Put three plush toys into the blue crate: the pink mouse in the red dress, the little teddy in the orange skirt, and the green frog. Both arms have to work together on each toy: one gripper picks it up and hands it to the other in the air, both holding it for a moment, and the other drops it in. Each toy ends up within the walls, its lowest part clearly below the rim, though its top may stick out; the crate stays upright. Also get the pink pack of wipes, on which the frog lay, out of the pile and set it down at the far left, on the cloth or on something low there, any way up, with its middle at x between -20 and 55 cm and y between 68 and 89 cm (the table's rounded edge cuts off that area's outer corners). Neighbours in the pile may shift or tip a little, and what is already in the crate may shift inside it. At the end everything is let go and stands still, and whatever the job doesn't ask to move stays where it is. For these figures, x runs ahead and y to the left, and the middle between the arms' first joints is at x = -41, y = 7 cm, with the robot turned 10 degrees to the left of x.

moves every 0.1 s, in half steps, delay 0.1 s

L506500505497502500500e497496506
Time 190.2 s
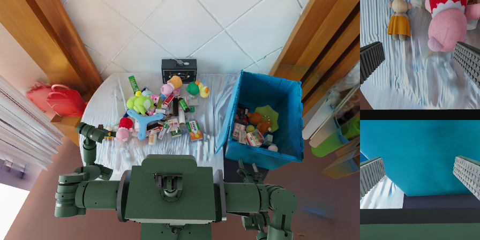C559 R604785348499535594595530489087e590716203 L387784388498594533600502501087e381769330

L521502522494506500500e490484520
L536502538489508501500e481470536
L543506542483508501500e474456549
L542510538480506501500e469448553
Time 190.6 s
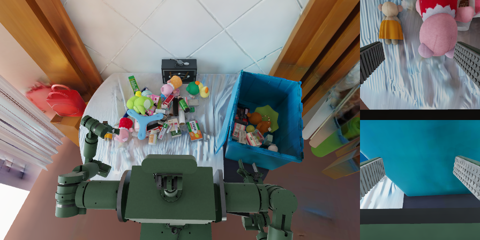C559 R604785348499535594595530489087e590716203 L393785393500597526600501496087e378764336

L535512527475500501500e469440553
L525510514473494500500e469436550
L515508508476490500500e472442540
L506504503480490501500e479454529
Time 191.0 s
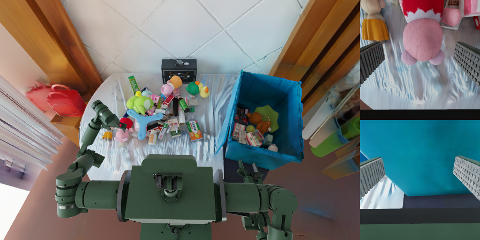C559 R604785348499535594595530489087e590716203 L401788398500600504600500498087e371751347

L500500500489494501500e488472516
Le496490504
hold
hold
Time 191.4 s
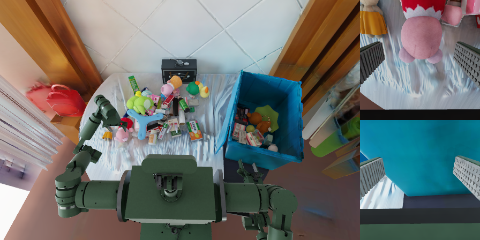C559 R604785348499535594595530489087e590716203 L401788398500600499600500501087e369747349

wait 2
L502542504501498501500e496518486
L502620510503500506500e491548459
L497632500500504508500e492550455
L497564492499502504500e496524478
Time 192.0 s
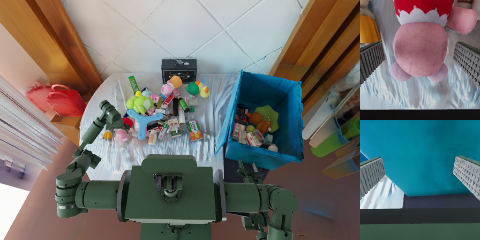C559 R604785348499535594595530489087e590716203 L402803400497600502600503501087e368752345

L498512496
hold
hold
hold
L500500500500500500460
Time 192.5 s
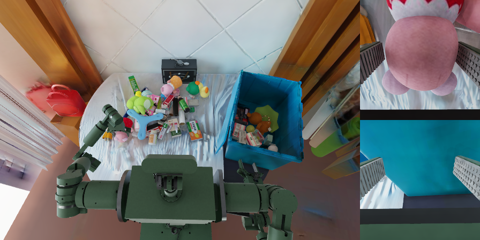C559 R604785348499535594595530489087e590716203 L401808399496600501600504500087e368754343

L500500500500500500460
L500500500500500500460
L500500500500500500460
L500500500500500500460
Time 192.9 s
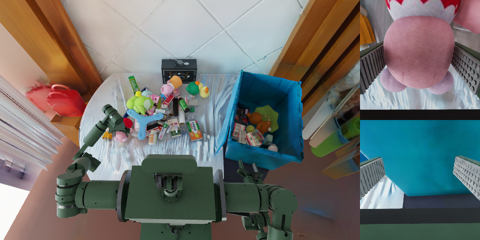C559 R604785348499535594595530489087e590715203 L401808399496600501600504500072e368754343

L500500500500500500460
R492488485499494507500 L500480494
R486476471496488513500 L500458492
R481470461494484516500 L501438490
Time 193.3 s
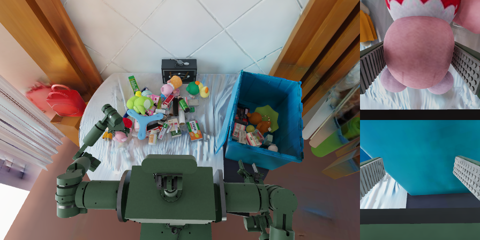C559 R602782345493536593594534493087e598708203 L401804398496600501600504500072e368753344

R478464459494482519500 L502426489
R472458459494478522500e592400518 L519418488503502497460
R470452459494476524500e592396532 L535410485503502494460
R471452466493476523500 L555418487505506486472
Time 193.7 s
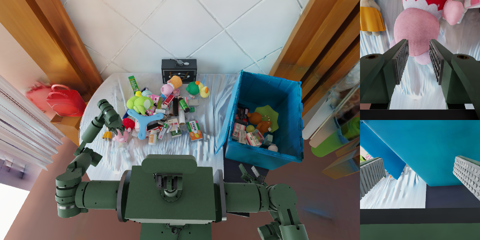C559 R597773338475536590588548504087e614691204 L404788395497600501600503500020e370749348

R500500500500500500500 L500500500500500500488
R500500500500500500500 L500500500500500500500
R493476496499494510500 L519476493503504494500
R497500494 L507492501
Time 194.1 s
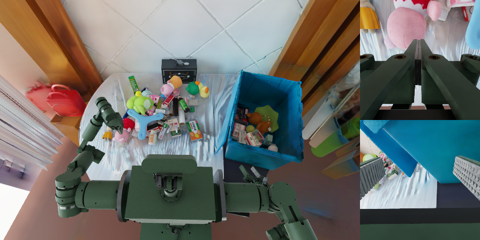C559 R595769336468536588584554509087e622682208 L408782394502600503600498498000e373748350

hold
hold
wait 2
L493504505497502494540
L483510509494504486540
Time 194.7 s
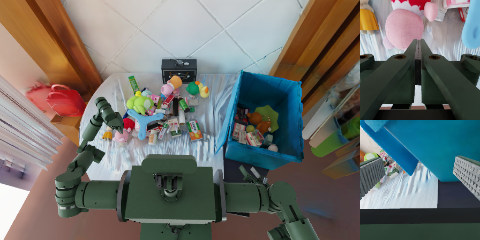C559 R595769335467536587583554509087e623681208 L408782394504600502600496496006e372747350

L478512510494504486540
L479512508495504488540
L483510509497504489540
L485510508495502490534
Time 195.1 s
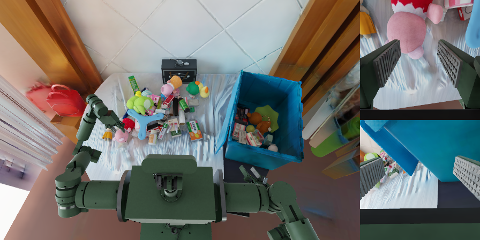C559 R595769335467536587583554509087e623681208 L404784396513599499599487493059e368747348

L488508505495502490518
L488506505497504492507
L488506505497502494500
L489506506497502494500
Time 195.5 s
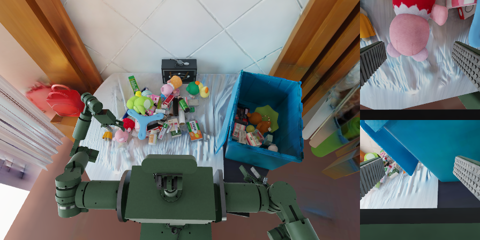C559 R595769335467536587583554509087e623681208 L401786397520598495597479492083e364747347

L490506505498502493500
L492504503498502493500
L493504505497502494500
L494504503
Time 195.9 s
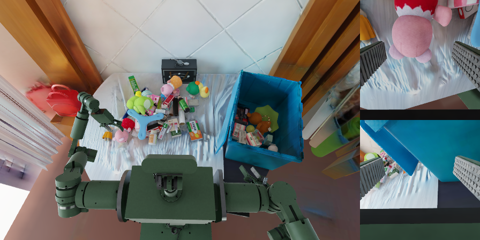C559 R595769335467536587583555509087e623681208 L399787398525597493596475490083e363746346

L494502503500502497500
L494502503498502496500
L496502502
L496502502498500496500
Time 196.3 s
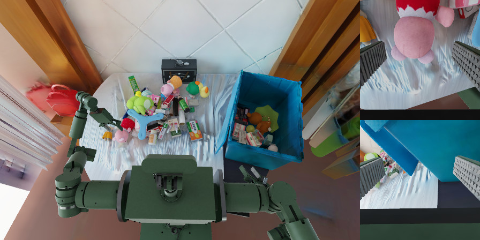C559 R595769335467536587583555509087e623681208 L398788399527596491596472490083e362746346

L494502503
L496502502499502499500
L497502503
L497502503500500497500
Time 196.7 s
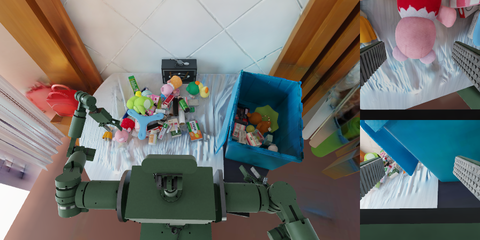C559 R595769335467536587583555509087e623681208 L397788399529595490595470489083e361745346

L496502502
L496502502498502496500
hold
L497500503
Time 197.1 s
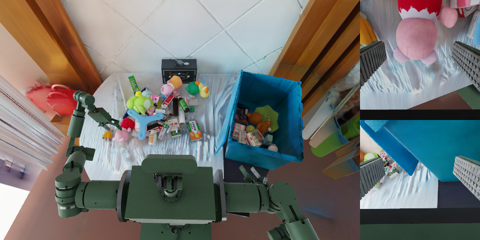C559 R595769335467536587583555509087e623681208 L397789400531595489594468489083e360745346

L496502502499500499500
L496502502498500496500
L497502503
hold
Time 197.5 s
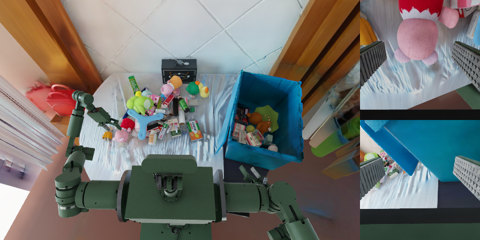C559 R595769335467536587583555509087e623681208 L396789400533594488593466489083e360745346

hold
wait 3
L507526501504502501500e502516489
L523584499510502504500e505556459
L535620488514502505500e508578434
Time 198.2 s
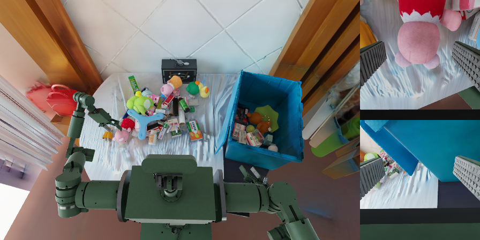C559 R595769335467536587583555509087e623681208 L397795401532594492594467487083e360747344

L529594483511502502500e507564442
L512540487e503526473
L503508494
hold
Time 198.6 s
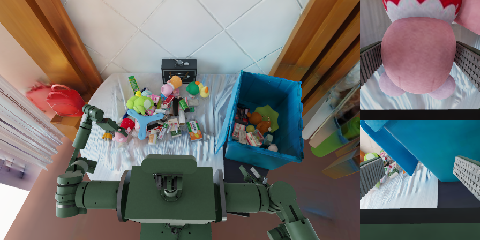C559 R595769335467536587583555509087e623681208 L402809399530595497594470484083e361758335

hold
hold
L500500500500500500460
L500500500500500500460
L500500500500500500460
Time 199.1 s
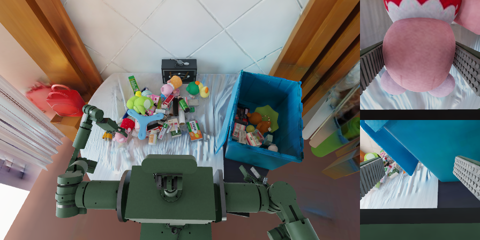C559 R595769335467536587583555509087e623681208 L402809399531595498594469484074e361758335

L500500500500500500460
L500500500500500500460
L500500500500500500460
L498480493
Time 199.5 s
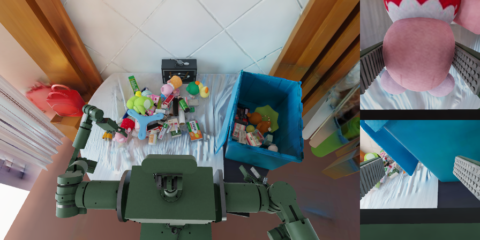C559 R595769335467536587583555509087e623681208 L402809399531595498594469484073e361757335

L497458489
L496438486
L498426482
L513416482501500499490
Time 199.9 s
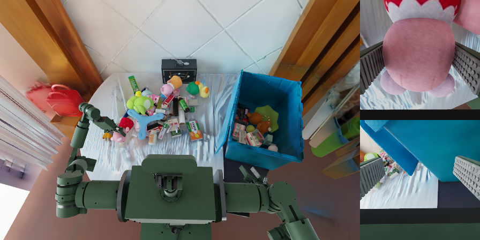C559 R595769335467536587583555509087e623681208 L401797395530595497594470484073e361755338

L530408481504500496490
L552416485507502490490
L569426489508504488490
L579432490508504488490
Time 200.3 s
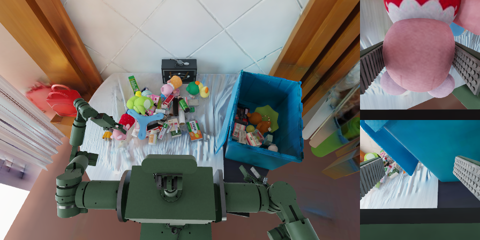C559 R595769335467536587583555509087e623681208 L411779391536593500592465482073e365752343

L583436492506504487490
L583438492506504487490
L583438489509504487490
L583438489509504487490
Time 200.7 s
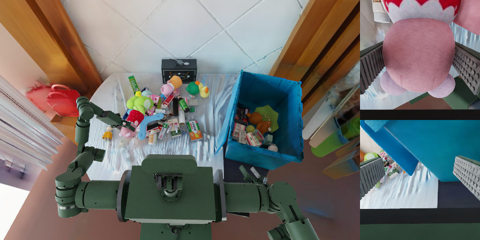C559 R595769335467536587583555509087e623681208 L428766389544590504588457479073e374750348

L584438490508504488490
L584436490508504488490
L584436490506504487490
L584438490506504487490
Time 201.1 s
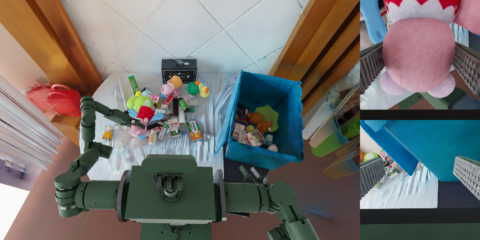C559 R595769335467536587583555509087e623681208 L449751387554584507582450473073e385745354

L582438490508504488490
L582438490508504488490
L583438489506504487490
L583438489506504487490
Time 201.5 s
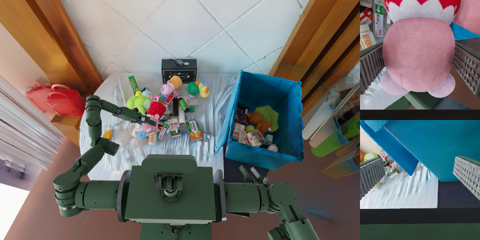C559 R595769335467536587583555509087e623681208 L467737384562578510576443468073e396740358

L583436489508502488490
L580438489508502488490
L577442489508504488490
L569450489507504490490
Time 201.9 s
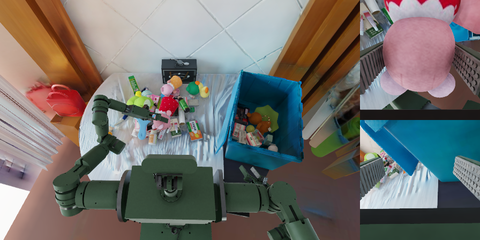C559 R595769335467536587583555509087e623681208 L483725382568572513571439464073e405734360

L559456491505502491490
L531476496
L507494498
hold
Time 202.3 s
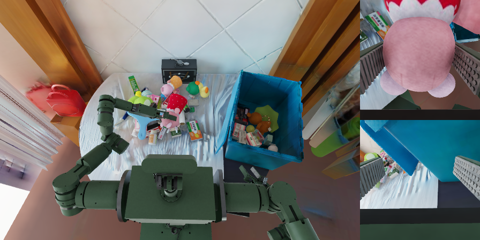C559 R595769335467536587583555509087e625679210 L493718381572568514567437462073e411731361

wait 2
R485474489496488510500
R472448477494478522500
R468444479493476523500
R467442486493476523500
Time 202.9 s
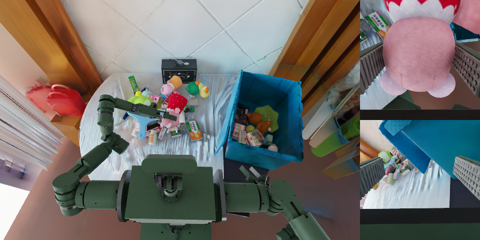C559 R591761333454534582576564516087e633670217 L493718381572568514567437462073e411731361

R467438495491476525500
R467436500491476525500
R468434506494476524500
R468432512494476524500e537478558
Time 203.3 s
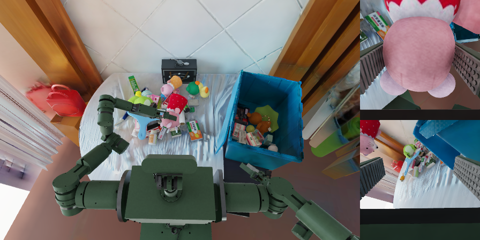C559 R584746332434527570558578525087e645657234 L493718381572568514567437462073e411731361

R466428520494476524500
R466426526494476524500
R465424533493476526500
R465420539494476524500
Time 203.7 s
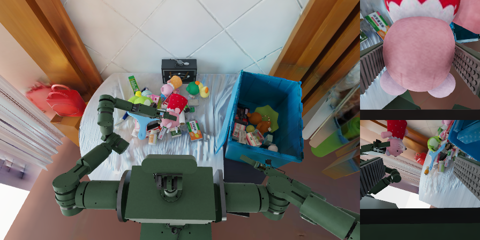C559 R576727339417513554533590529087e656655248 L493718381572568514567437462073e411731361

R465418544494476524500
R464418549494476524500e557548554
R479454527498486511500e535538524
R493488505
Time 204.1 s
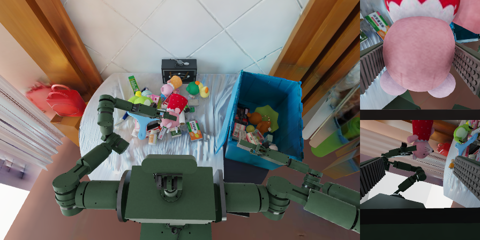C559 R570712347409502541515595529087e664660258 L493718381572568514567437462073e411731361

hold
hold
R500500500499498501500e504506504
R494500500497496503500e512514508
R487500502496494504500e519526512
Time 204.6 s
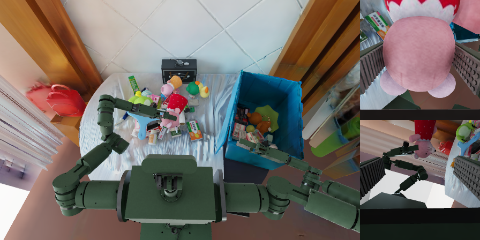C559 R569712347408501539513595529087e667663259 L493718381572568514567437462073e411731361

R483498504495490506500e525538520
R475496504493488507500e530544530
R466498507490484508500e533550541
R459498509490480505500e534552555
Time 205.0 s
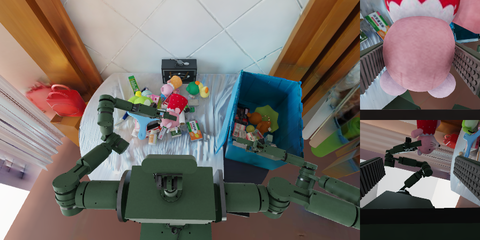C559 R564712348405499532507597525087e671670264 L493718381572568514567437462073e411731361

R451496510490478499500e527546565
R442498510490478496500e520536577
R438498512490478493500e513524590
R433498515488478486500e502508599
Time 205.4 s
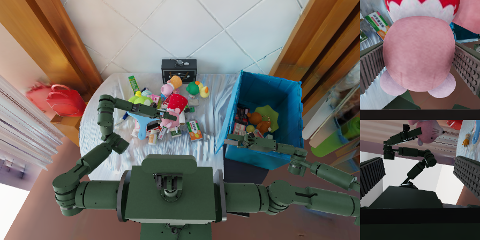C559 R552712351401503514505599515087e676678282 L493718381572568514567437462073e411731361

R430498518492480479500e490492601
R427500521495482476500e474468600
R426496525499486472500e460440596
R429496528500492467500e447426579
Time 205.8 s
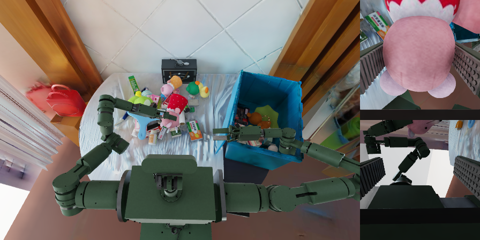C559 R538712356402519502519598511087e673675300 L493718381572568514567437462073e411731361

R434494532502498464500e438414563
R437492537508504464500e427406545
R441486541511508467500e418400525
R447480544513512468500e411400506
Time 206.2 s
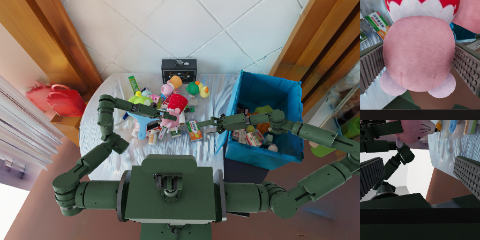C559 R523710365412546506547588512087e657654312 L493718381572568514567437462073e411731361

R454476545516516471500e410406489
R460472545517518475500e412416475
R465468541517518478500e415426466
R469468537519516482500e422438462
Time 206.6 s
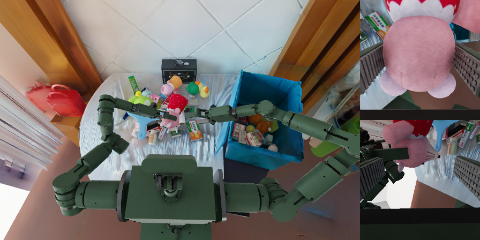C559 R514704375424561524565575514087e639636309 L493718381572568514567437462073e411731361

R475468531518516486500e433452461
R480472525514514491500e444464466
R485478519511508494500e459476474
R492486509507504495500e475488486
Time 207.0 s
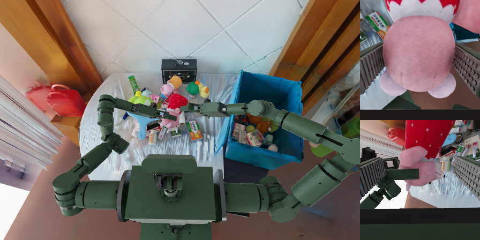C559 R510699380431563536571569515087e627628303 L493718381572568514567437462073e411731361

R497494503e491496495
hold
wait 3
R484520518494504497500e470496524
R446570551480508493500e409496574
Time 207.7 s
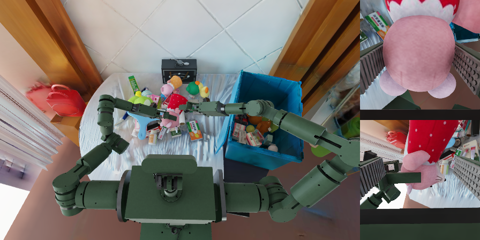C559 R508699382433564539573567514087e622626303 L493718381572568514567437462073e411731361

R411610560474508490500e367508606
R420594535481506491500e392516581
R465542509491502495500e454510534
R494508500
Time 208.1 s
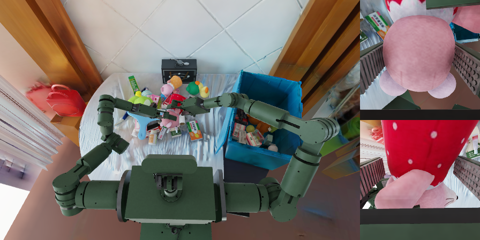C559 R494715392439572532577564501087e603627318 L493718381572568514567437462073e411731361

hold
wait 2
R500500500500500500460
R500500500500500500460
R500500500500500500460
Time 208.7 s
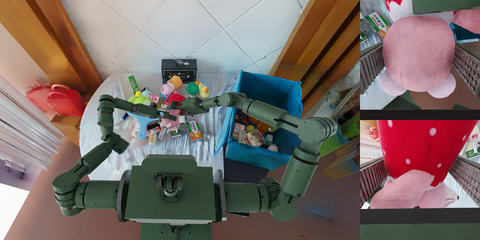C559 R494716392439573532577564501071e602628319 L492718381572568514568437462073e411731361

R499500499500500500460
R499500499500500500460
R500500500500500500460
hold
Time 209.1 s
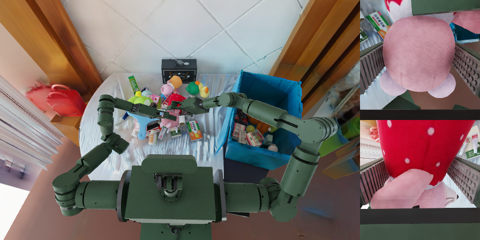C559 R494716392439573532577564501071e602628319 L492719381572568514568437462073e411731361

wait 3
L500500500500502500514
L500500500500502500513
L501498499500500500512
L500498500500500500507
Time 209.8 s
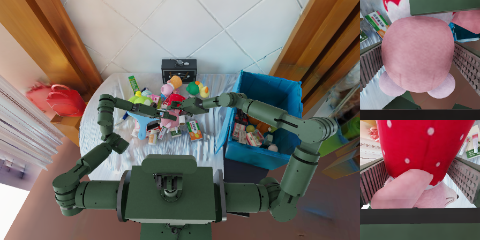C559 R494716391439573532577564500071e602628319 L493718381572568514567437461080e411730361

hold
hold
hold
L479480497
L457460491
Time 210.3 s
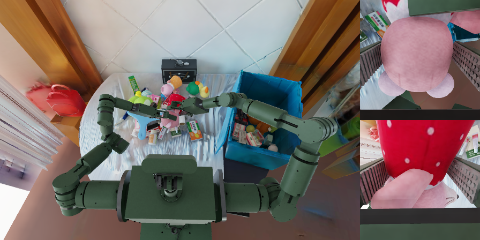C559 R494716391439573532577564501071e602628319 L491716381572568513567437461083e410728362

L441442487501500499471
L431432487501500499471
L462460495500498500478
L493490502
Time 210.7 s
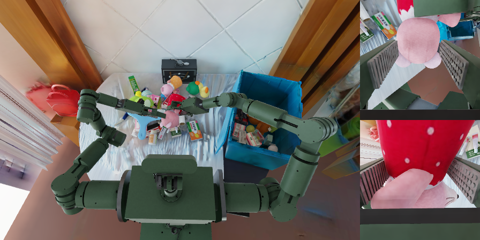C559 R494716391439573532577564501071e602628319 L479705378572568514567436462048e407721364

L500500500500500500506
hold
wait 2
R525500520506500497490e511500497
R603498568518504486490e533496484
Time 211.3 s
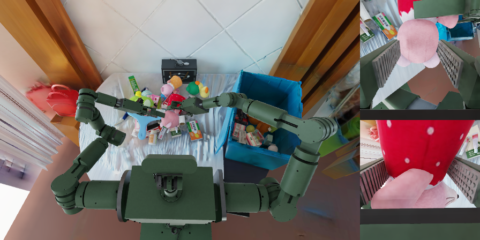C559 R495716392440573532577563501071e603628318 L479705378572568514567437462051e407720365

R700496616530510470490e558494466
R783494634533514457490e578496452
R844496617530516452490e590502442
R701498555516510474490e555502463
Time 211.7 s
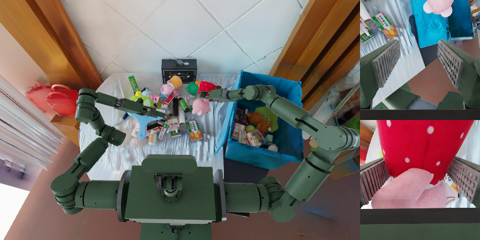C559 R556717419468577555594534507071e618627310 L479705378572568514567437462051e407720365

R707506528509512473490e555508463
R825524519509514454490e581518443
R817534487502514459490e581524441
R739538465496512469490e561524456
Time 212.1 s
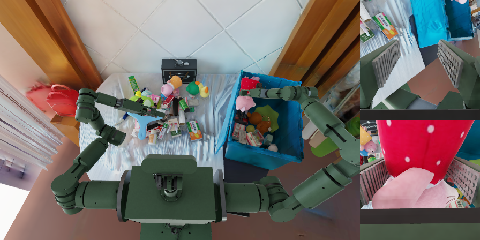C559 R613722421495580560600507499070e632630300 L479705378572568514567437462051e407720365

R636526472496506483490e537516474
R545510489e512506489
R507502498
hold
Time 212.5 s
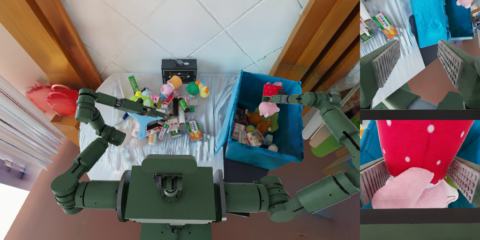C559 R631725418502581559600500496070e638632295 L479705378572568514567437462051e407720365

hold
hold
R500498500500500500516
R500498500500500500516
R500500500500500500515
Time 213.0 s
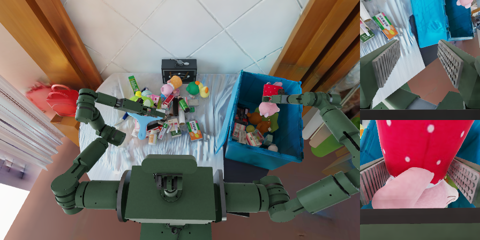C559 R631725418503581559600500496074e638632295 L479705378572568514567437462051e407720365

R500500500500500500507
hold
hold
hold
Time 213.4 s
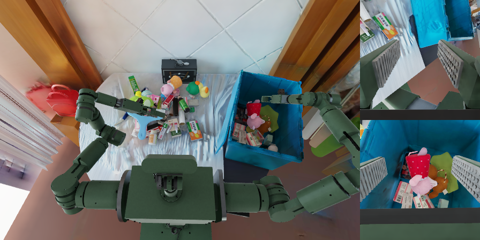C559 R631725418502581559600500496084e638632295 L479705378572568514567437462051e407720365

hold
hold
hold
hold
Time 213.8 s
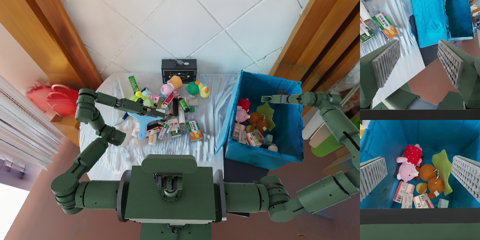C559 R631725418502581559600500496084e638632295 L479705378572568514567437462051e407720365

hold
hold
hold
hold
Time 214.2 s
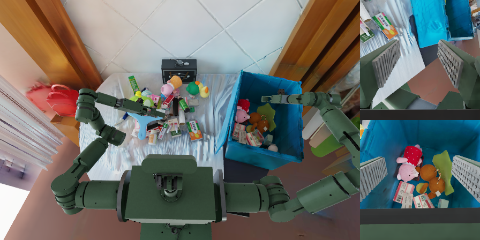C559 R631725418502581559600500496084e638632295 L479705378572568514567437462051e407720365

R469494504502498504500e496498502
R386476510505494518500e488492505
R287456507506488535500e478488510
R213442484504482547500e470484513
R177432446497478554500e465482515
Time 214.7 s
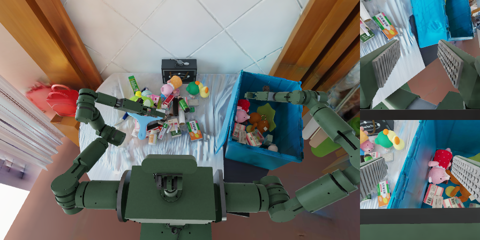C559 R596717418482577561598520504084e634630297 L479705378572568514567437462051e407720365

R174430402489476554500e464484516
R202436371483476552500e467486516
R253446358480478544500e471490514
R324462373479484529500e476492511
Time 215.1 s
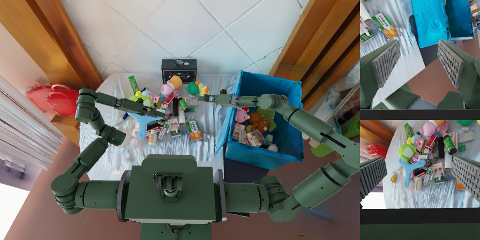C559 R521700392439565545577561516084e627627300 L479705378572568514567437462051e407720365

R402478420487490515500e485496508
R467492471496496504500e496498502
R496500496
hold
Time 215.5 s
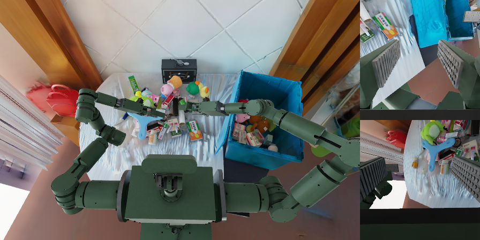C559 R509698381433564538572567516084e624626301 L479705378572568514567437462051e406720365

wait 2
L491512513500498503500e492506500
L467548551496492510500e466522499
L433598593492484517500e435542495
L390646619487478526500e407558486
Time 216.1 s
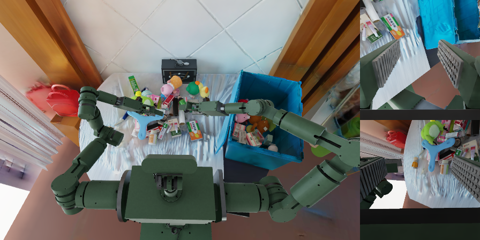C559 R509698381433564538572567515084e624626301 L474713387568572516572440466051e401723364

L345690624485474535500e390562476
L300720608482474543500e379562461
L263732574480478549500e377552451
L240724535477482552500e381542441
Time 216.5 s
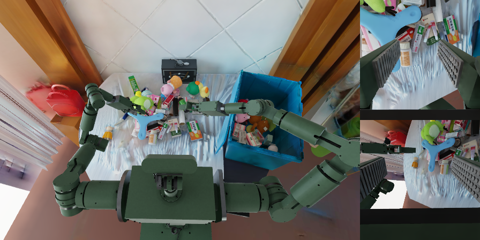C559 R509698381433564538572567515084e624626301 L436756412541590517591461486051e377736358

L238698495474486549500e394528439
L262656468477492544500e411518444
L312608460482496535500e434508454
L388558469488498519500e462504471
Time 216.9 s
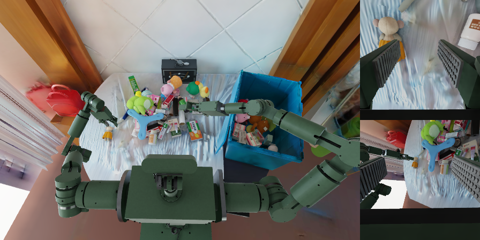C559 R509698381433564538572567515084e624626301 L378798409503600501600497498051e356742346

L460520488495498506500e488502489
L493502499
hold
hold
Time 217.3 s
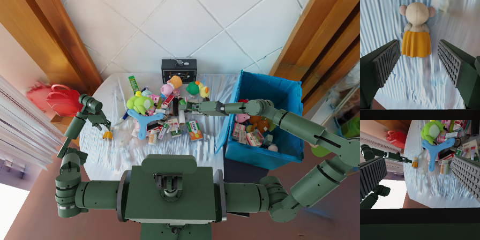C559 R509698381433564538572567515084e624626301 L373800408500600499600500499051e352743342

hold
L499542499503502500500e495520482
L492620490504506498500e487552448
L488630478503508500500e487554443
L491562481e494526471
L498512493
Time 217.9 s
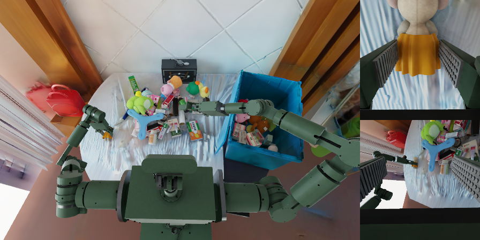C559 R509698381433564538572567515084e624626301 L372820405500600501600500495051e350750335

hold
hold
hold
L500500500500500500460
L500500500500500500460
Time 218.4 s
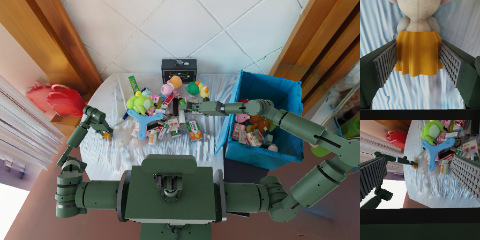C559 R509698381433564538572567515084e624626301 L372820406500600502600500495046e350750335

L500500500500500500460
L500500500500500500476
L500500500500500500476
L500500500500500500476
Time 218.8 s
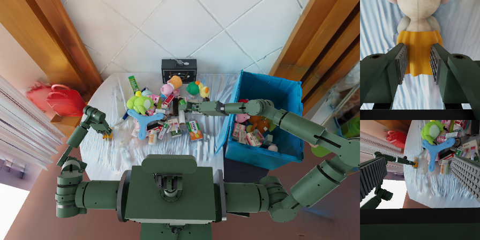C559 R509698381433564538572567515084e624626301 L372820406500600502600500495025e350750335

L500476500
L503452500
L513434501
L521422498
L545420495505508491490
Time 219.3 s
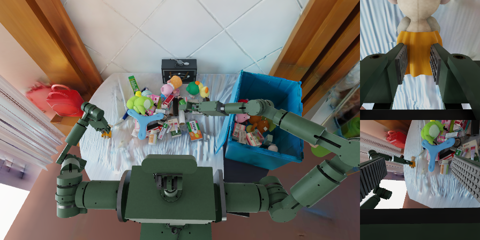C559 R509698381433564538572567515084e624626301 L374807405500600501600500495025e350747338

L566420492512516484490
L577428486512516484490
L584438484511516485490
L588440486511516485490
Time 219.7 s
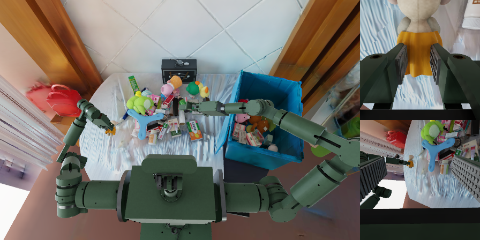C559 R509698381433564538572567515084e624626301 L388792402511599508598490483024e352746339

L590440484511516485490
L588440486511518485490
L588438486509518484490
L588438483509516484490
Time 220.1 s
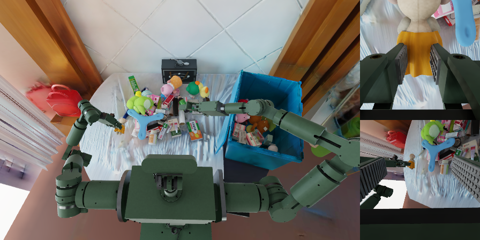C559 R509698381433564538572567515084e624626301 L408779399524596513593481470024e357747343

L588438483511516485490
L590440484511516485490
L588440486511516485490
L587438484511518485490
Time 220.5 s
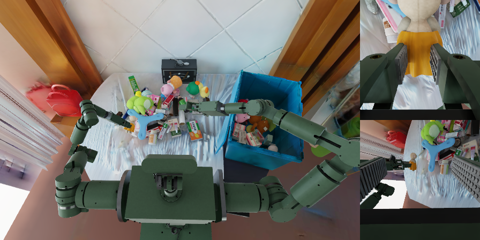C559 R509698381433564538572567515084e624626301 L428765395537591517586473457024e365745349

L588438483511518485490
L588438483511516485490
L588438483511516485490
L588438483511518485490
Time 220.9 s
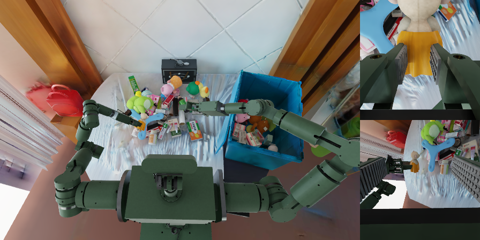C559 R509698381433564538572567515084e624626301 L450750391551584518575467442024e375741355

L588438483511518485490
L588438483511516485490
L588438483511516485490
L587440481509516484490
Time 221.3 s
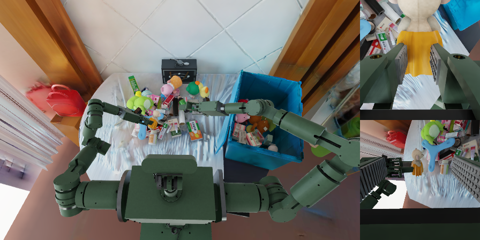C559 R509698381433564538572567515084e624626301 L470736387563576517562465430024e385737359

L584442482509516487490
L573450485508514488490
L565456488508512488490
L534476493504506496490
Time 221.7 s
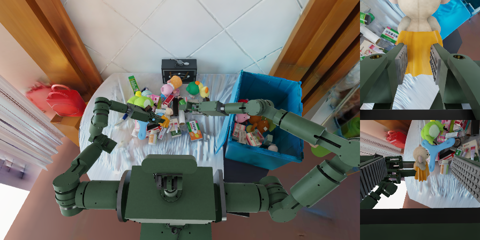C559 R509698381433564538572567515084e624626301 L487725383572568514550464422024e393734362

L506494497
hold
hold
hold
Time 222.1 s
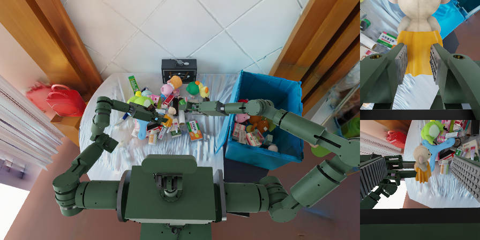C559 R509698381433564538572567515084e623626304 L487724383572568514550464421024e395732362

R489510509e495502514
R465536530500502503500e476506551
R437564546e456514584
R426582543499500501500e444524601
R429578531e448530590
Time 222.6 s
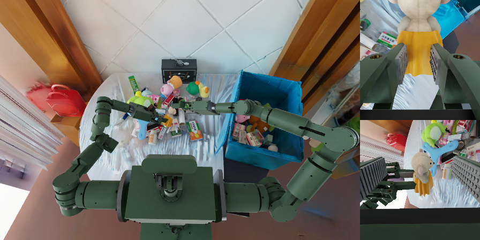C559 R497709391432562540571569515084e617629315 L487724383572568514550464421024e395732362

R453554514499500501500e466524558
R480522504e488510522
R497504500
hold
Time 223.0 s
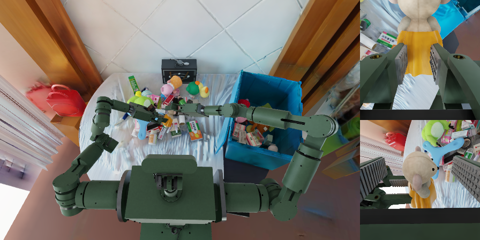C559 R491716392432562540571569514084e612632325 L487724383572568514550464421024e395732362

hold
hold
R500500500500498500460
R500500500500498500460
R500500500500500500460
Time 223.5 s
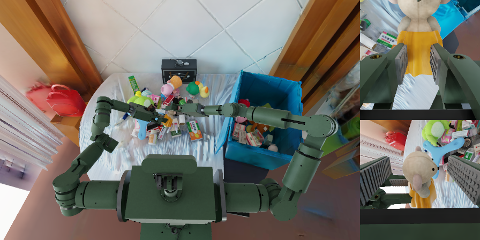C559 R491716392432562539571569515064e612632325 L487724383572568514550464421024e395732362

R500500500500500500460
R500500500500500500466
R500500500500500500471
R500500500500500500471
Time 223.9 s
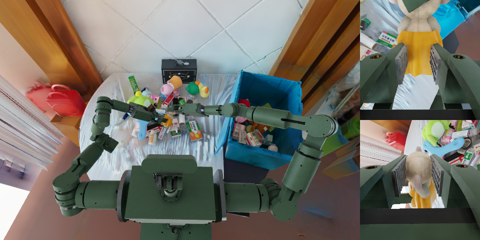C559 R491716392432562539571569515030e612632325 L487724383572568514550464422024e395732362

R500500500500500500471
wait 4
L500500500500500500530
L500500500500500500530
L500500500500500500527
L500502500500500500509
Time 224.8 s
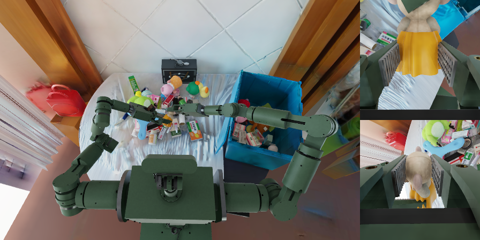C559 R491716392432562539571569514030e612632325 L487724383572568514550464421052e395732362

hold
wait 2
L479480497
L456460492
L441442490501500499514
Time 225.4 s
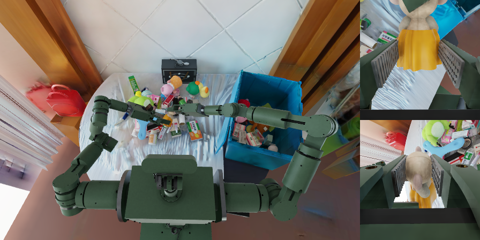C559 R491716392432562539571569514030e612632325 L484721382572568514550464421052e394730363

L431432487501500499514
L460460494500500500511
L493490502
hold
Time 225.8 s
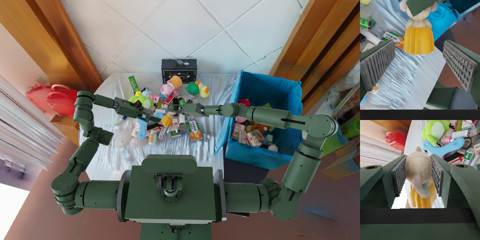C559 R491716392432562539571569514030e612632325 L474712380572568514550464421065e389723365

hold
hold
R525500511505498494490e508496491
R591500542520496478490e528486463
R681496574533492457490e550478429
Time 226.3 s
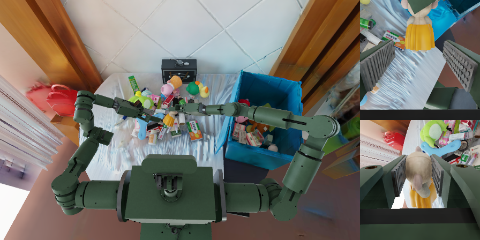C559 R497717395434563541574565519030e614631322 L474712380572568514550464421065e389723365

R762490583538492440490e569478403
R825484567535496432490e580488384
R857486531522498431490e584502377
R851496488508502437490e579518383
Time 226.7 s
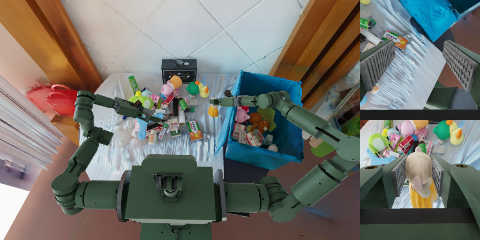C559 R559716409466576555592516535030e628629302 L474712380572568514550464421065e389723365

R806508453497504449490e570528399
R731514441492502464490e553530424
R631512459495502482490e533522454
R545504486e512508484
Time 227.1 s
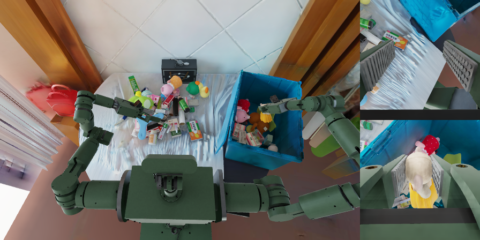C559 R621719399496585553593483534030e642633282 L474712380572568514550464421065e389723365

R506500497
hold
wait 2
R501498501500500500538
R500500500500500500538
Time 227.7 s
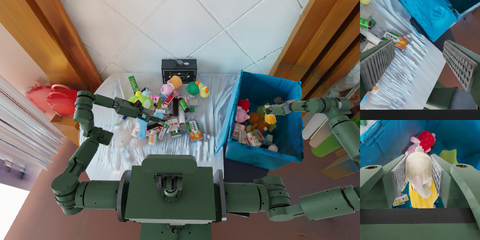C559 R622719398496585553593483534031e643634280 L474712380572568514550464421065e389723365

R500500500500500500534
R500500500500500500515
hold
hold
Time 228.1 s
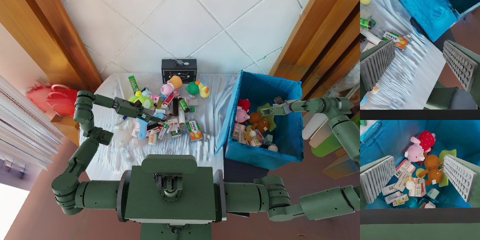C559 R622719398496585553593483534066e643634280 L474712380572568514550464421065e389723365

hold
hold
hold
hold
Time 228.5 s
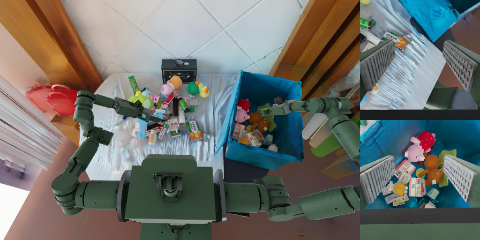C559 R622719398496585553593483534066e643634280 L474712380572568514550464421065e389723365

hold
hold
hold
R480502501499494501500e503502506
R426506501499480507500e508504518
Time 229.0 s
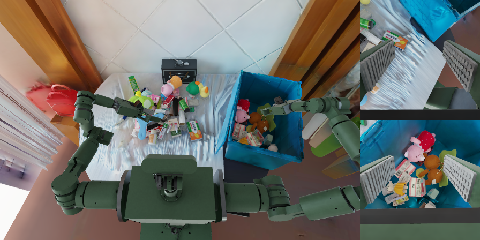C559 R621719399495585553592484535066e643634281 L474712380572568514550464421065e389723365

R364508496499462513500e516508530
R315504484501448520500e521514543
R289490468503440527500e527520551
R281468450504438531500e530528554
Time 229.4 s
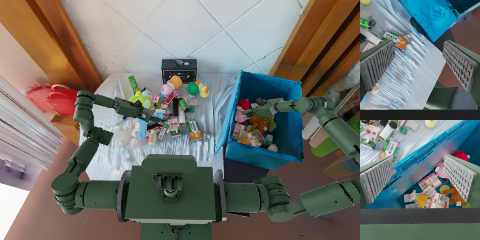C559 R581718395463581546573495568066e648638289 L474712380572568514550464421065e389723365

R293446437509440535500e531532552
R322428431513446536500e531534547
R355418434515454535500e529534540
R391420442514464529500e523530534
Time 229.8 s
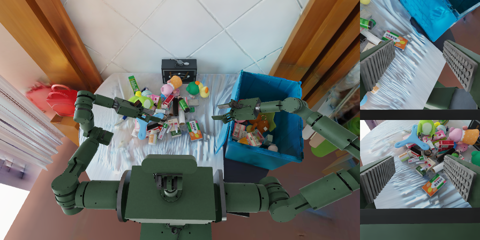C559 R544705383430565531543502590066e653643298 L474712380572568514550464421065e389723365

R428434457511476524500e517524523
R462460476506486514500e511514512
R488488492502496504500e503506506
hold
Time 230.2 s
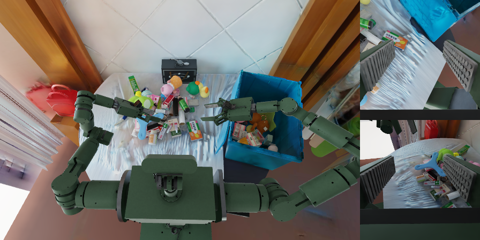C559 R531693375418552523527501596066e657648303 L474712380572568514550464421065e389723365

hold
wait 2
L500504508498496496500e496510496
L499518534491488489500e484536488
L491540567484476482500e469566475
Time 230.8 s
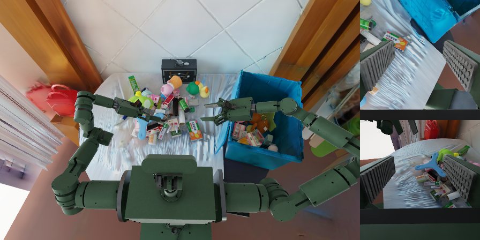C559 R530693375417552523527501596066e657648303 L474712383574566515551461423065e388726363

L475564596480464477500e455590457
L455592616479454476500e446606438
L431620624479450478500e439610418
L406644620481448485500e437602403
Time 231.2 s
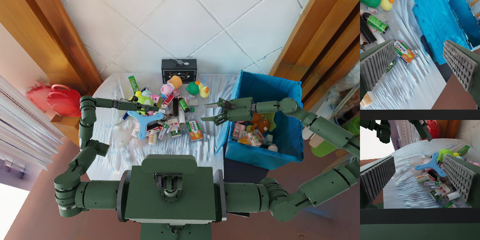C559 R530693375417552523527501596066e657648303 L467728405578555529561441447065e378745352

L382660604485448492500e438590393
L371662577490452499500e440576387
L374652550493458505500e446556392
L388630528496468507500e454538405
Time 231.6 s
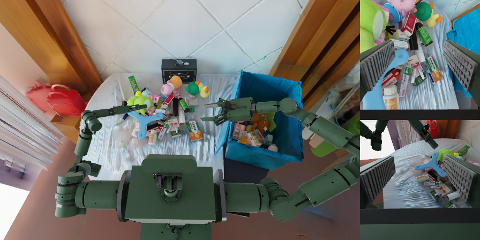C559 R530693375417552523527501596066e657648303 L438764428562555556574435481065e364764329

L413598510498478509500e465522428
L449556500499488507500e481510458
L483520498e493504483
L497504500
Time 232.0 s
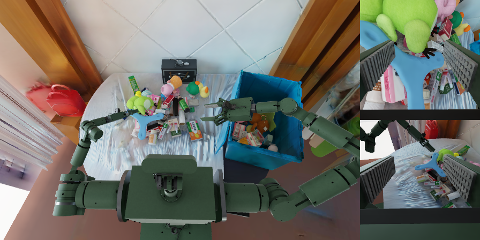C559 R530693375417552523527501596066e657648303 L426777430554558561578438490065e358768317

hold
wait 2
L511514515500504500500e506498511
L536542546499512504500e519490542
L554560565499516507500e529482561
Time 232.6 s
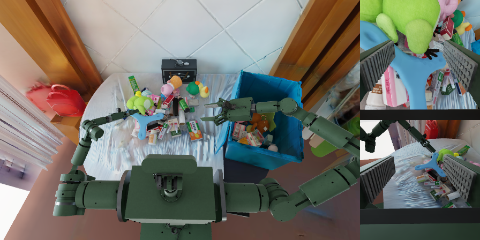C559 R530693375417552523527501596066e657648303 L429783435555559558579440487065e360767320

L544544550499512504500e524484548
L518516519e511492521
L504500504
hold
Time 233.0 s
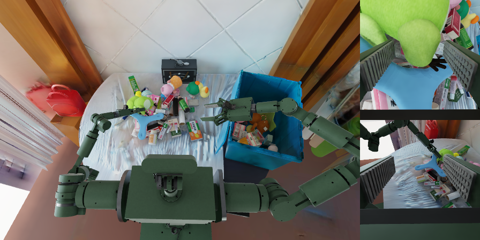C559 R530693375417552523527501596066e657648303 L435788441557561555579441483065e363765327

hold
hold
L500500500500500500460
L500500500500500500460
L500500500500500500460
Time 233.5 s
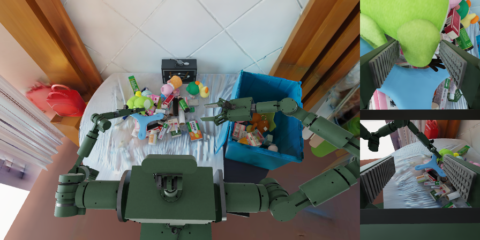C559 R530693375417552523527501596066e657648303 L435788441557561555579441483044e363765327

L500500500500500500460
L500500500500500500460
L500500500500500500460
L500478500
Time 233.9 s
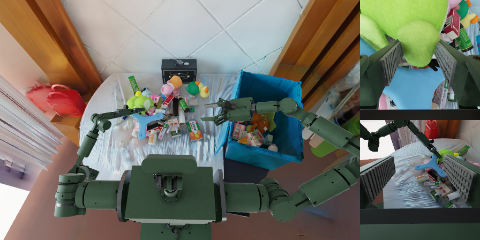C559 R530693375417552523527501596066e657648303 L435788441557561555579441483044e363764328

L500456500
L500436500
L501426499
L512418489504504501490
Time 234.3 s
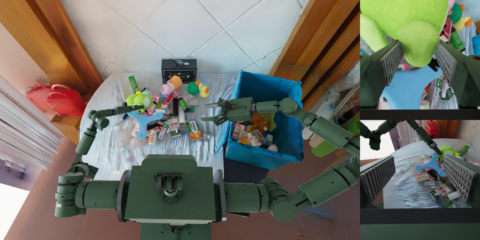C559 R530693375417552523527501596066e657648303 L435776440557561555579441483044e362761332

L522414479507508501490
L527426470511518499490
L531438466516528501490
L533448460516528501490
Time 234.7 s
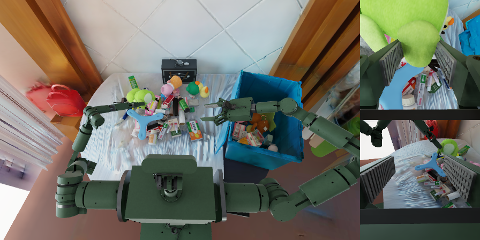C559 R530693375417552523527501596066e657648303 L441759434564557551576444467044e360757336

L537450456516528501490
L540452453516528501490
L542450454517528499490
L543452452517528499490
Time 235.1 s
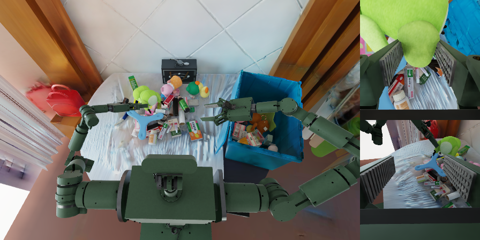C559 R530693375417552523527501596066e657648303 L450749423575551542566449444044e358753337

L541452451516528501490
L540452453517528502490
L542450454518528500490
L543450452516530501490
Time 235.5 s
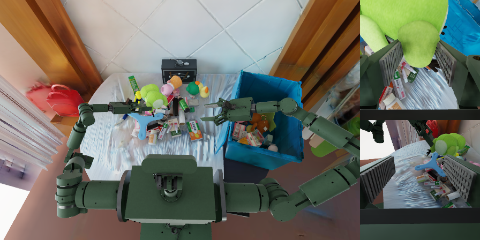C559 R530693375417552523527501596066e657648303 L458739414582547533554457427044e358750340

L541450451516530501490
L541450451517528499490
L543452452517528499490
L543450452516528501490
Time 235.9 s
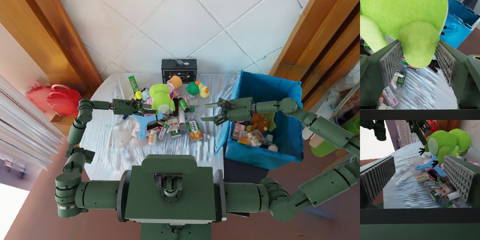C559 R530693375417552523527501596066e657648303 L469728401588544517532469411044e361744347

L541450451516528501490
L541450451517528499490
L543450452517528499490
L540454455516528501490
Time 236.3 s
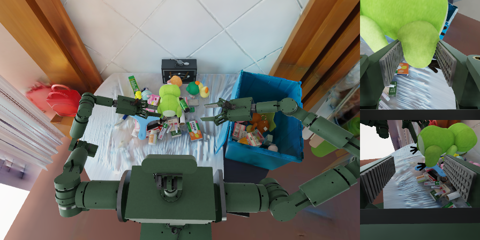C559 R530693375417552523527501596066e657648303 L478717390590543502512480403044e367738354

L536456457516526501490
L521474476508514500490
L504494496
hold
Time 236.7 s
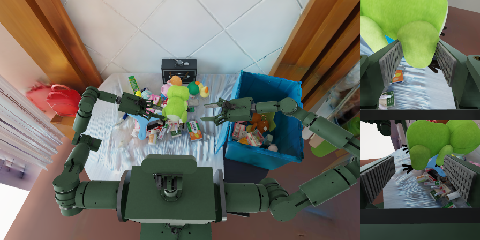C559 R530693375417552523527501596066e657648303 L483712385590543494500487401044e371733358

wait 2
R488508505e494498513
R456530519e478496545
R422554527497500503500e463498577
R410568522e455504592
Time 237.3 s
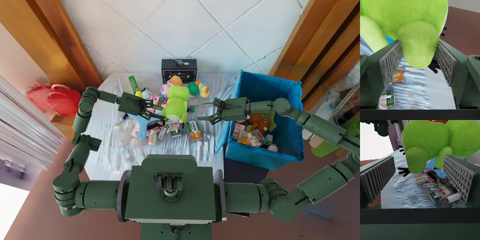C559 R521699380417550524528501596066e653648311 L483712385590543494500487401044e371733358

R420568511496500502500e458512583
R446546503e470512554
R480518498e488504522
R496502499
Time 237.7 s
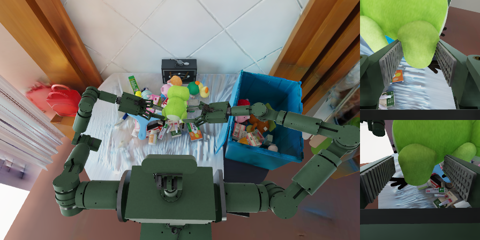C559 R509709381417550523528503596066e646649324 L483712385590543494500487401044e371733358

hold
hold
hold
R500500500500500500460
R500500500500500500460
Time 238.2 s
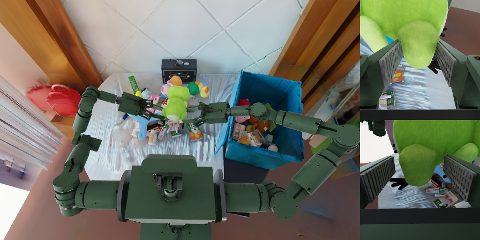C559 R509709381417550523528503596060e646649324 L483712385590543494500487401044e371733358

R500500500500500500460
R500500500500500500460
R500500500500500500460
R500500500500500500460
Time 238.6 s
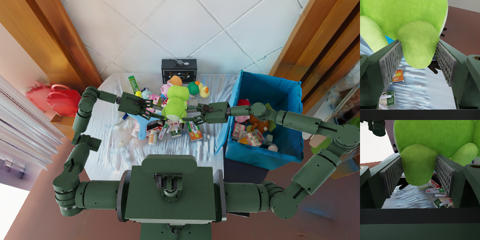C559 R509709381417550523528504596044e646649324 L483712385590543495500487401044e371733358

hold
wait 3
L501500499500500500524
L501500499500500500524
L501500499500500500522
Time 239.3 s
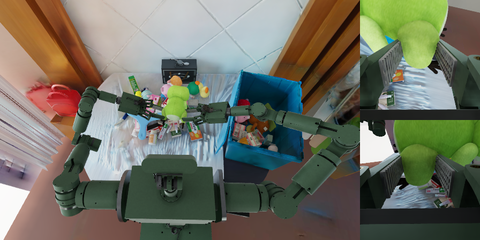C559 R509709381417550523528504596044e646649324 L483712385590543495500487401051e371733358

L500500500500500500508
hold
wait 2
L476482503
L452464502
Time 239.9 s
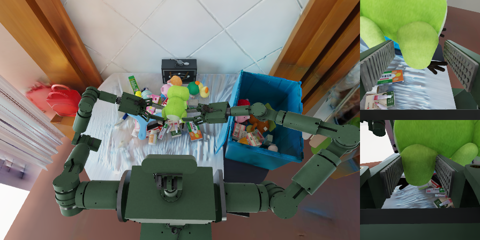C559 R509709381417550523528504596044e646649324 L482711385590543494500487401065e370732358

L434450505500498500519
L421442507500498500519
L455466505500500500515
L492492503501500499505
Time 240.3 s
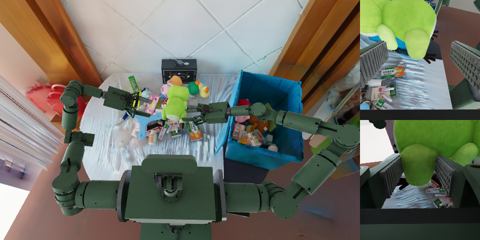C559 R509709381417550523528504596044e646649324 L468701386590543495501486401081e364726358

hold
hold
hold
R516500509501502499490e505500491
R560500535504508493490e518494468
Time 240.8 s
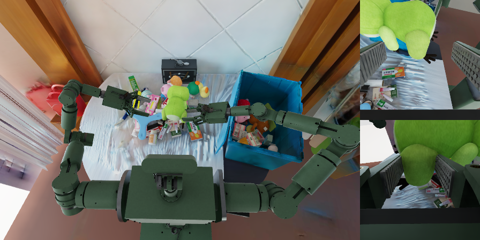C559 R510709381417550523528503596044e647649323 L468701386590543495500487401083e364725358

R619498562506516484490e532488435
R675496577507526480490e545490408
R725494579504534477490e551500390
R762496564499542477490e553516381
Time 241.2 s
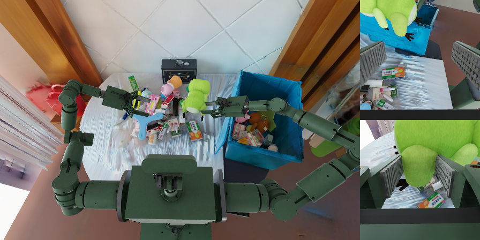C559 R548710396431562539545494589044e656649305 L468701386590543495501487401083e364725358

R780502540495546482490e555532380
R775514509489548488490e550548388
R751528481484546494490e542558406
R705536467483540498490e533558428
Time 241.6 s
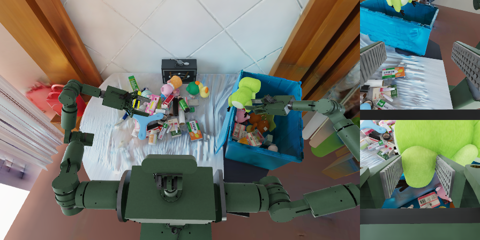C559 R608714399456573552573495569044e665656283 L468701386590543495501487401083e364725358

R647536466486530501490e523548451
R581522476492516500490e514530472
R528506493497506500490e505512491
R504500501
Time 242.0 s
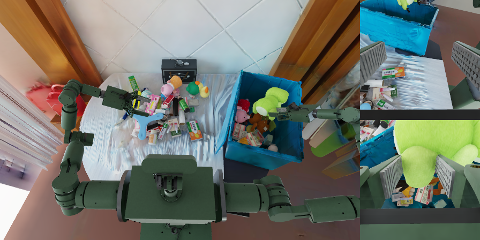C559 R629719393464577553582499557044e670664274 L468701386590543495501487401083e364725358

hold
hold
hold
R500500500500500500540
R500500500500500500540
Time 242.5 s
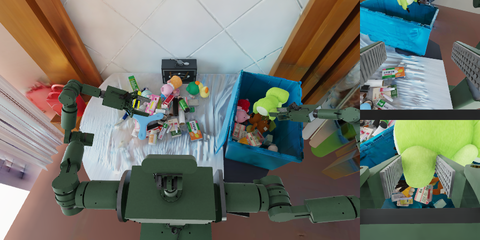C559 R629719394464577553582499557046e670664274 L468701386590543495501487401083e364725358

R500500500500500500538
R500500500500500500520
R500500500500500500505
hold
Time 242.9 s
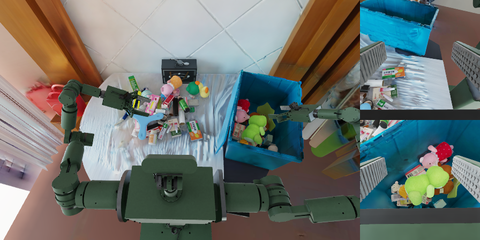C559 R629719394464577553582499557084e670664274 L468701386590543495501487401083e364725358

hold
hold
hold
hold
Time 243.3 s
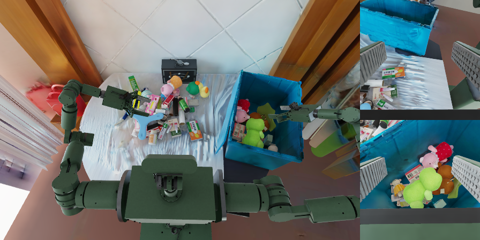C559 R629719394464577553582499557084e670664274 L468701386590543495501487401083e364725358

hold
hold
hold
hold
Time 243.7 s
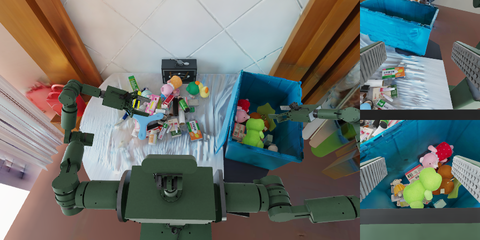C559 R629719394464577553582499557084e670664274 L468701386590543495501487401083e364725358

hold
hold
L503506508497498503500e503496503
L511528529488490508500e506494505
L518556554477480514500e512496508
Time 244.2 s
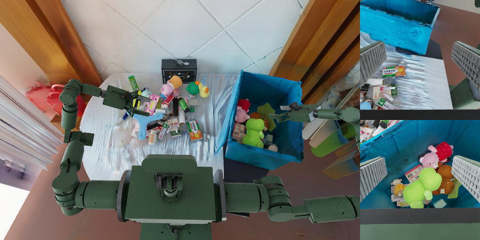C559 R629719394464577553582499557084e670664274 L469703389589545496505482402083e365724359

L521586578468470520500e520494510
L520612594465462527500e525492514
L514638601462454533500e529490516
L501654606466448537500e532490515
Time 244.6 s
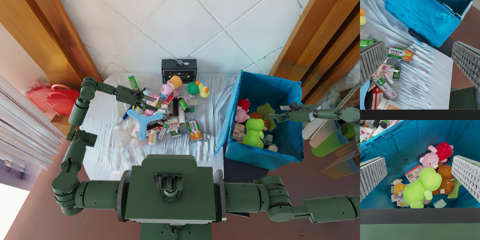C559 R629719394464577553582499557084e670664274 L473728410577563507539461417083e370723361

L483664606472446540500e535490515
L464662600478444542500e538490515
L445650593488446543500e539490514
L434628588498450541500e536492511
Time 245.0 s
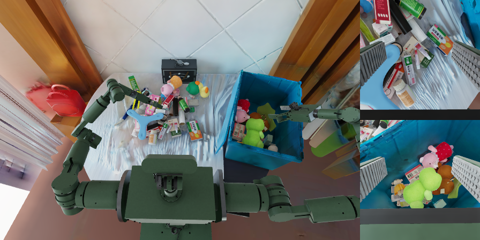C559 R629719394464577553582499557084e670664274 L467760430551584521577467446083e377721364

L429604579506454538500e534492510
L431576570510462533500e529492507
L439552558511472526500e527492506
L457530542511480518500e519496503
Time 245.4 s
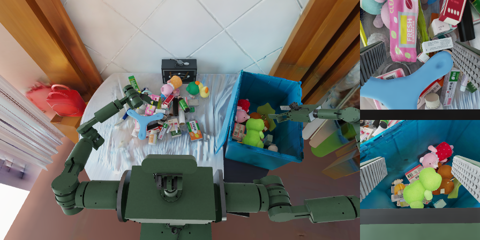C559 R629719394464577553582499557084e670664274 L451781448517592537596493474083e383720366

L474514523506488511500e511496502
L492504509e504498501
hold
hold
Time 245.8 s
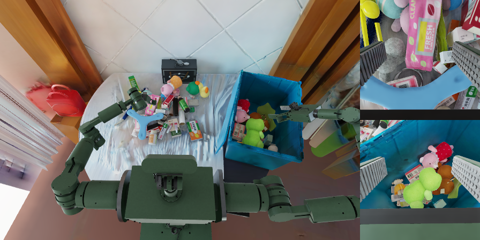C559 R629719394464577553582499557084e670664274 L446784452507591541598500482083e386719366

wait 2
L503508506e503502500
L510532522499504499500e518506500
L516558536499508499500e533512500
L515574540499510499500e541516499
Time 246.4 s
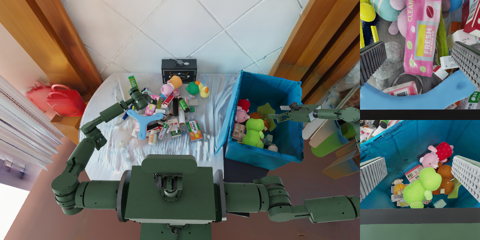C559 R629719394464577553582499557084e670664274 L449791457509591541598500478083e390720366

L509578538500510500500e542514498
L506568527500506500500e537512498
L501544514500504500500e524508497
L500516503e508504500
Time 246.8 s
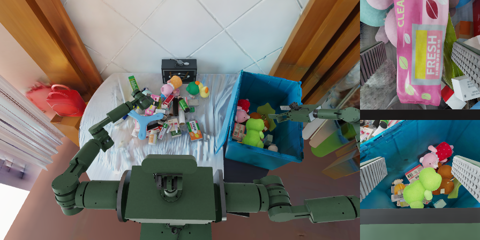C559 R629719394464577553582499557084e670664274 L450804464512591540596500473083e397722366

hold
hold
hold
hold
L500500500500500500460
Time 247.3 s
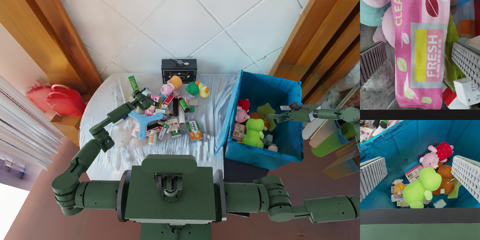C559 R629719394464577553582499557084e670664274 L450805463512591540596500472083e397723366

L500500500500500500460
L500500500500500500460
L500500500500500500460
L500500500500500500460
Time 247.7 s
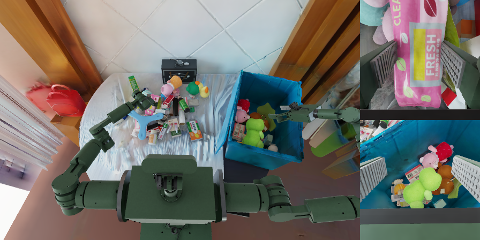C559 R629719394464577553582499557084e670664274 L450805463512591540596500472053e397723366

L500500500500500500460
L500500500500500500460
L500480500
L500462500
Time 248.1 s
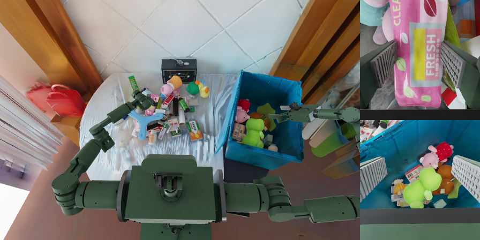C559 R629719394464577553582499557084e670664274 L450804463512591540596500472053e397723366

L497446503
L494436500e503498500
L480426498e491506498
L468426493
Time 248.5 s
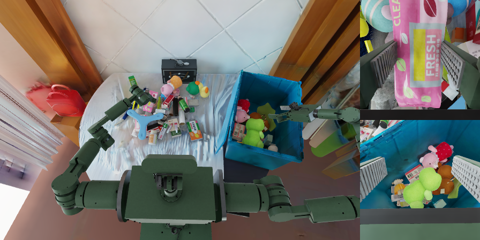C559 R629719394464577553582499557084e670664274 L448790463512591540596500473053e394720366

L447430493
L434438489
L429444489e452502494
L429446489e459504492
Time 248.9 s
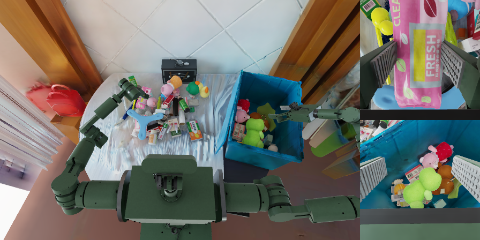C559 R629719394464577553582499557084e670664274 L436777461512591540596500472053e385719366

L437454489
L444458490
L470476494
L494496500
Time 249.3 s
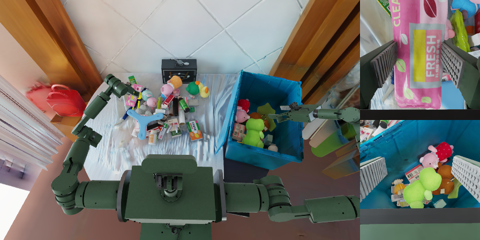C559 R629719394464577553582499557084e670664274 L423767458512591540596500473053e377719364

L500500500
hold
L462534503496494499490e485514492
L361622501487476496490e445550472
L251704480481458497490e402582441
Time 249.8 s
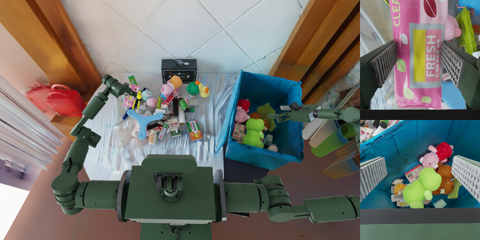C559 R629719394464577553582499557084e670664274 L414775459511592539597498478053e373721363

L335632477487474499490e437550459
L316632450486472504490e438544449
L237668421486460506490e414554425
L296622421489472509490e435536438
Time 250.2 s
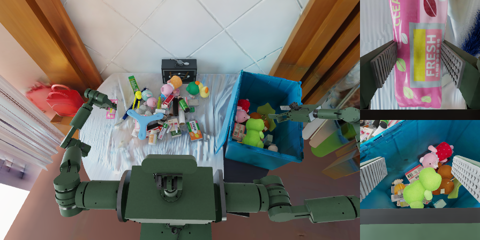C559 R629719394464577553582499557084e670664274 L367810451502595530600497504053e358733352

L423544463496490504490e476512476
L488506492
hold
hold
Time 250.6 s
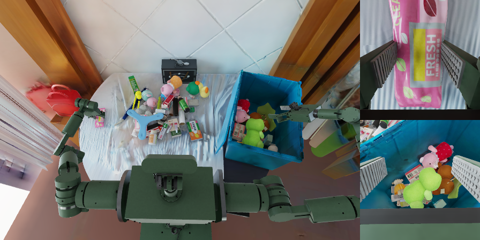C559 R629719394464577553582499557084e670664274 L350820444496596527599500513053e350737345

hold
L499500501500500500533
L499500501500500500533
L501500501500500500529
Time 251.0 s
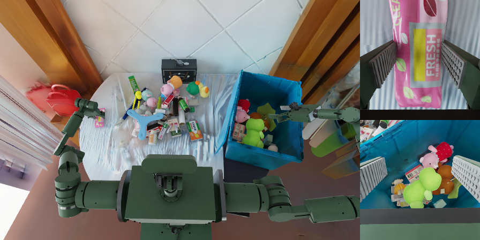C559 R629719394464577553582499557084e670664274 L349820444496596527599500513073e350737345

L501500501500500500512
hold
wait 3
L501470496
L501440490
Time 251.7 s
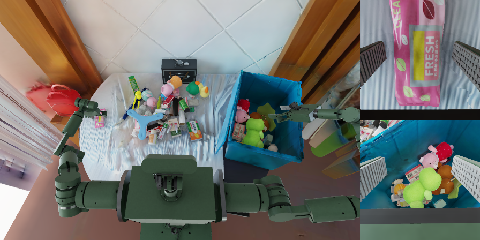C559 R629719394464577553582499557084e670664274 L350819444496596527599500513084e350737345

L499416489
L501398487
L501398490
L501404490
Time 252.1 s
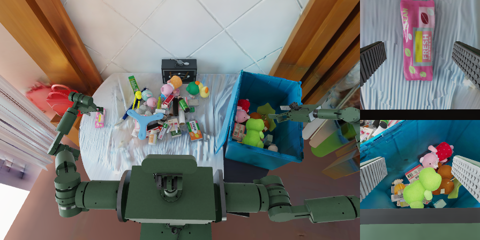C559 R629719394464577553582499557084e670664274 L350800441496596527599500513084e345732344

L500448494
L499488501
hold
hold
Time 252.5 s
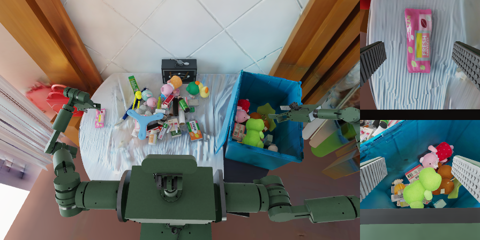C559 R629719394464577553582499557084e670664274 L350790440496596527599500513084e344728345

hold
hold
hold
hold
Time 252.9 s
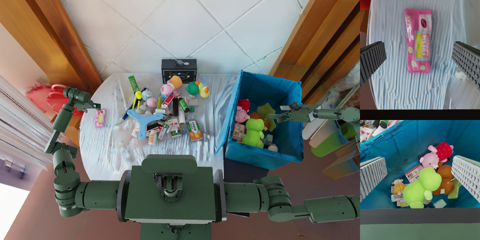C559 R629719394464577553582499557084e670664274 L350790440496596527599500513084e344728345

hold
hold
hold
hold
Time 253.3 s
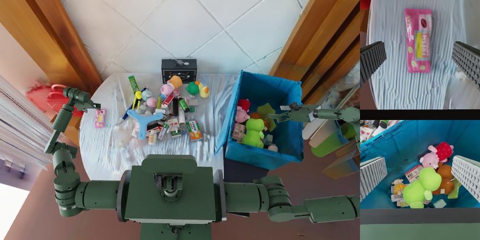C559 R629719394464577553582499557084e670664274 L350790440496596527599500513084e344728345

hold
hold
hold
hold
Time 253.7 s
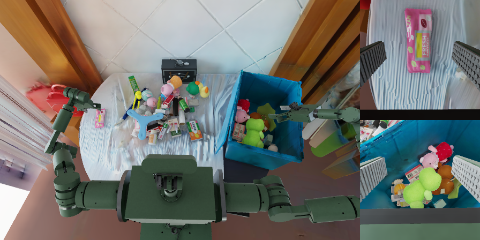C559 R629719394464577553582499557084e670664274 L350790440496596527599500513084e344728345

done
